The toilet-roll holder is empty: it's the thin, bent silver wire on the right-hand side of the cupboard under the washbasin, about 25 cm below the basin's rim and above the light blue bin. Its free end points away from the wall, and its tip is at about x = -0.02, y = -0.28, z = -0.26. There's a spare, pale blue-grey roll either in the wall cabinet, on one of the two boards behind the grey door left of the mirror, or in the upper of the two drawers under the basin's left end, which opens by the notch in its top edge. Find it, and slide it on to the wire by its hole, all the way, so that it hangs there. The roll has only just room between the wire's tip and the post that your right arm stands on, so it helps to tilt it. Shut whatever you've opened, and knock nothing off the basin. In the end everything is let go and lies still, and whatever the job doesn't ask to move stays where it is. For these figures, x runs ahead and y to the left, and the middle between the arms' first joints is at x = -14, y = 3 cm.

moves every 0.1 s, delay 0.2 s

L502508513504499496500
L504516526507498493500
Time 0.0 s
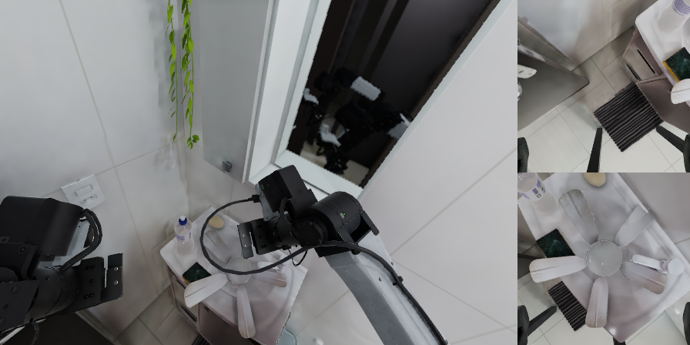C539 R518602324482587546592498539098 L436605291484590541593501536098

L504514524507499493500
L503516527508497492500
L501521528508496491500
L501531530507495490500
L501533530507495490495
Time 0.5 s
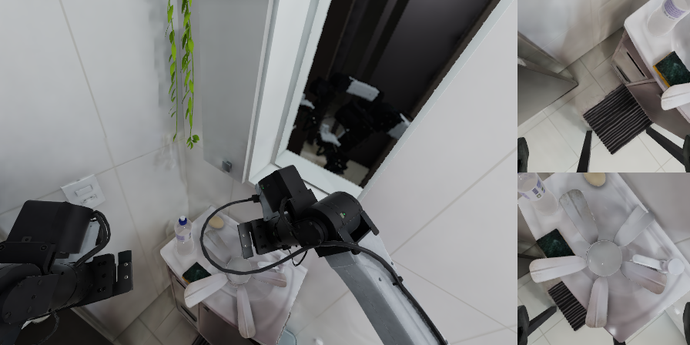C539 R518602324482587546592498539098 L438613296490590543593494535098

L501533532508495490495
L501534531508495490500
L500535531508495489500
L500534530508495489500
L500533530508495489500
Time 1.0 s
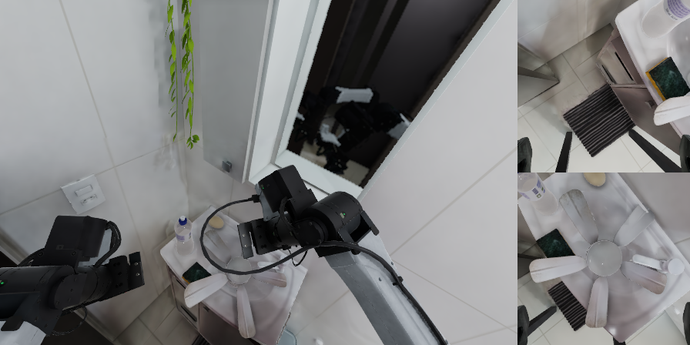C539 R518602324482587546592498539098 L439630303498590543590483540094

L501534529508495489500
L501535529508495489500
L501535528508495490500
L501535527509495490494
L501534526509496489494
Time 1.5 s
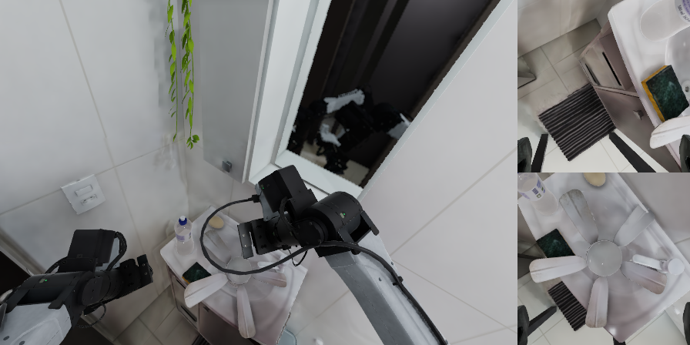C539 R518602324482587546592498539098 L440648310507589545585471544094

L500534526509496489500
L500534526509495489500
L501535525510495489500
L502534523510496489500
L501534522510496489500
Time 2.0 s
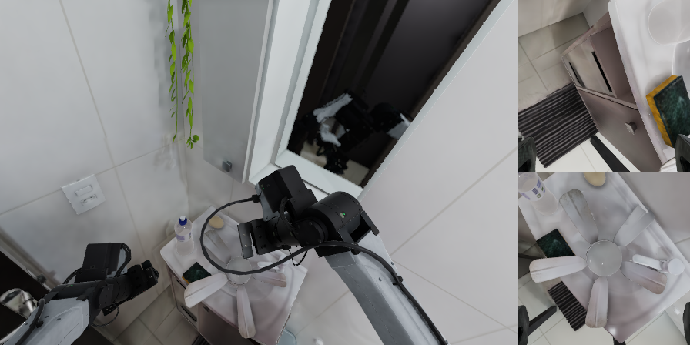C539 R518602324482587546592498539098 L442666315516586548579460547088

L501534522510496489500
L501533521510495489500
L502534520510495488494
L502533518511495488494
L501531517511496489500
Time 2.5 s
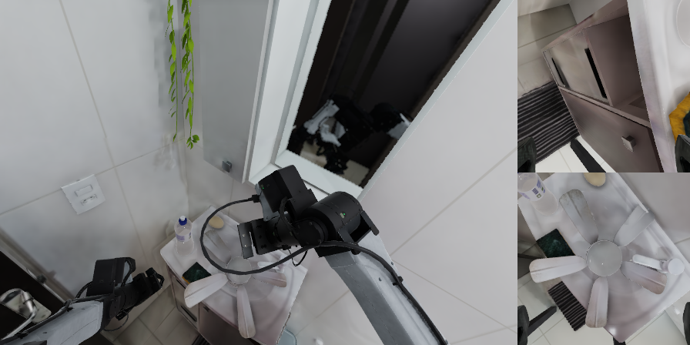C539 R518602324482587546592498539098 L444684318524582552570448549087

L502531516511496489500
L502531516511495488500
L502529515510495489500
L504530514510495488500
L506529516511495488500
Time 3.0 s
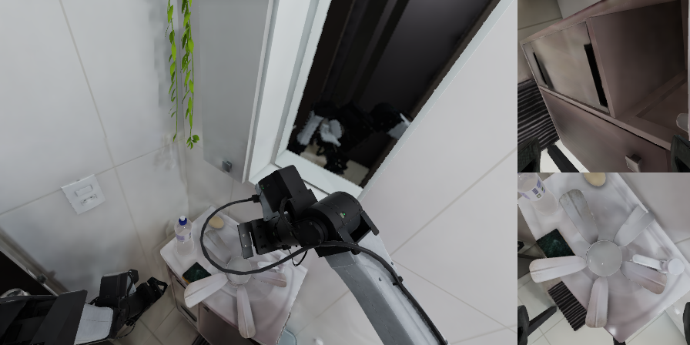C539 R518602324482587546592498539098 L446702320532576557560437550083

L507528517511495488500
L509527520511495488500
L510524527513495488500
L512523528514495488500
L516525523513496488500
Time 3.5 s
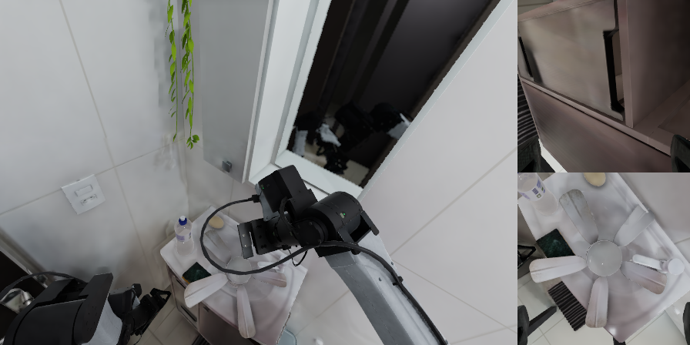C539 R518602324482587546592498539098 L449720320537570561546429553083

L518526519511497488500
L517524517511497489500
L513515515510498491500
L511511510508499493500
L509508507506500495500
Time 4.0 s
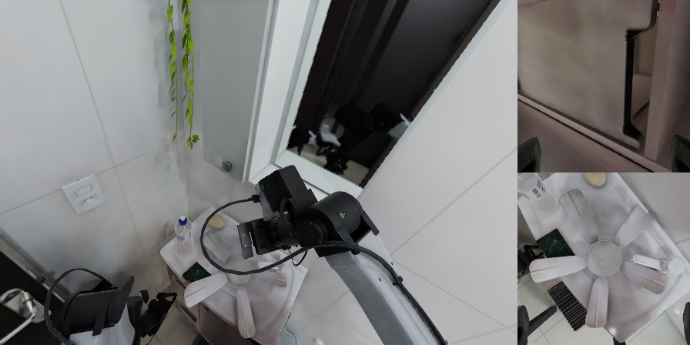C539 R518602324482587546592498539098 L454736324542560568533420550083

L509509505505500496500
L509509502503501497500
L508508500503501497500
L507506501503501498500
L506506501503501498500
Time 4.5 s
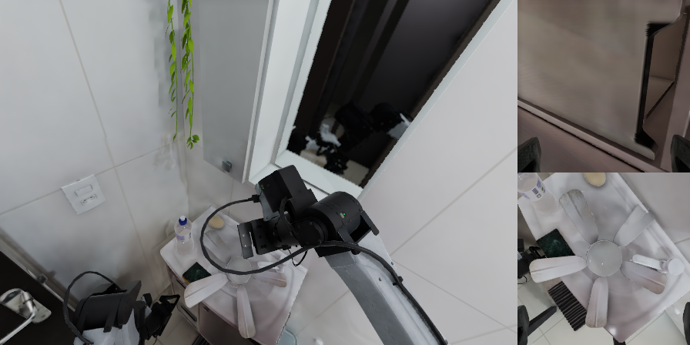C539 R518602324482587546592498539098 L456741325543556571529417548083

L507506501503501498500
L507507501503501498500
L506505500502502498500
L505503501502502498500
L504500502503501499500
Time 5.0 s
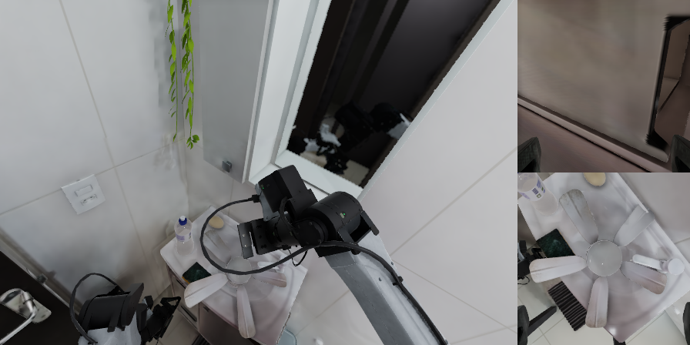C539 R518602324482587546592498539098 L458745324544556571527417548083

L504500502
L504500500
L504500500
L503500501
L502499502
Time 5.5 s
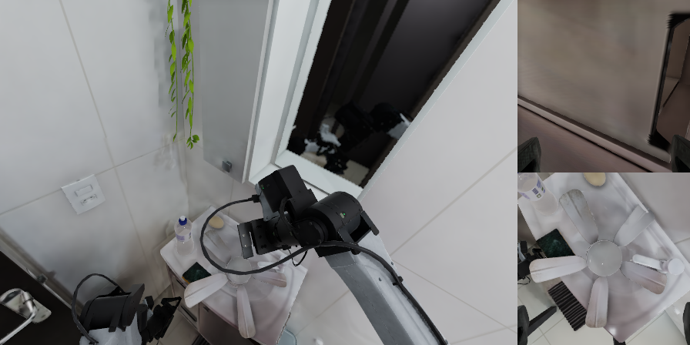C539 R518602324482587546592498539098 L458745324544555571527416548083

L501498502
hold
hold
hold
hold
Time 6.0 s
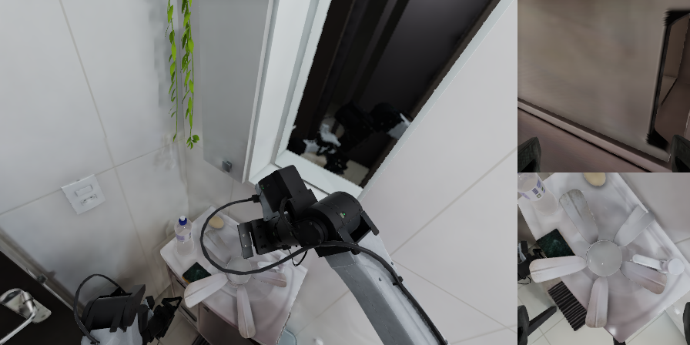C539 R518602324482587546592498539098 L459745325545553572527415546083

L500487497499502498500
L499473494500503497500
L495451491501504496495
L489430495503503496495
L481417500506502496500
L480417498507502497500
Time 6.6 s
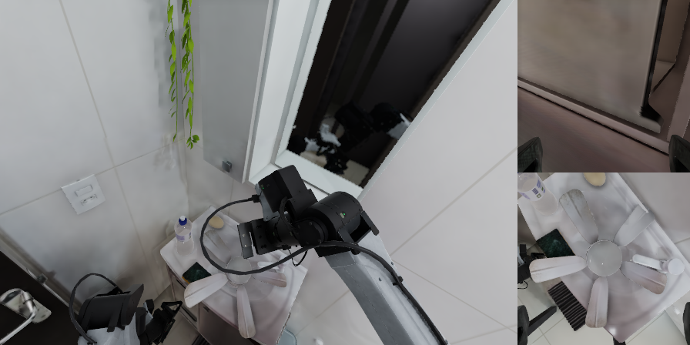C539 R518602324482587546592498539098 L460739320549553569524416548080

L485424493505502496500
L489430491502502495500
L496432496501501495495
L499431502502501495495
L504431508502500494500
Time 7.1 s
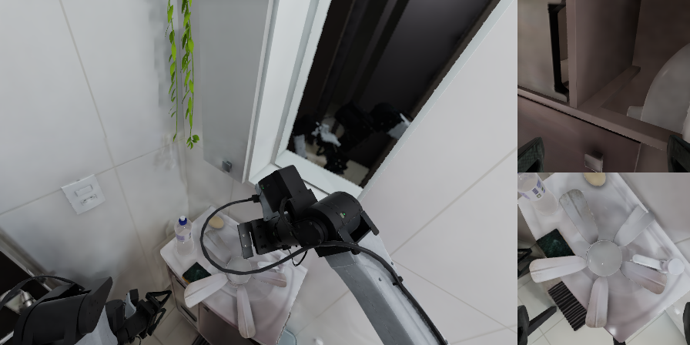C539 R518602324482587546592498539098 L454705319553544573518410540076

L508434509500500493500
L512436510499500493500
L516437510499501494500
L518437511499500494495
L517436515500499494495
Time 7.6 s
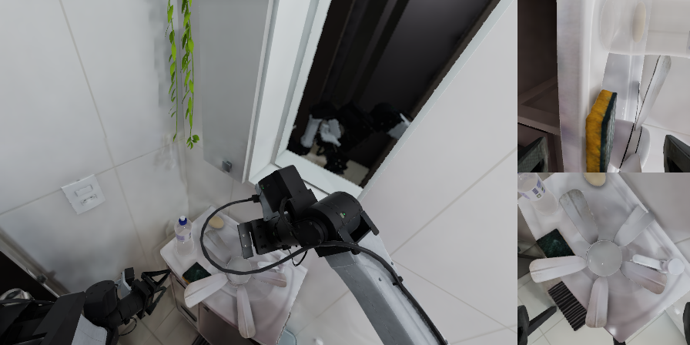C539 R518602324482587546592498539098 L456679325555534576515406531074

L515433519501498495500
L514432522502497496500
L513432521502496496500
L512431520502495497500
L511430518502494497500
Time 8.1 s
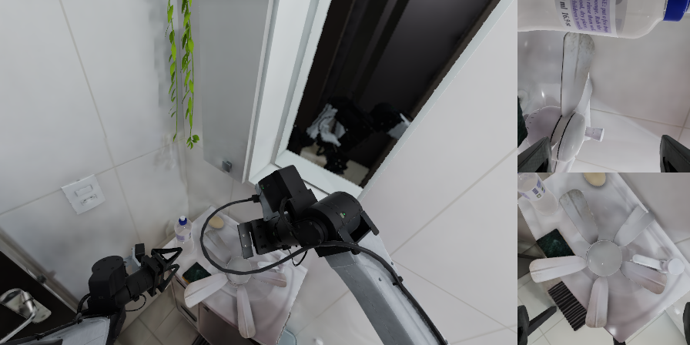C539 R518602324482587546592498539098 L466653332561525575510403524069

L510428518503494497500
L509426517503493497500
L508426516503493497500
L508424514504493497500
L508422513504492497500
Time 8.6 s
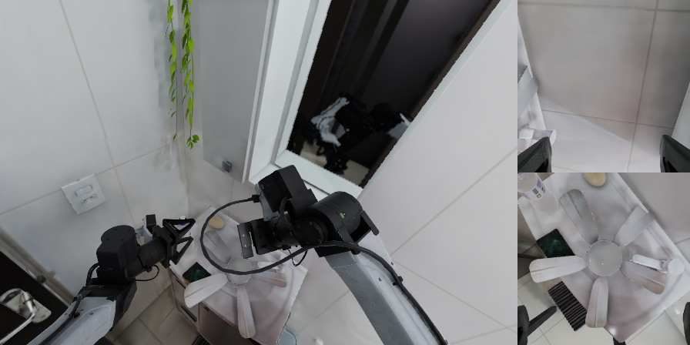C539 R518602324482587546592498539098 L475626341563516576506402516069

L508420510505492497500
L509418508506492496500
L507422503507493497500
L505427500508494497500
L499450498505494498500
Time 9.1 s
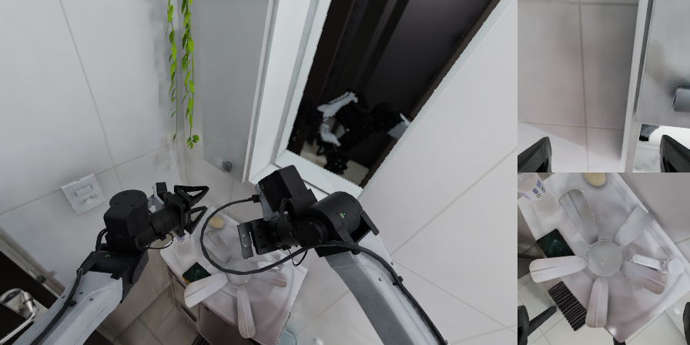C539 R518602324482587546592498539098 L483599347563507577501400508069

L493470497503494499500
L491486497500494500500
L490488497500494500500
L490487497501494500500
L490486497501494500500
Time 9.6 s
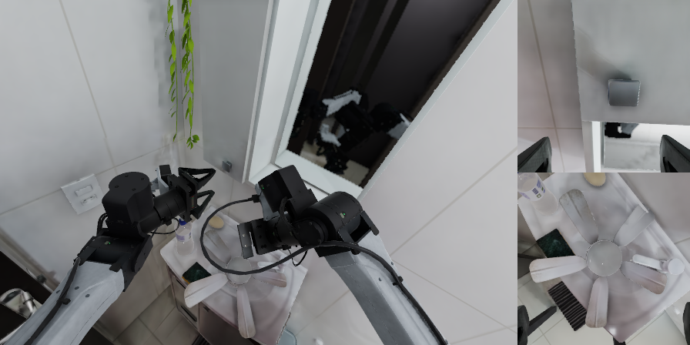C539 R518602324482587546592498539098 L486587348564502577499400503069

L492485496502495500500
L494484495503496500500
L496485496503498500500
L498491498
hold
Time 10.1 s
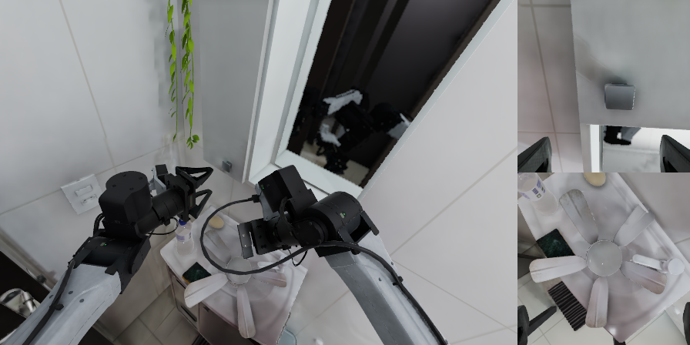C539 R518602324482587546592498539098 L484585348560502580499400503069

L501504501
L501504501
L501504501
L500504501
L500503501
L501503501
L501503501
L501503501
L501503501
L500503501
L501503501
L501503501
L501503501
L500503501
L504503506
L509502511
L514501520
L519500527
L519500527
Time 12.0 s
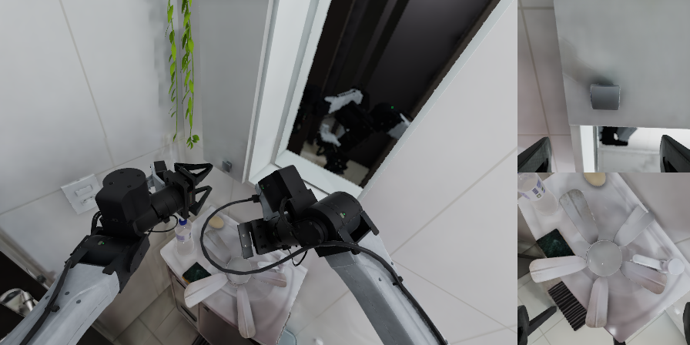C539 R518602324482587546592498539098 L484582349560501580499400501069

L515502525
L511503522499497500500
L509503521499497500500
L508503519499497500500
L507503517499497500500
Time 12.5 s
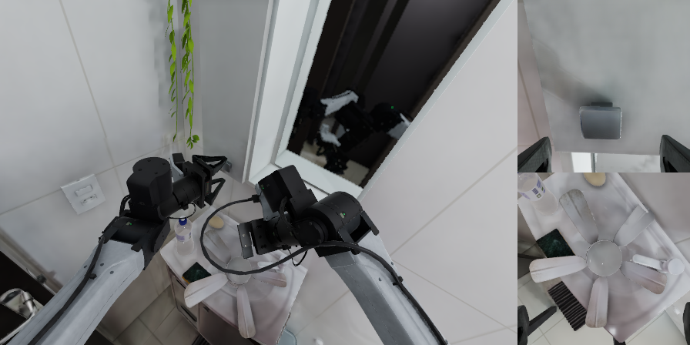C539 R518602324482587546592498539098 L491582357561500579499400501069

L504504512499497500495
L502504508499498500495
L500504506499498500495
L500503506499498500495
L500503506499498500495
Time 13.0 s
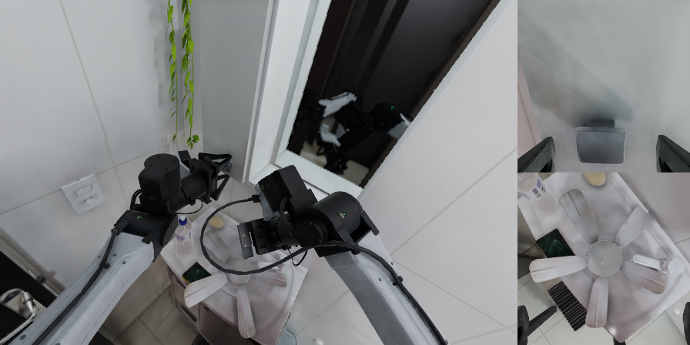C539 R518602324482587546592498539098 L494582360560500580499400501064

L500503506499498500495
L501503505499499500495
L501503503499499500495
L501501501499500500495
L501500500500500500495
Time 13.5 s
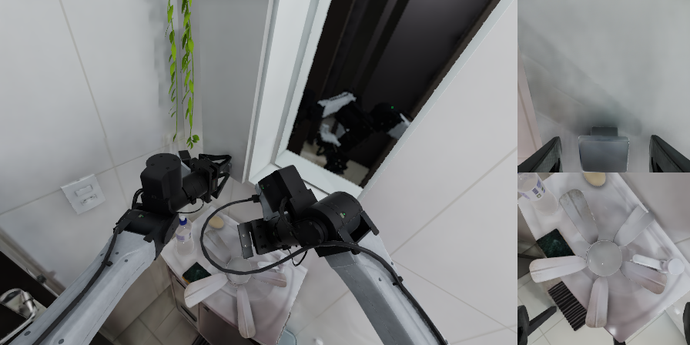C539 R518602324482587546592498539098 L493583361559501580499400501055

L500499500500500500495
L500500500500500500495
L500500500500500500495
L500500500500500500495
L500500500500500500495
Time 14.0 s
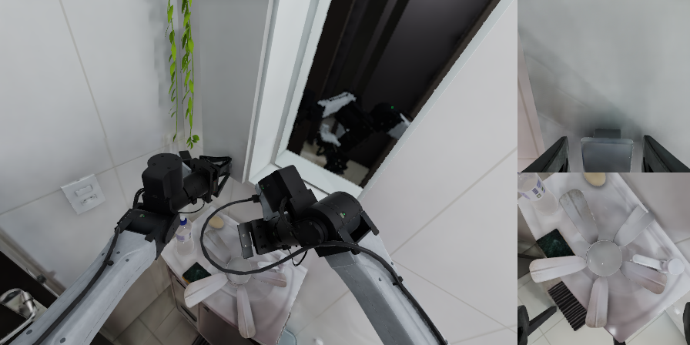C539 R518602324482587546592498539098 L494583362559501581499400502046

L500500500500500500495
L500500500500500500495
L500500500500500500495
L500500500500500500495
L500500500500500500495
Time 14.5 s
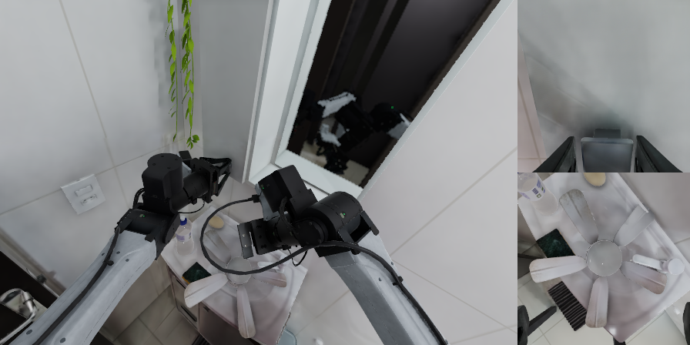C539 R518602324482587546592498539098 L494583362559501581499400502037

L500500500500500500495
hold
hold
hold
hold
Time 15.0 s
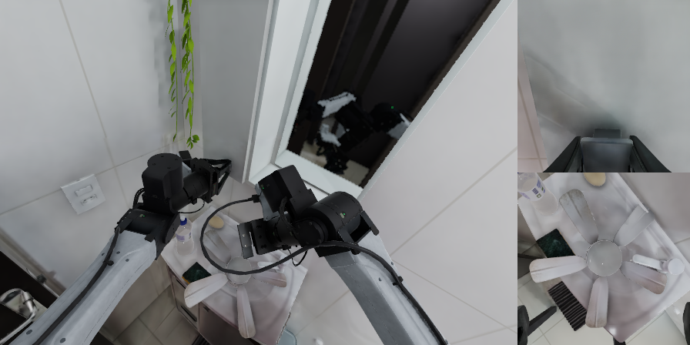C539 R518602324482587546592498539098 L494583362559501581499400502030

hold
L500500500500500500495
L500500500500500500495
L500501500500500500495
L500501500500500500495
L500501500500500500495
L495501495500503500508
L490502491500505500500
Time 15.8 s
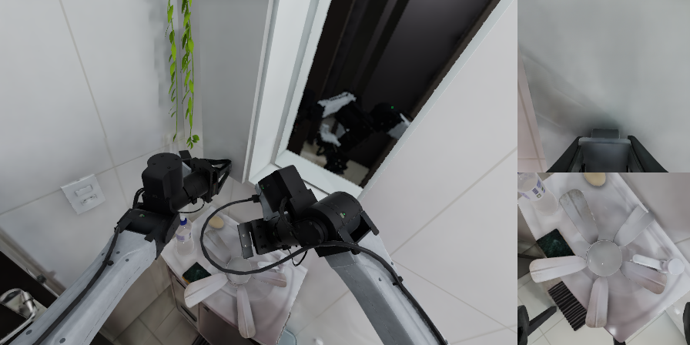C539 R518602324482587546592498539098 L494582362559501581499400502028

L482502484500509500500
L474503477500513500500
L465503474499515500500
L459503474499515500500
L455503479498515500500
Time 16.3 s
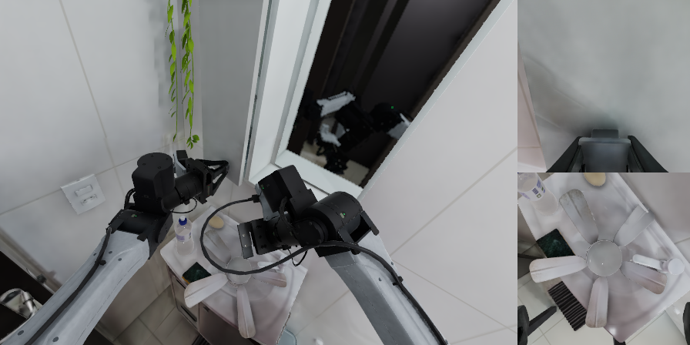C539 R518602324482587546592498539098 L491583359566500575499400501028

L451502484499514500500
L450502490499513500500
L451501496499514500500
L455500503499514500500
L456500507498511499500
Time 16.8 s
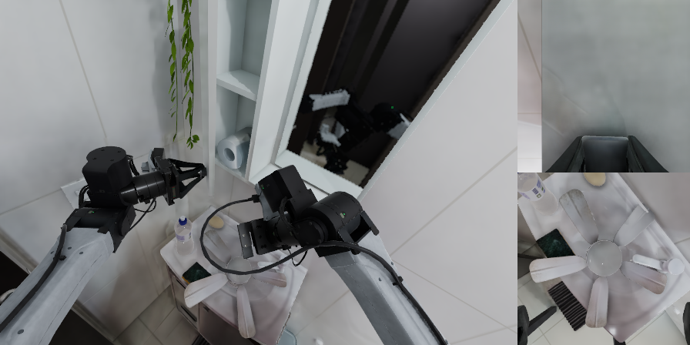C539 R518602324482587546592498539098 L477583353580500560499400500028

L460500509498505499500
L461499512498500499500
L465499514497499499500
L470499514497499499500
L472499514497497499500
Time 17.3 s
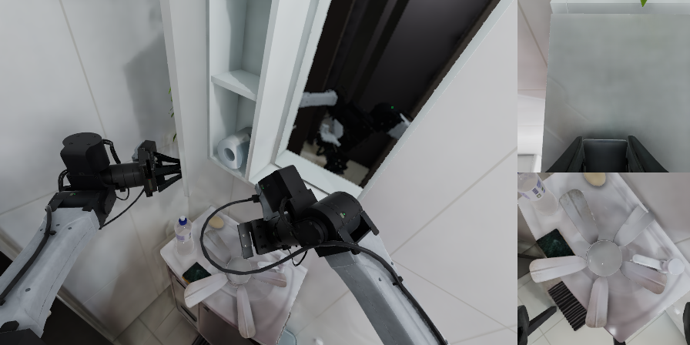C539 R518602324482587546592498539098 L467583355591499542499400499028

L473499514497495499500
L474499515497494499500
L474499515497493499500
L475499516497493499500
L478499514497493499500
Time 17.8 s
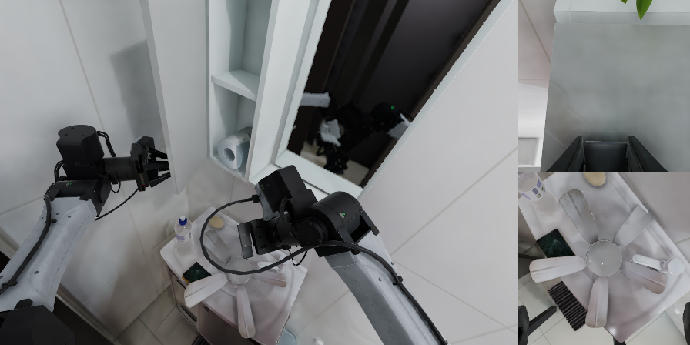C539 R518602324482587546592498539098 L463583356594499534499400500028

L482499512498493499500
L485499509497493499500
L486499509498493499500
L486499508498493499500
L486499508498492499500
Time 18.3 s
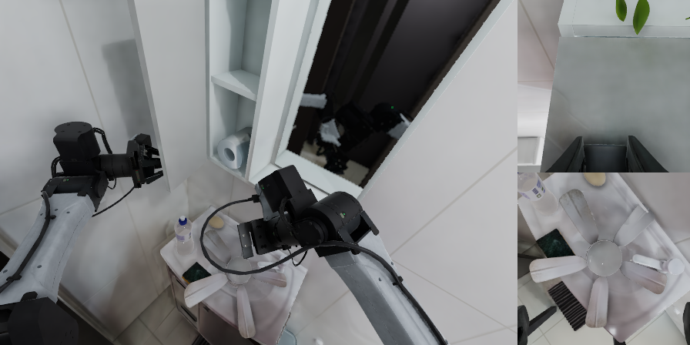C539 R518602324482587546592498539098 L461583358594499533499400500028

L487499508498492499500
L487499508498493499500
L489500506498494499500
L494499502
L499499499
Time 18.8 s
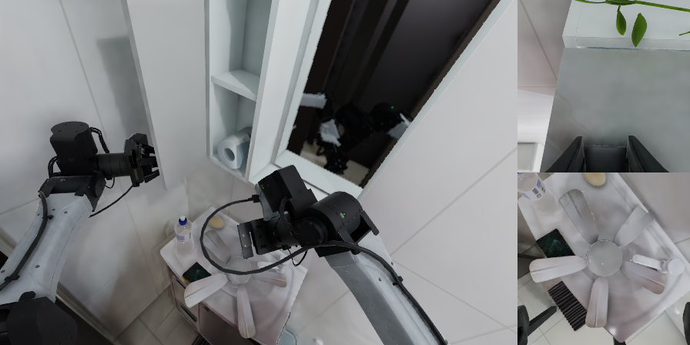C539 R518602324482587546592498539098 L458583360592499538498400502028

L501499498
L501499498
L501500498501501501525
L501500497501501501525
L504500495501503501514
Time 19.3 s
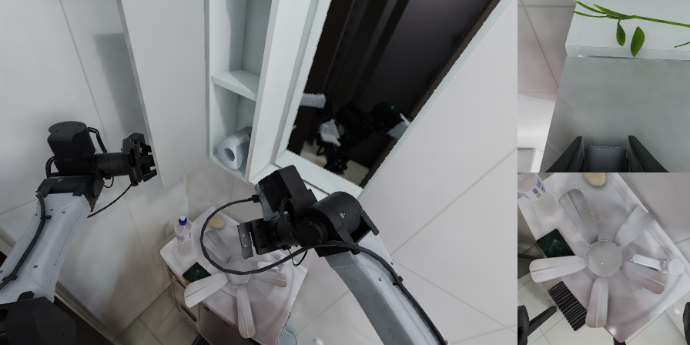C539 R518602324482587546592498539098 L457583361591499541498400503033

L511502494501506501500
L513501493501507501500
L511501494501506501500
L505501492501500501500
L498502490501493500500
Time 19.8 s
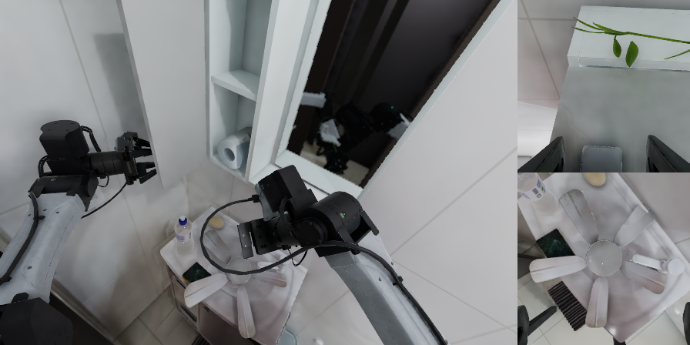C539 R518602324482587546592498539098 L454583362589499545498400503052

L486500484503485501500
L478485477510478504500
L474469470517474509500
L470463466522472512500
L476466464524473515500
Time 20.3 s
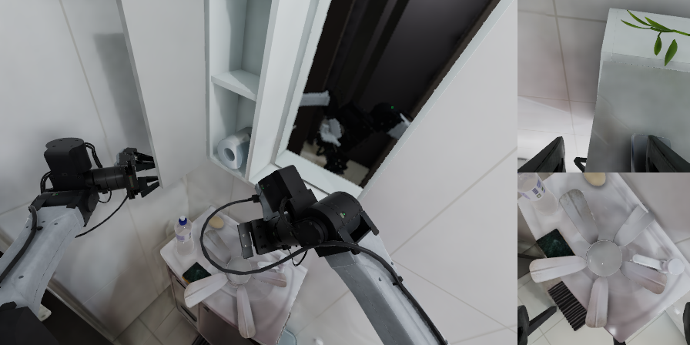C539 R518602324482587546592498539098 L453591358585502553496401510052

L482474465523475516500
L495478469523478519500
L504479472524480521500
L514478476525483524500
L522479478525486525500
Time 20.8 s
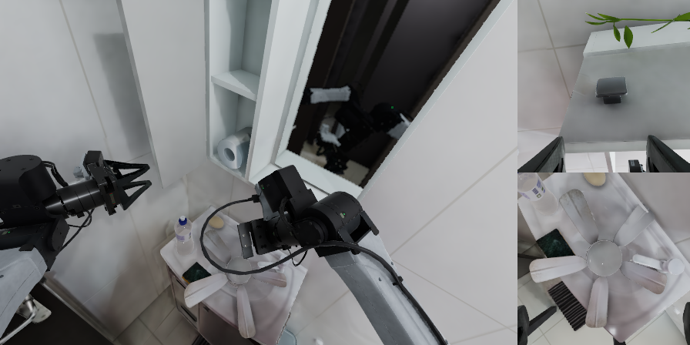C539 R518602324482587546592498539098 L448585344568502574512401492052

L525480482525489526500
L522483485524489526500
L519485489523490526500
L518486490522490525500
L516487493521491525500
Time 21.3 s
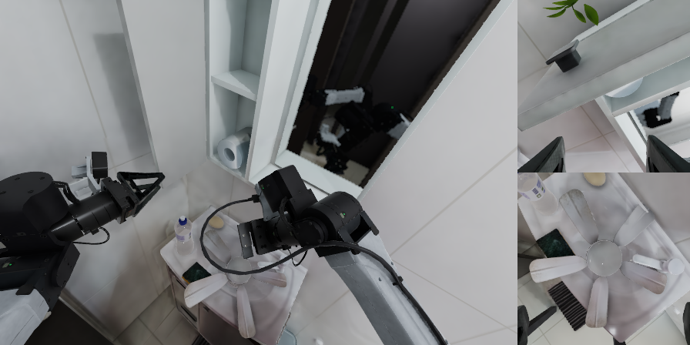C539 R518602324482587546592498539098 L458580338560501580540413471052

L515489494520491526500
L513490498520492526500
L512490499519492526500
L510489502519493526500
L510487504520493526500
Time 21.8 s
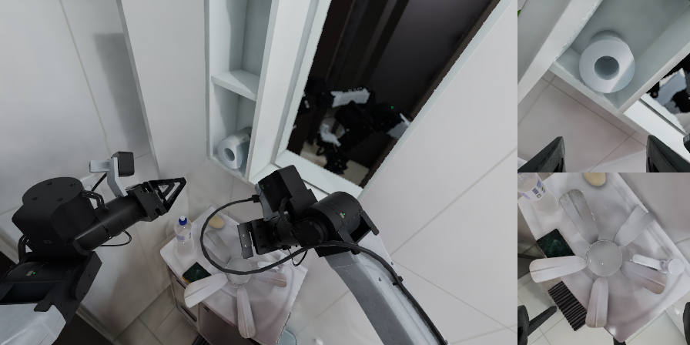C539 R518602324482587546592498539098 L468578337557501582565438456052

L509485507520494526500
L509484510521495525500
L508487515520495525500
L508491518519495525500
L508491519519495525500
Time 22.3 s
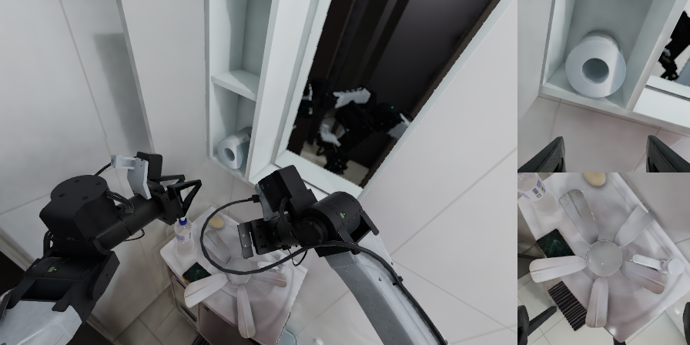C539 R518602324482587546592498539098 L474576339556501583580471447052

L507488518519495525500
L506488518519495525500
L506488518519495525500
L506491519518496525500
L506493519518496525500
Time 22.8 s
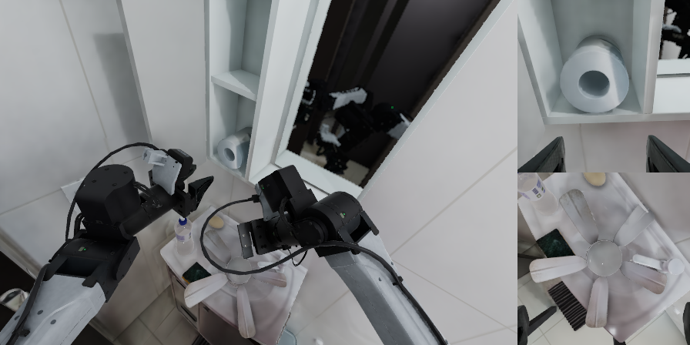C539 R518602324482587546592498539098 L479574346555501584583508445052

L505494519518496525500
L505494518517496524500
L502493512513496517500
L501493511513496517500
L500493511513496516500
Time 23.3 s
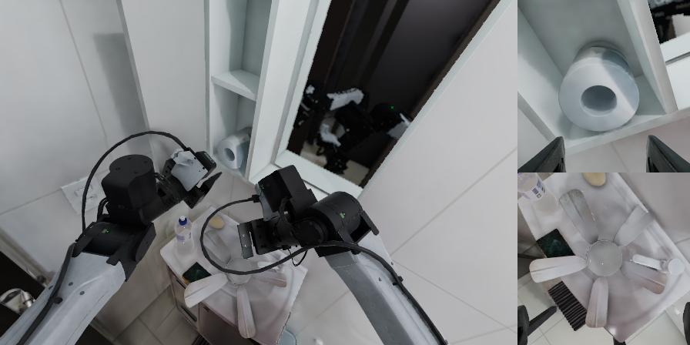C539 R518602324482587546592498539098 L483573353554502584575543450052

L500493512512496515500
L500495511512497516500
L499495511513497517500
L499495509512497515500
L499495509511497514500
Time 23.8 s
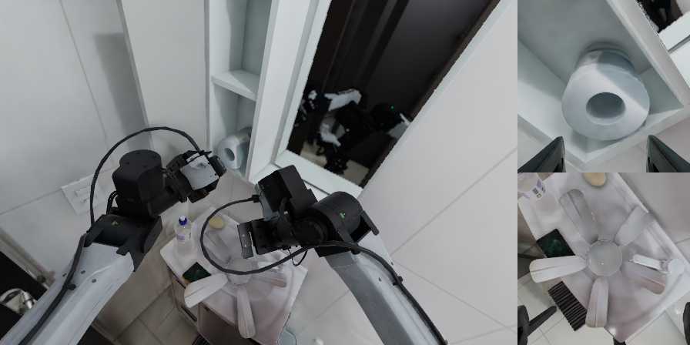C539 R518602324482587546592498539098 L485572356554502584564564458052

L498495509511497515500
L498494508509497510500
L498495505506497506500
L497496504504497502500
L497495503503497500500
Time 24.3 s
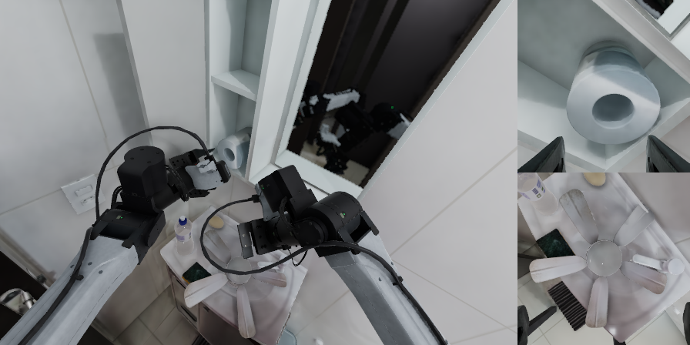C539 R518602324482587546592498539098 L486572358553502585551579466052

L498495503502498499500
L498495503502498499500
L498495503502498498500
L499495502
L499495501
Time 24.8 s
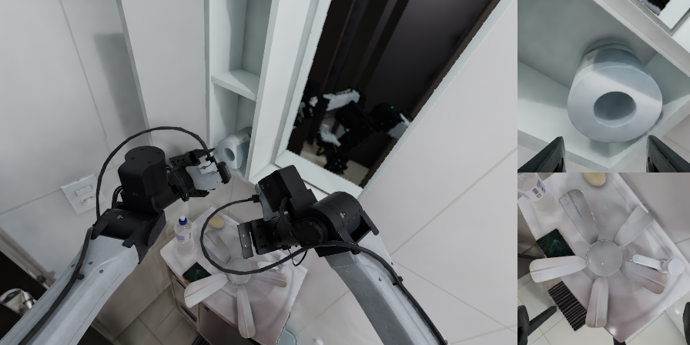C539 R518602324482587546592498539098 L485572359552502585550580468052

L500495500
L500495500
L500497500
hold
hold
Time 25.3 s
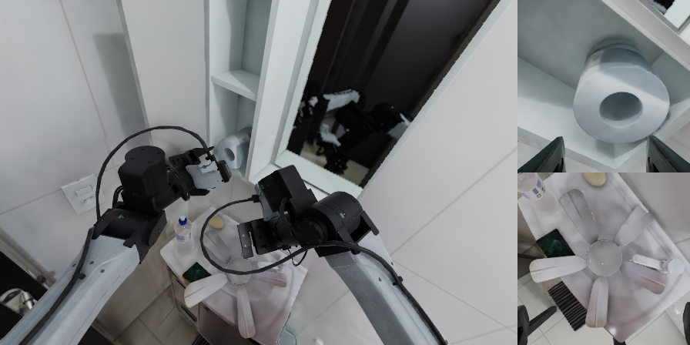C539 R518602324482587546592498539098 L485571359551500586551581470052

hold
hold
hold
hold
hold
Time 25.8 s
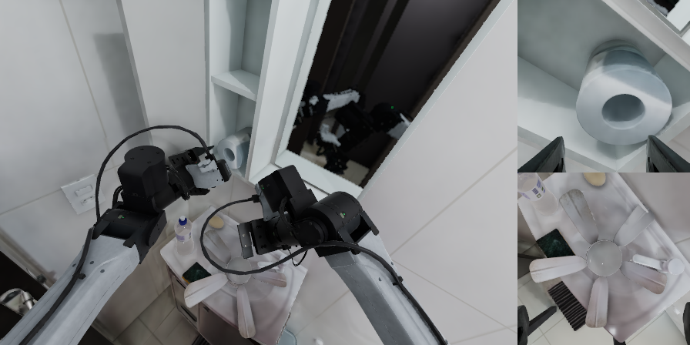C539 R518602324482587546592498539098 L485570359551499586552580470052

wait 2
L501501503502500505500
L502500507505501509500
L504498513509501515500
L506496516512502521500
L507495516514502524500
L509497515514502525500
L511502514510503521500
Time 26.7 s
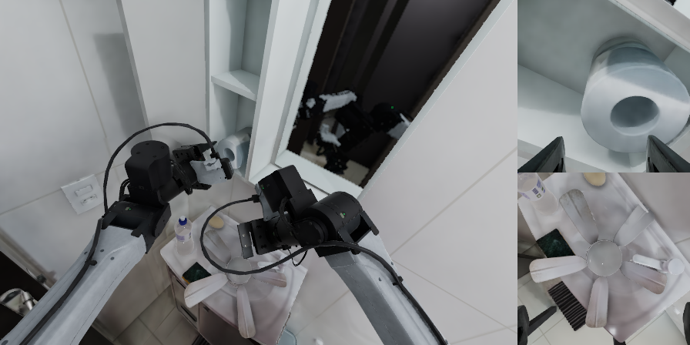C539 R518602324482587546592498539098 L486569364551497586543587477052

L512506513506503517500
L513508513502503512500
L514508512500503508500
L514507512499502506500
L513508513498502505500
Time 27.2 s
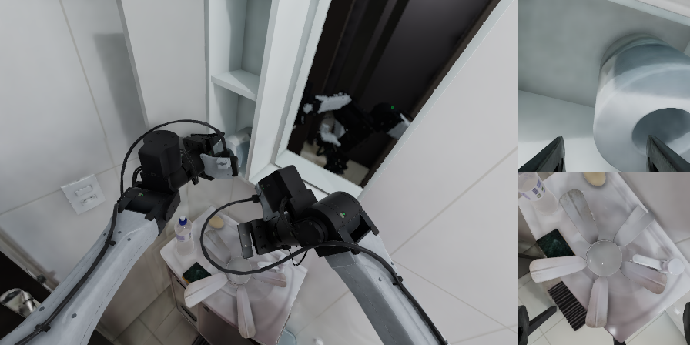C539 R518602324482587546592498539098 L489566371552495585527596489052

R496499497501502504500 L510508512497501504500
R492499494501503508500 L507509511497500504500
R487497490502506515500 L504511507496500504500
R482494487504508521500 L502510504497500504500
R479489485505509526500 L500510502497499504495
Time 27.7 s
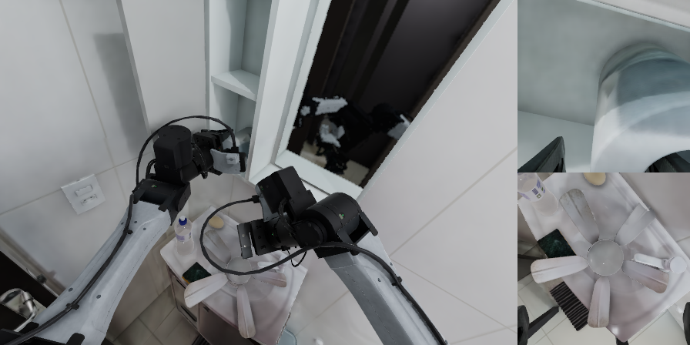C539 R518603323482587546593500537098 L494566375554495584525596490052

R477487487505511528500 L500509501497499504495
R477486489504511530500 L500509501498499504491
R476487491504511530500 L500507501498499503491
R477486492504511530500 L499503500499499503491
R476484492504510531500 L498498499499500502491
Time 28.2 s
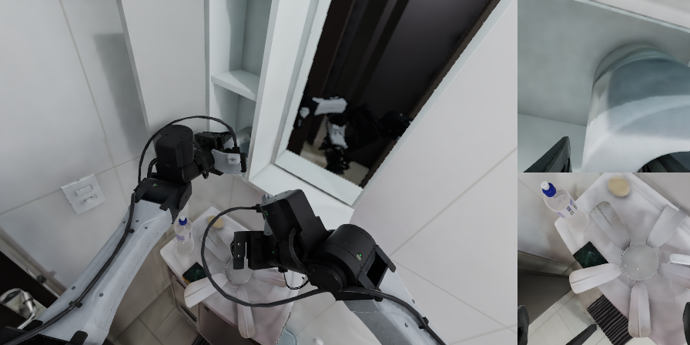C539 R512602316466578552593522528098 L494567376554497584524596488043

R478482495504511532500 L493493491500500501491
R481481497504512531500 L488490484500500500491
R483479498504512531500 L480489471501500500491
R485478499504512531500 L475488459501500500491
R489480502503510524500 L476487463501501500491
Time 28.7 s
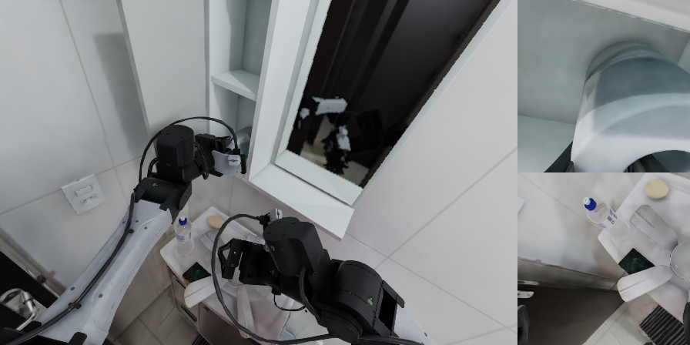C539 R505601311448564556584550520098 L494568375554500584522597486028

R491480504503510523500 L475486462502501500491
R492480504503509522500 L476487459503502500491
R492484501503508522500 L476487453503503500495
R493482499503508524500 L476488449502503497495
R493480499503509526500 L479490448501503495495
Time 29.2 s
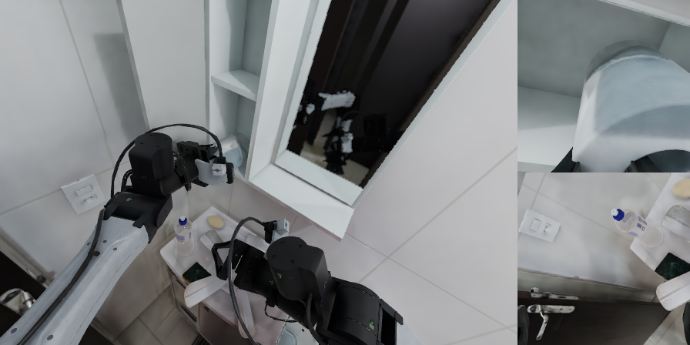C539 R501599309439550562571569514098 L485569364551502586522596484024

R495480501503508523500 L485490453501503494506
R495478502503509525500 L492494454498503488500
R495478501502509528500 L496499454494502482500
R495479498501509530500 L498500450493501477500
R497476498501510532500 L498490447495499474500
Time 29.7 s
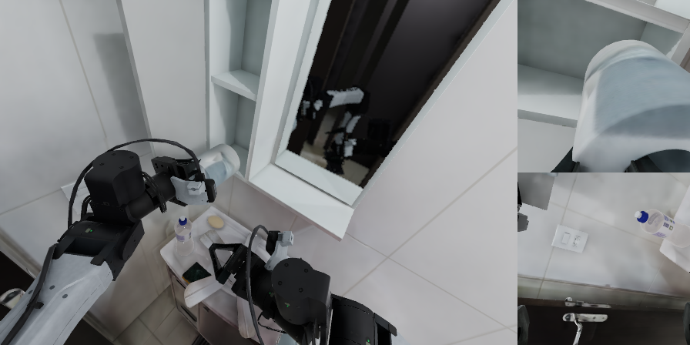C539 R498597307433536566555583510098 L478573350550505586526594479024

R499473499501511534500 L498483446497498473500
R501474499500511534500 L497482448497496472500
R503474500499511535500 L498485450496496472500
R505474500498510534500 L498489454495496473500
R507476501499509527500 L497487466498497478500
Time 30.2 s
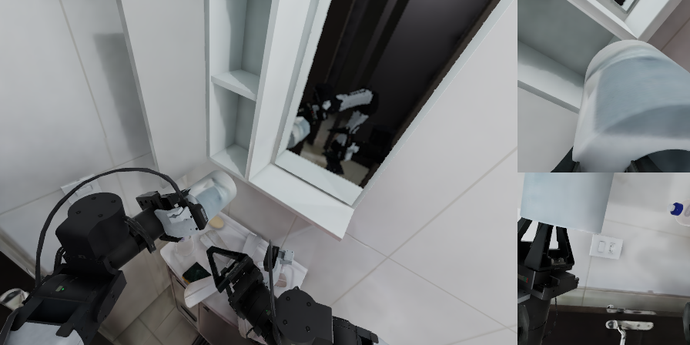C539 R495595303430515570529596507098 L477581333549508587550579464024

R509477502499507523500 L497488470498497480500
R509480502499506520500 L497491473498497482500
R508485501499505517500 L498493472498497483500
R507489499499504514500 L498491473499498485500
R506491499499503511500 L497490479501498488500
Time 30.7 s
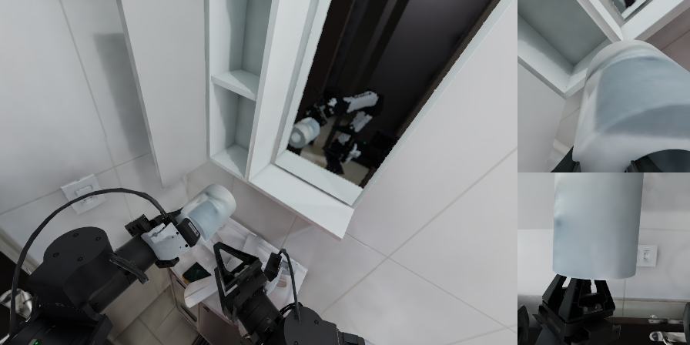C539 R495591303434500575505600505098 L476584323546508588567562460024

R506492500499502508500 L497492482500499490500
R505494501499502507500 L498495483500499491500
R505495501500501505500 L498495482500499491500
R504495501500501505500 L499495481500499491500
R504496500500501504500 L499494481500499491500
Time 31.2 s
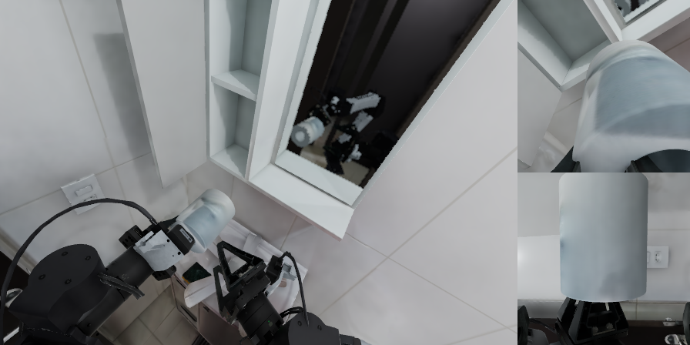C539 R496589302435496576498600504098 L476584319545506589574554459024

R503497500500501503500 L498494482500499491500
R502498500 L498494485501499493500
L498494488502499494500
L499493490502500495500
L499493490503500496500
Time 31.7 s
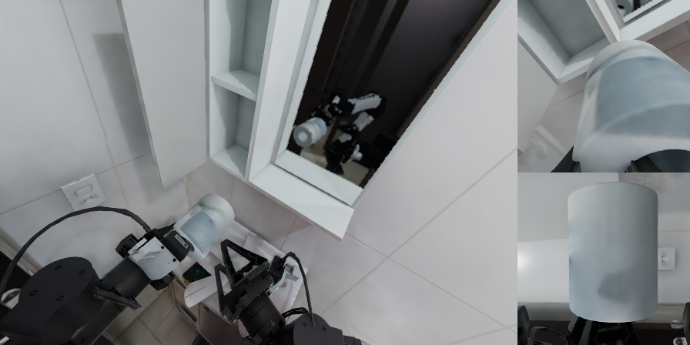C539 R497588303437493577494600504098 L475585316544507590577548459024

L499491490503500496500
L499491490503500496500
L499490491503500497500
L499492494503500498500
L500496498
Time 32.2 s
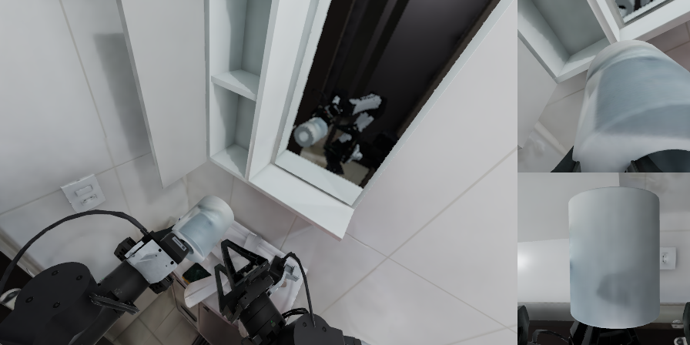C539 R497588303436493577494600504098 L475585314544506590578547459024

hold
L500497501
L500496501
L500496501
L500497501
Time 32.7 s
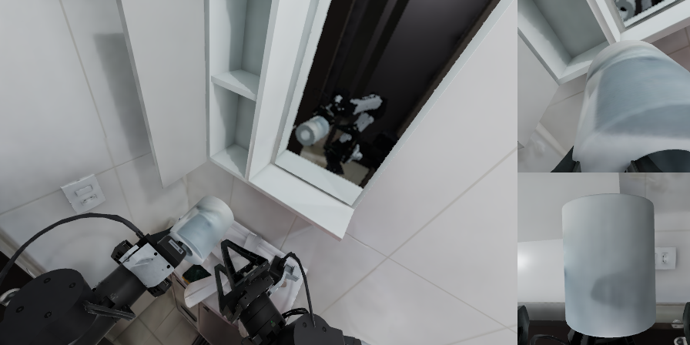C539 R497588303436493577494600504098 L475584313544505590579546459024

hold
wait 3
R495500505
R490499511501500499500
R484498518502501498500
R477495522
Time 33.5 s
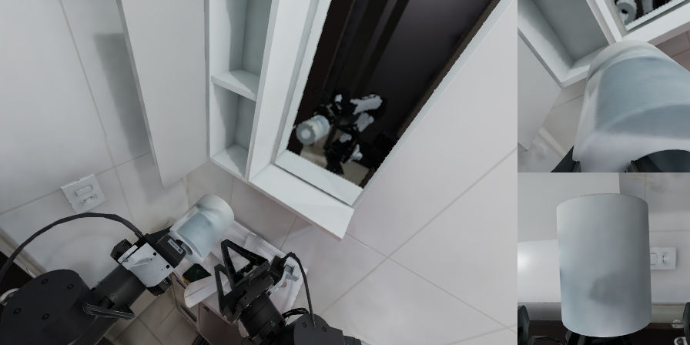C539 R497588303437493577494600504098 L475583313544503590579546460024

R475491519502498500500
R478483516503496503500
R482475513503496506500
R482478511503495505500 L503499498
R485481507502496504500 L503499498
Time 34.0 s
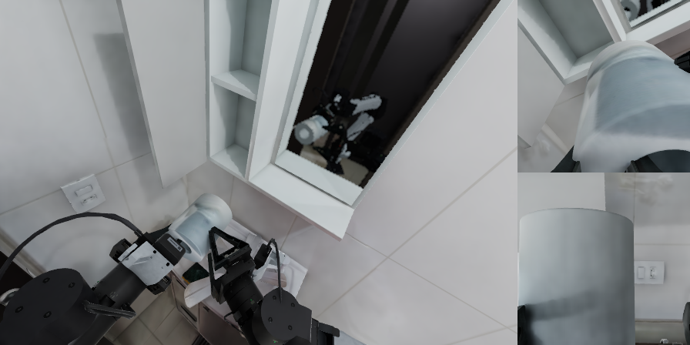C539 R491592312440497580501600504098 L474584314542504591580546461024

R487483506502496504500 L503499498
R487486506502496503500 L503499498
R486489508501496501500 L503499498
R488489507501497501500 L503499498
R488490507 L502499498
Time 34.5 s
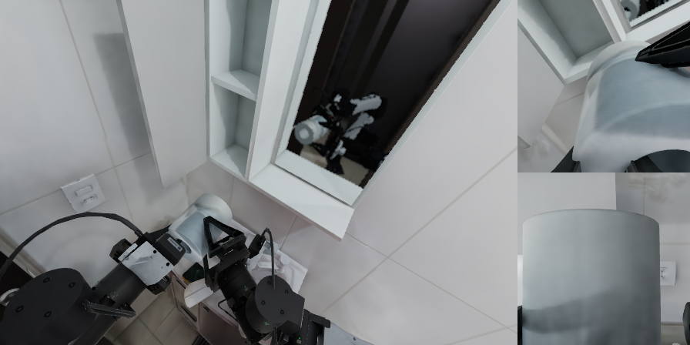C539 R487589315439495579498600505098 L474584314542504591580546461024

R489490507 L501499499
R490491508
R492491506501498501495
R493491504501498501495
R494492502501498501491
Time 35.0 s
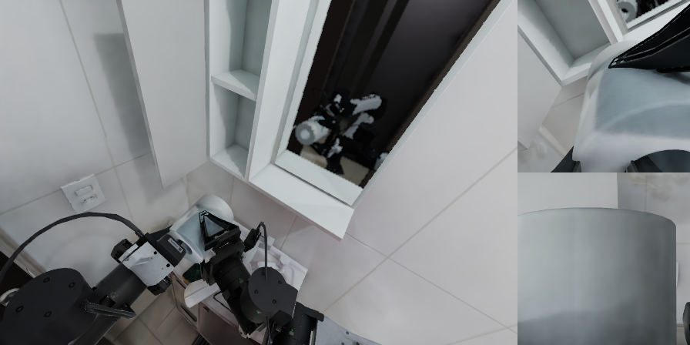C539 R485589318438494578498600506097 L475584313543504590579546460024

R494493502500498501491
R494494502500498500493
R494495503
R495496502
R497497501
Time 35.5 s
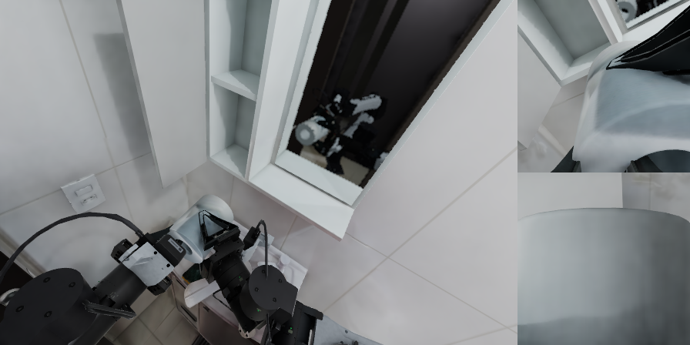C539 R484588318438493578497600506086 L475584313543504590579546460024

R498498500 L502500499
R499499499500499500495 L502500499
R499499499501500500495 L502500499
R499499499501500500491 L502500499
R499499499501500501491 L502500499
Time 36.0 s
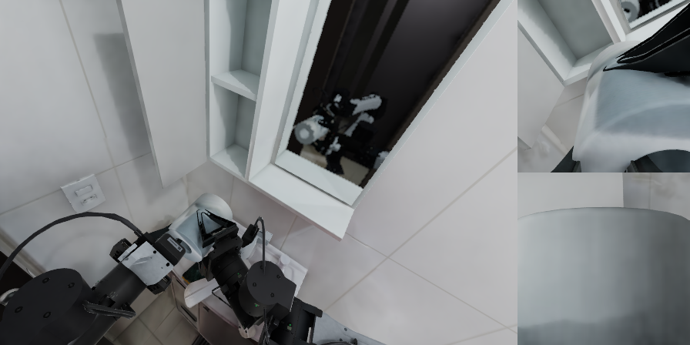C539 R484587319437494578497600506084 L474584314542503591580546461024

R499498499501500501491 L502500499
R500499500501500501491 L502500499
R500499500500500500495 L502500499
R500499500500500500495 L502500499
R499499499500500500495 L502500499
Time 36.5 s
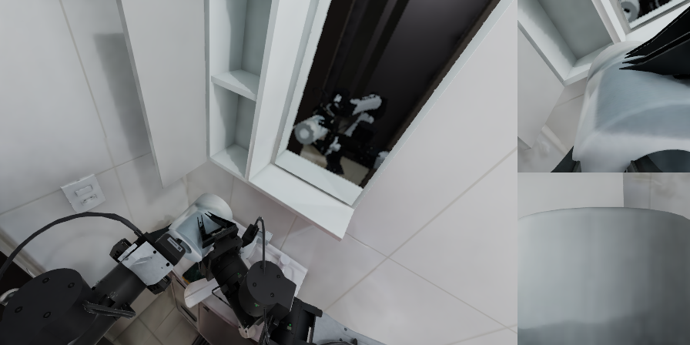C539 R484587319437494578497600506081 L474584314542503591580546461024

R500499500500500500506 L502500499
L502500499
L502500499
L502500499
L502501499
L502501499
L502501499
L501501499
L501501499
L501502499
L501502499
L501502499
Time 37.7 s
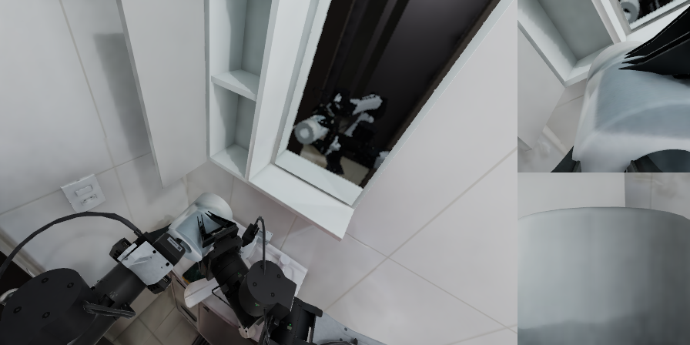C539 R483587319437494578497600506081 L474583314542503591580546461024

L501502499
L501502499499501500525
L501502499499501500525
L500501500500500500515
L495499502501497500500
L494499502500496500500
L494500502500496500500
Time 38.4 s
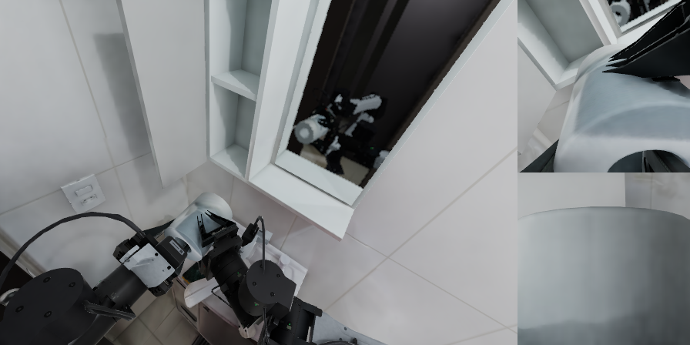C539 R483587319437494578497600506081 L476584313546504589578546458048

L490499495500496500500
L487499487500496500500
L481500478501497501500
L478501473502498502500
R500504499500500499500 L476504489504500508506
R498504498499498499500 L475512510503500514506
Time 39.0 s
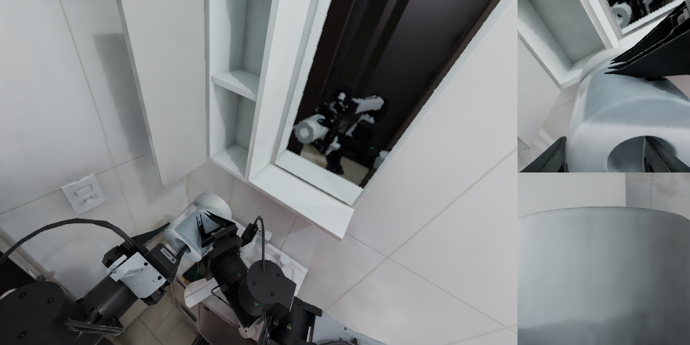C539 R483587319437494577497600506081 L474581307546501589578547459048

R505515501496496497500 L474521531503500519510
R513526505493493494500 L473517540505501522507
R523533507490493493500 L476507537509501521510
R531536506489493494500 L478499531511501520506
R530536502488492494500 L481494525512501519500
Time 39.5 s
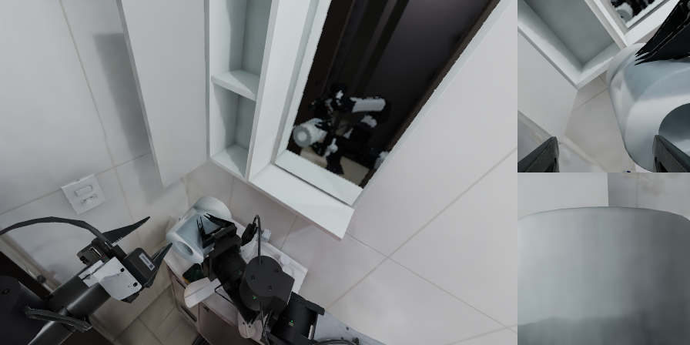C539 R485592320434501576504600501081 L466582311548503587568562461062

R520529499490493496500 L483495520510499514500
R519529498490493496500 L481501522508499513507
R522530498490494496500 L478504525507498514507
R531533501490496496500 L474504530507498515500
R523524498493496498500 L477506525505497512500
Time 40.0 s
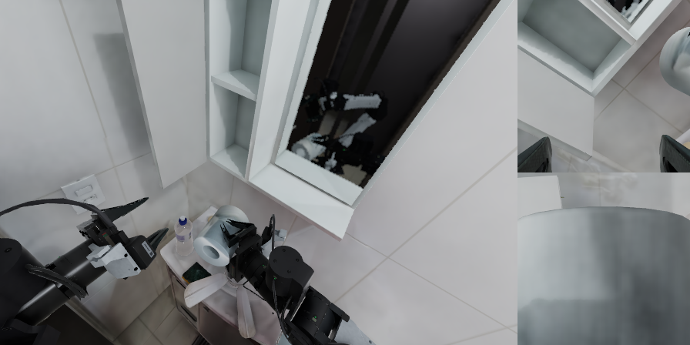C539 R496602324433516572512599489081 L463578317553501585552578466071

R520524495493495498500 L478507524506497512505
R522526495493495497500 L478507525506498513505
R529529497492496495500 L474506530507498515500
R522523496495496496500 L476508526505497511500
R519523493495495496500 L477510525505498511500
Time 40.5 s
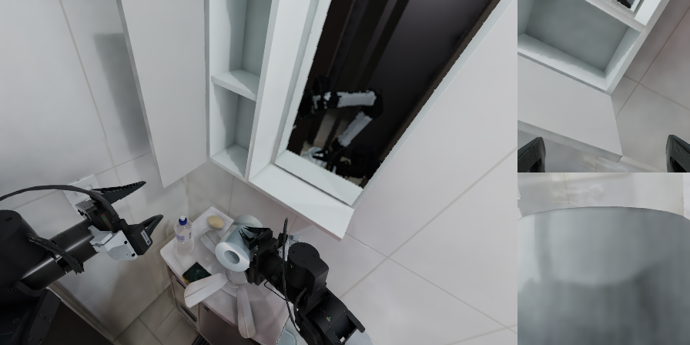C539 R509612327434528570517596477081 L459576324556501583538589474077

R521527493495495496500 L477510526506499511500
R529530495494496496500 L473509531507499513500
R520523494496496497500 L476512526504498510500
R518523491496495497500 L477513525504499510500
R518525490496494497500 L477512526505500511500
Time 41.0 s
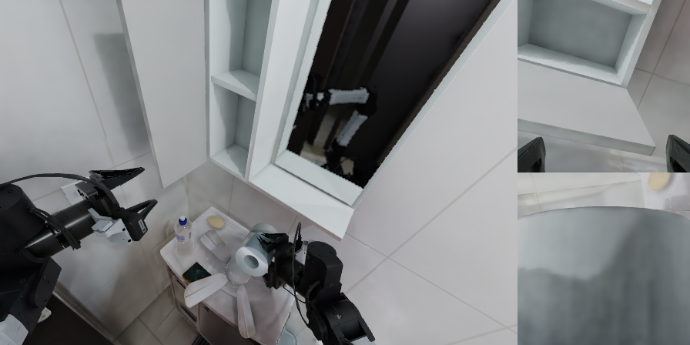C539 R522621329438538569520592467081 L455575332559500581524596483077

R528531493495497496500 L473512531506500512500
R519526493496496497500 L475516527503498509500
R516527491495495497500 L479518526502500507500
R519529492495495497500 L482517527502502507500
R527534492493498497500 L481517532502504507500
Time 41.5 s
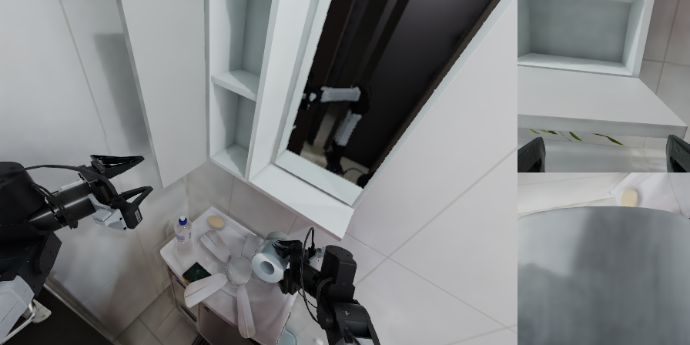C539 R532628328441545567523589461081 L451573338563500577510599492077

R519529492495497498500 L480520528500502505500
R516528489495496499500 L484523528498504502500
R519529489495496499500 L489524528496507501500
R526532490494498499500 L492524533495509500500
R518526490496497499500 L492526528494507499500
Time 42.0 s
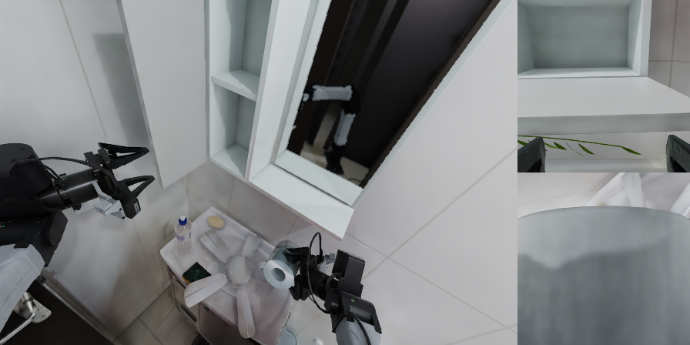C539 R544638328445553565526584453081 L451572345571499570500600501077

R515524488496497500500 L496529525492507498500
R517522487497497500500 L500529524491508498500
R524527487495499501500 L503528527491510498500
R516521488496498501500 L501530524490507497500
R515518488497497501500 L502533522488506497500
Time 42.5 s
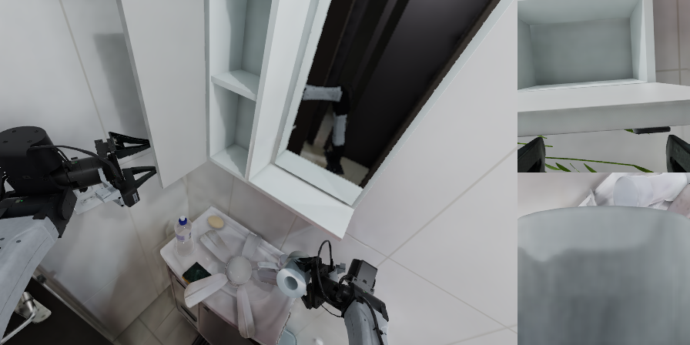C539 R556649326450561562525579444081 L453570351581498558497600507077

R518517488498498501500 L504533521488505496500
R525522487495500502500 L507530522489506497500
R517516489497500502500 L507531522489504497500
R516517488497499502500 L511531520488500496500
R518521485496499502500 L515532516488497496500
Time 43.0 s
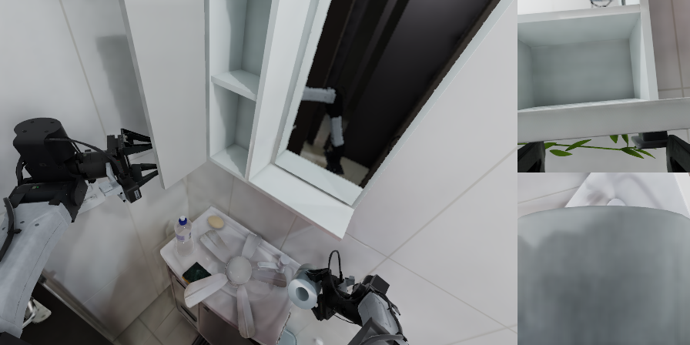C539 R567660322452565559523574437081 L456571353588499547496600508077

R523527482493500504500 L515532515488494496500
R515522484494499503500 L507528514489492497500
R511523483495498504500 L503516509493488498500
R508526481495498504500 L503508505495485498500
R511533479493499506500 L506507502495483499500
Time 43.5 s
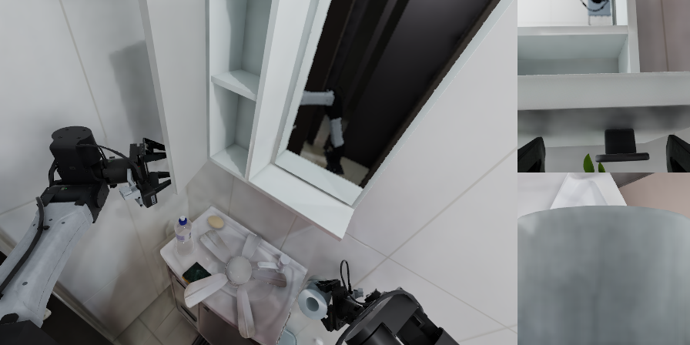C539 R577669318452568556520571432081 L465577354591501541499600501077

R506525483495498505500 L505506505497486499500
R502527485496497504500 L508507506497486499500
R498530484497497505500 L508510508497485499500
R495538480495497507500 L510512508496484499500
R494529483496498506500 L506511509496486499500
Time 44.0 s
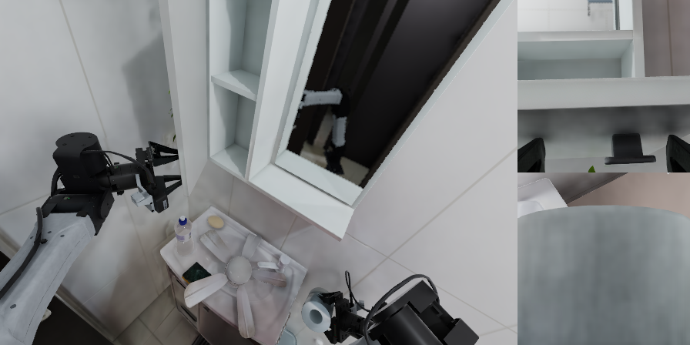C539 R582681313449569552517567428081 L470576351587501549499600501077

R491528483496497505500 L506510511496485499500
R488529482496497506500 L505511512496484499500
R482535478495497509500 L507512512496483499500
R482527480496497508500 L504512512496485499500
R481526480496497507500 L504512514496485499500
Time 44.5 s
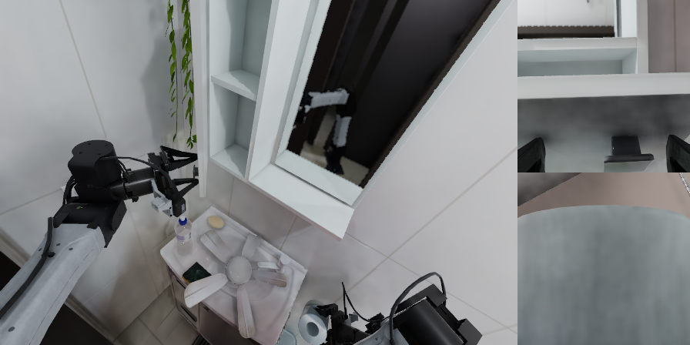C539 R582695307444568547514564425081 L477576350583501556499600501077

R481527479496496506500 L504512515496484499500
R476533476495496508500 L506512516496483499500
R476525478495497508500 L503513515496485499500
R475525479496497507500 L503513516496485499500
R475526479496497506500 L502513518496484499500
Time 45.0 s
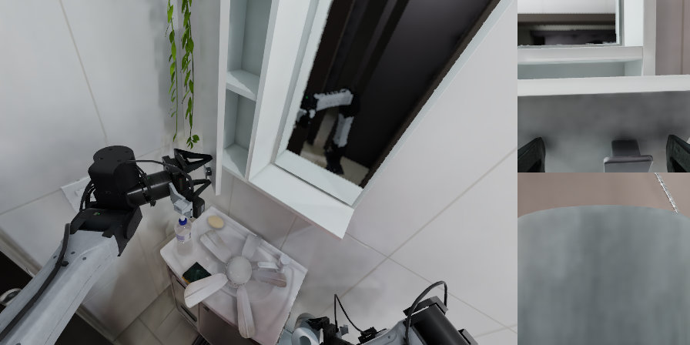C539 R578709300439567543513562422081 L484576351578500563499600501077

R472530478496497507500 L502513518496483499500
R469528482496498509500 L503513519496483499500
R471523487497499508500 L501513519496483500500
R475513491498499508500 L495513518496485500500
R476509493498500507500 L492513518496486500500
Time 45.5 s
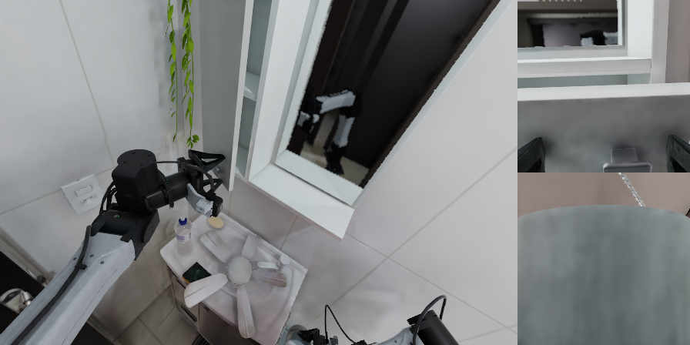C539 R574723295438567540514560421081 L491576353573500569499600501077

R475506493498500508500 L490513517496487500500
R474505493498500509500 L490513517496487500500
R474503493497500510500 L490513517496488500500
R476498493497500510500 L490513516496489500500
R475496493497500510500 L490513516496490500500
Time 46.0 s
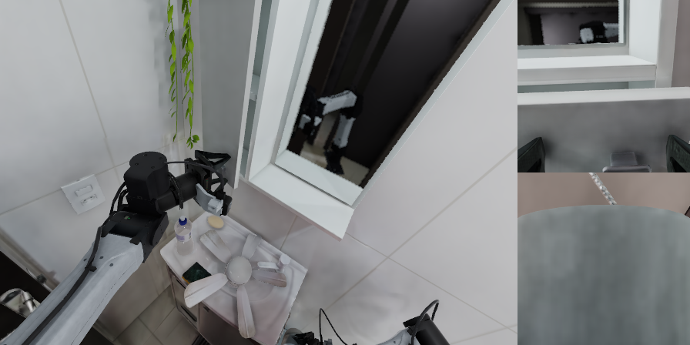C539 R572731294439568540515560421081 L494576355569500573499600501077

R473495492497500511500 L490513516496490500500
R471495492497500512500 L490513516496490500500
R470495492497500513500 L491513517496490500500
R472493492497500512500 L490513517496490500500
R474491493497500511500 L490514516495490500500
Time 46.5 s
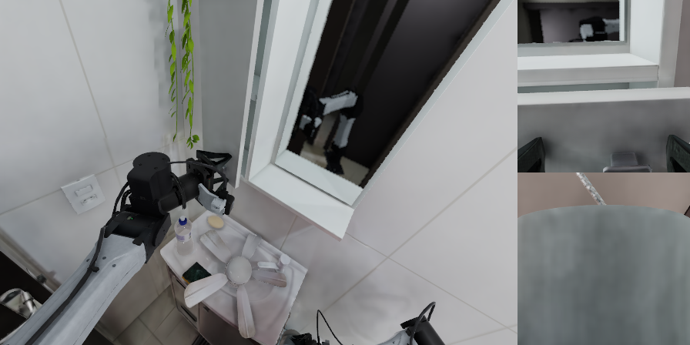C539 R571734294438568540514560421081 L494575355567500574499600501077

R476488493497500510500 L489516516495491500500
R476488494497500510500 L489517516495491500500
R475487493497500511500 L489517516495491500500
R475487493497500511500 L488517516495491500500
R475487493497500511500 L490516515495492500500
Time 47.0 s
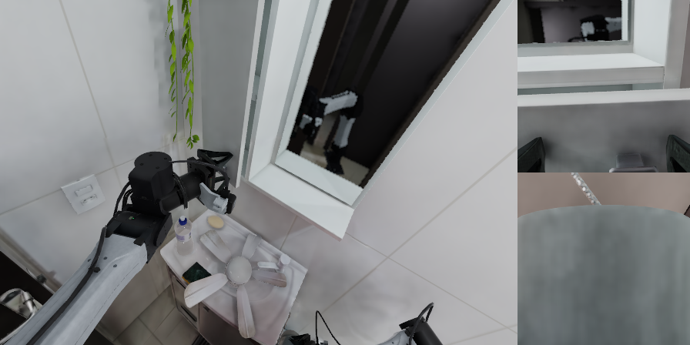C539 R570735294438568540514560421081 L495575356566499575499600501077

R477486494497500511500 L491516513495494500500
R481487495498500509500 L494515510495496500500
R487491496498500507500 L496512507496498500500
R493495498499500504500 L497506503
R497498499 L498502501
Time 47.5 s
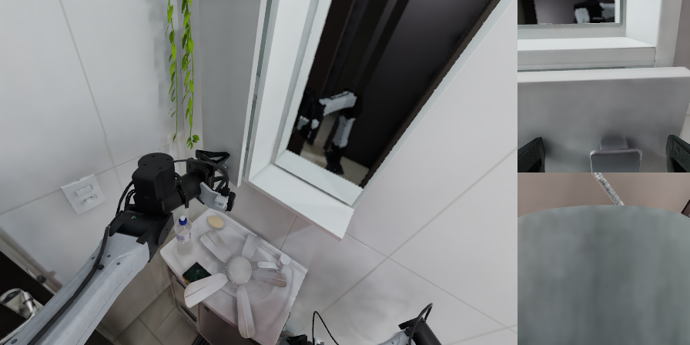C539 R565733293433564539510559420081 L493578359561502579499600498077

hold
L501498499
L501498499
L501498499
L501498499
L501498499
L501498499
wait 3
R501505501502500498500
R502509501503500496500 L501499500
R501514501504500495500 L502499501501500500500
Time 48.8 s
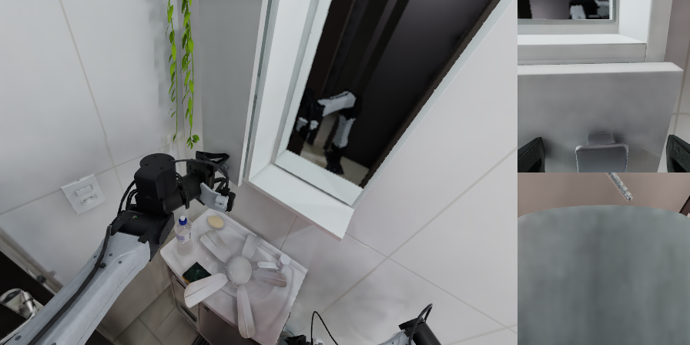C539 R564732292431562538508559420081 L492579360561504579499600496077

R503519502506500493500 L502499502
R504522503507500492500 L503499502501499500500
R507524504507500491500 L503499503
R511525506507500490500 L503499503
R513526507508501489500 L503499504500498500500
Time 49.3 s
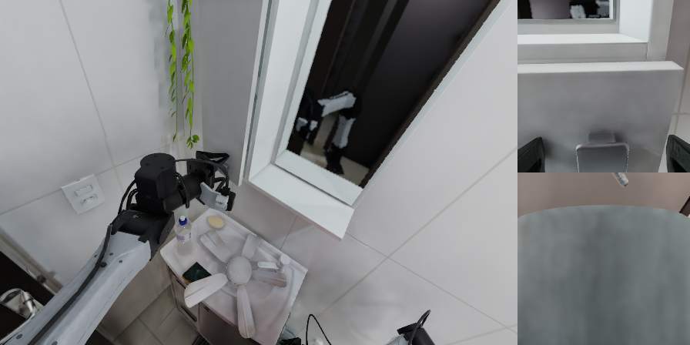C539 R559735291430560539508561421081 L492579360561503579499600497077

R512526507509501489500 L503499503
R511525507509501490500 L504499503
R512522508511501489500 L504500503
R514520510513501489500 L505502504500497500500
R514517511515502489500 L504503504499497500500
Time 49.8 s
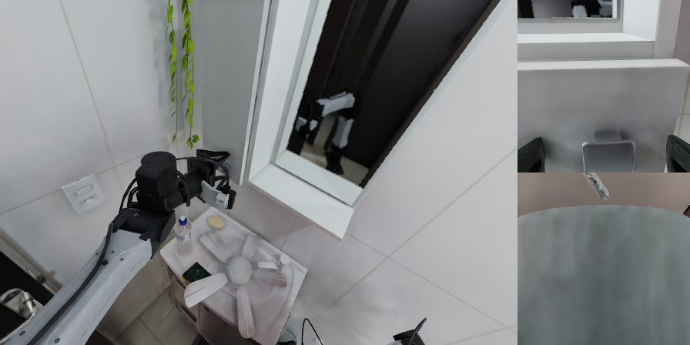C539 R557741290432560542511565425081 L493578361561503579499600497077

R514515512516502488500 L504503504499496500500
R514513512517502488500 L504503504499497500500
R514512512517502488500 L504503504499497500500
R516512514518502489500 L504503504
R515511514519503489500 L503503503
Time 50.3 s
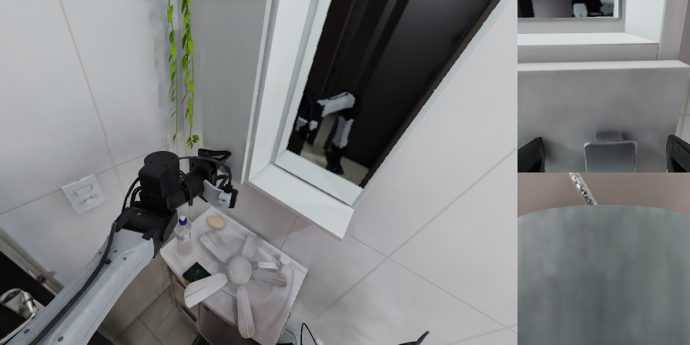C539 R557746291437560550516573433081 L493578361560502580499600498077

R515509515519503489500 L503503503
R513506514519504491500 L502503502
R514505514519504491500 L502503502
R514504514519505492500 L502503502
R515503516519506493500 L502503501
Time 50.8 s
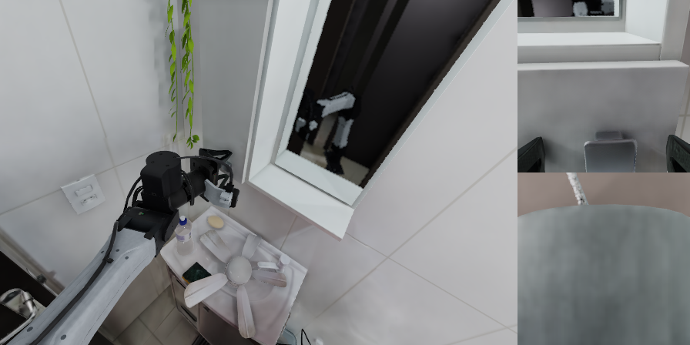C539 R559750294444555561523582447081 L494578362559502581499600498077

R517502518519506493500 L501503501
R520502520518507493500 L501503501
R522502521518507494500 L501503501
R524502523515507495500 L501503501
R525502525513507496500 L501503501
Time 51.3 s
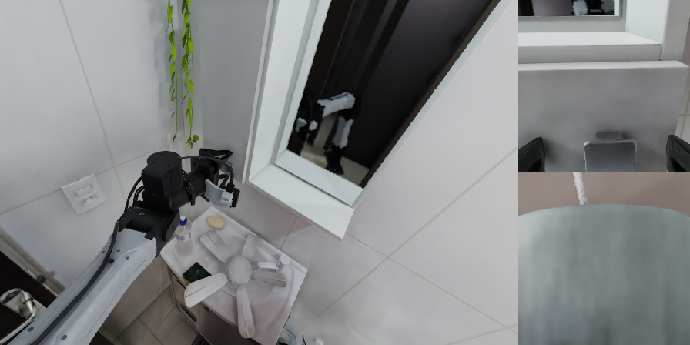C539 R562752298451546573527589462081 L494578362559502581500600498077

R524500527512505498500 L501503501
R527502529511506498500 L501503501
R528503529510506498500 L501503501
R528502528510506498500 L501503501
R527503523509506497500 L501503501
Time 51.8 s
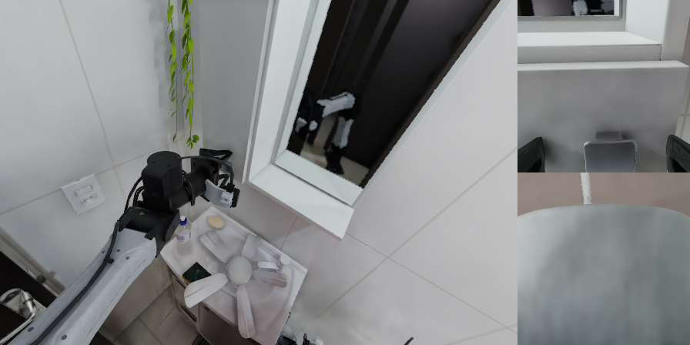C539 R566754305452538579528592473081 L494578362559502581500600498077

R526503522508505497500 L501503501
R523502520508505497500 L501503501
R521502519507504496500 L501503501
R521502519507504496500 L501503501
R521502518507503496500 L501503501
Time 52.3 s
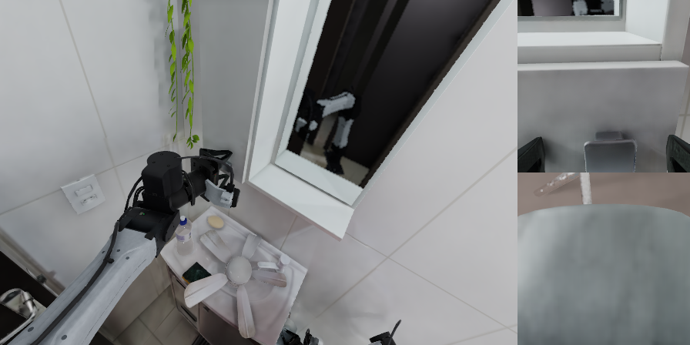C539 R570754310452534581526594476081 L494578362559502581500600498077

R522502518508503496500 L501502501
R521501517508503495500 L501503501
R518501516508502495500 L501503501
R516501516507502495500 L501503501
R516501515507502495500 L501503501
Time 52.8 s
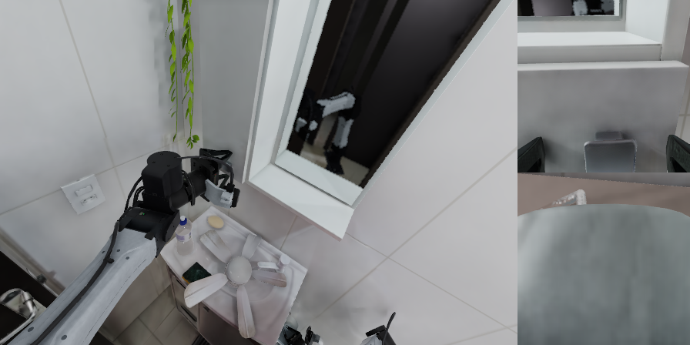C539 R572755313452533581526594477081 L494578362559502581500600498077

R517500513507502495500 L501503501
R516499512507502495500 L501503501
R515499511507502495500 L501503501
R514499511507502496500 L501503501
R514499511507502496500 L501503501
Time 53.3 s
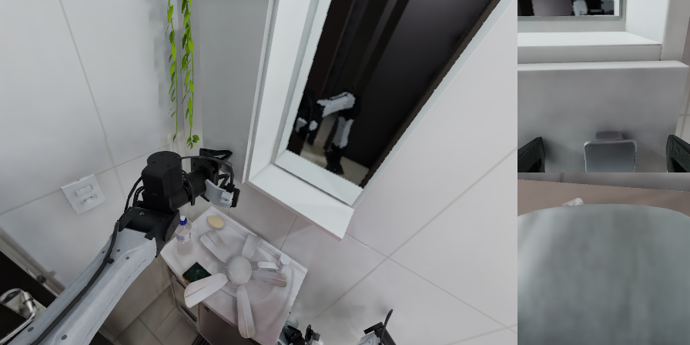C539 R573756314452533581526594478081 L494578362559502581500600498077

R513499509506502496500 L501503501
R508499506504502497500 L501503501
R505499503503501498500 L501503501
R504499502 L501503501
R504499502 L501503501
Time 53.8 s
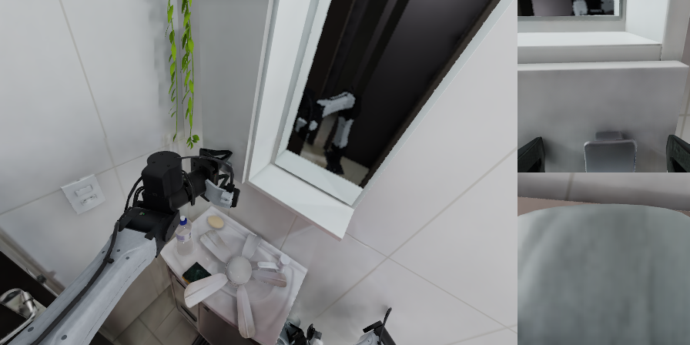C539 R575755317453530583528594482081 L494578362559502581500600498077

R503499502 L501503501
R503499502 L501503501
R503499502 L501503501
R503499502 L501503501
R503499502 L501503501
R503499501 L501503501
R503499501 L501503501
R502499501 L501503501
L501503501
L501503501
R502499501 L501503501
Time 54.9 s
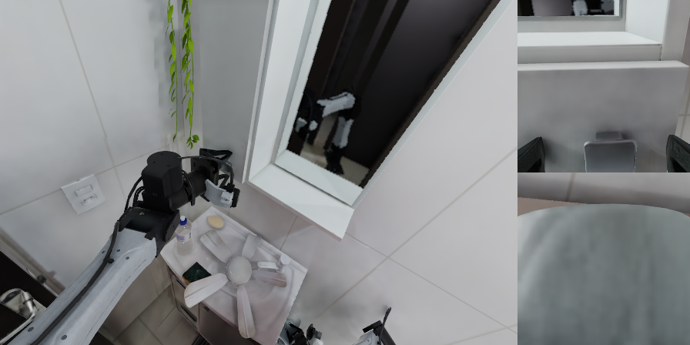C539 R576755317454530583529594483081 L494578362559502581500600498077

L501503501
R500500501 L501503500
R499502501 L500503500
R497504502499501501500 L499503499
R496507503 L499503498
R496508503 L498503497
R497508503 L498503496
R500507502497500500518 L497503495
R500507501497499500518 L497503494
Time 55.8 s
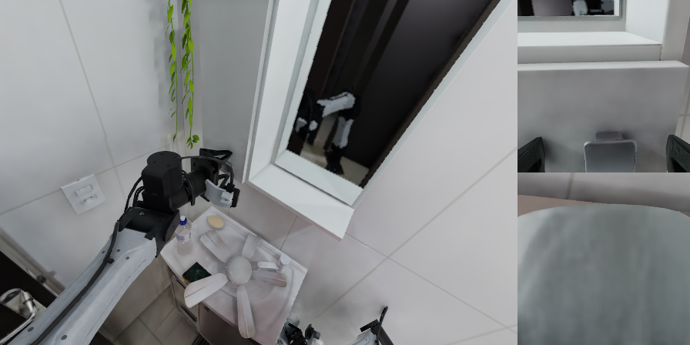C539 R574756317454528584528595484081 L494578362559502581500600498077

R501505497496499500511 L496503494
R502506493494499500500 L495503493
R504503487493498501500 L495503492
R508500483493498501500 L494503491
R512497478492497502500 L493501490
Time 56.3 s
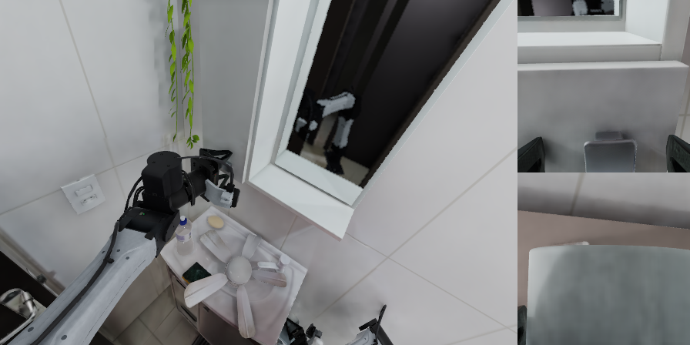C539 R577756319456525586529595487098 L494578362559502581499600497077

R510493474491494503500 L493499489
R511490472490492503500 L492496488
R511487471490490504500 L492493486
R507486473491489505500 L490490482
R503487475492489505500 L489488479
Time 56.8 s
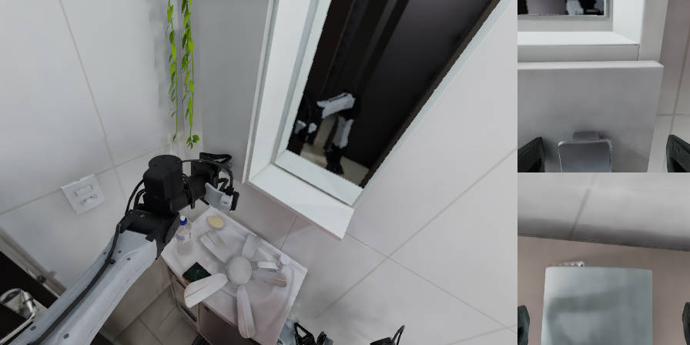C539 R588754314463525589530594486098 L494581362559505581499600495077

R493489480492488506500 L484485472504500500500
R487492484492488506500 L480483469504499500500
R484494487492489506500 L479482469505500500500
R485496489492490506500 L483480474506501500500
R487497489492490505500 L486483477505501500500
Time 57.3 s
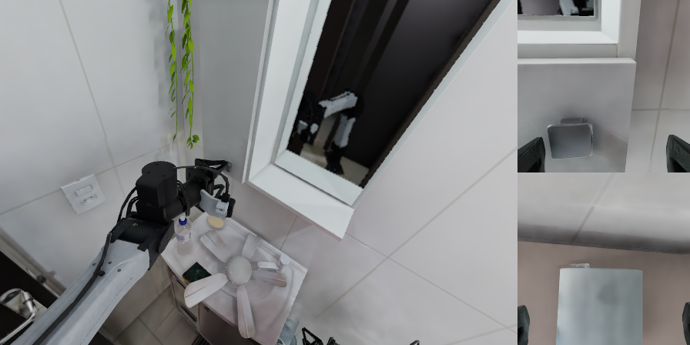C539 R594751310462526589531594486098 L491583357558507581499600492077

R487497489492490505500 L489486478505502500500
R488498490493491505500 L490486478505502500500
R488499491494493504500 L490484477505503500500
R487501493495494504500 L490482477506503500500
R489502495497495503500 L491483477506503500500
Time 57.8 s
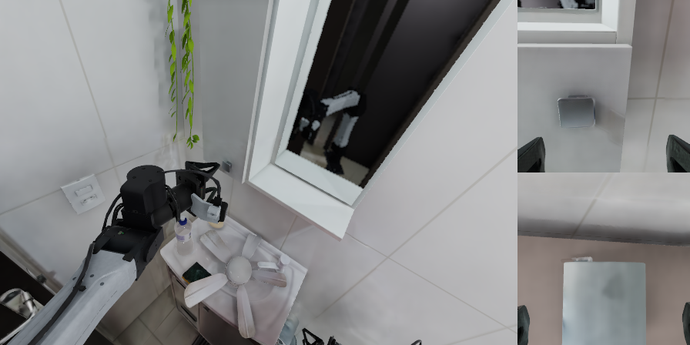C539 R593750309458528586530594484098 L487583354556508583499600492077

R493502497498497501500 L492484478506503500500
R497502498 L494485481506503500500
R499502500 L495484484506503500500
L496484485506502500500
L496484485506502500500
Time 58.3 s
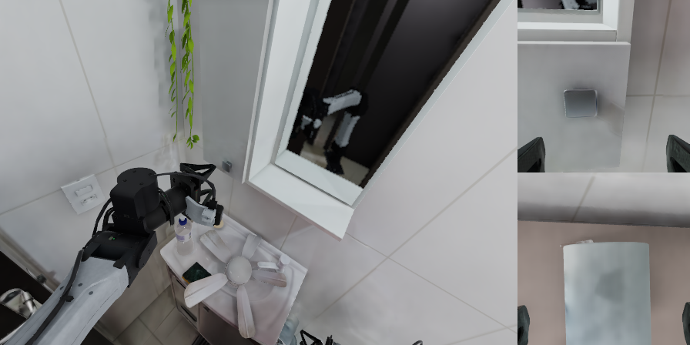C539 R591750307453530583528594482098 L485583351556507582499600492077

L496484485506502500500
L496484486506502500500
L496483488506502500500
L498488492505502500500
L500496497
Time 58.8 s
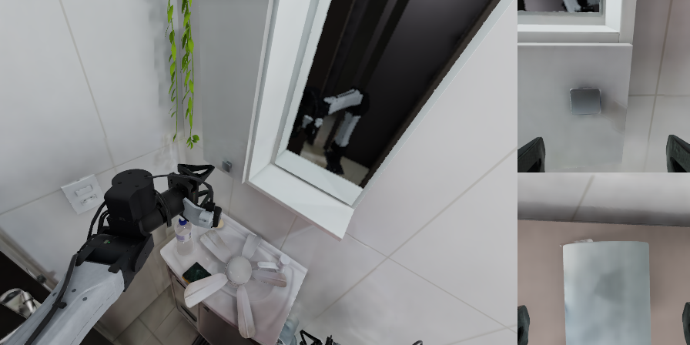C539 R590750307453530583528594482098 L485581349557505582499600494077

L501503500
L500504502
L500505502
L499504502
L499504502
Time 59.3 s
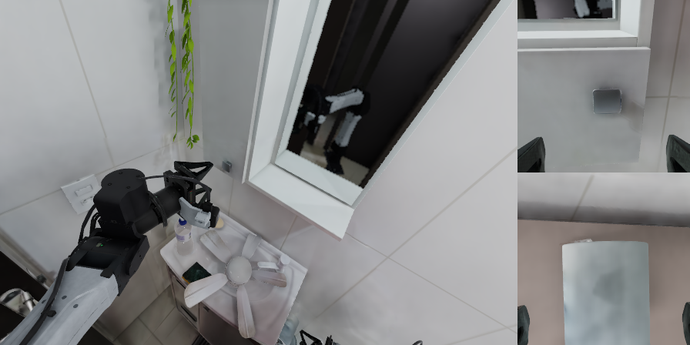C539 R590751307453530583528594482098 L484577347558502581500600498077

L500503502
L500503502
L499503502
L499503502
L500503502
L500503502
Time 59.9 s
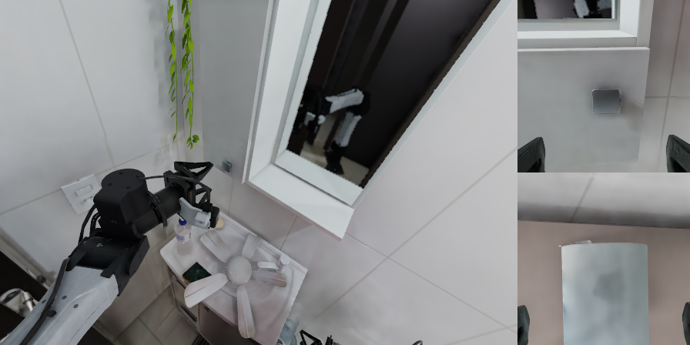C539 R591751307453530583529594482098 L484578347558502581500600498077

L500503502
L500503502
L500503502
L500503501
L500503501
L500503501
L500503501
L500502501
L500502501
L500502501
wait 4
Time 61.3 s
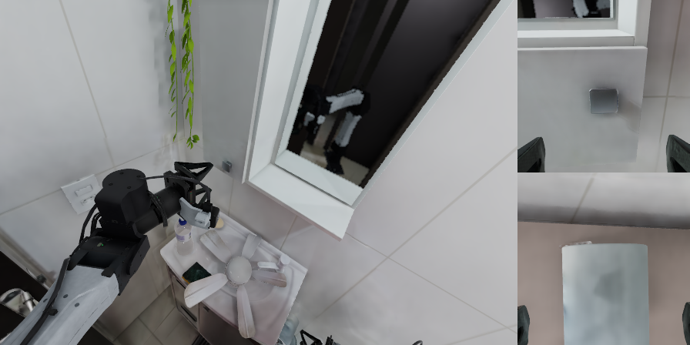C539 R591751307454530583528594482098 L484578347558502581499600497077

hold
hold
hold
hold
hold
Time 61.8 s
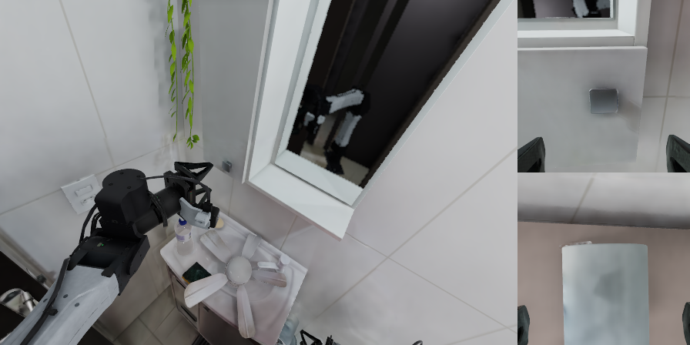C539 R591751307454530583528594482098 L484578347558502581499600497077

done
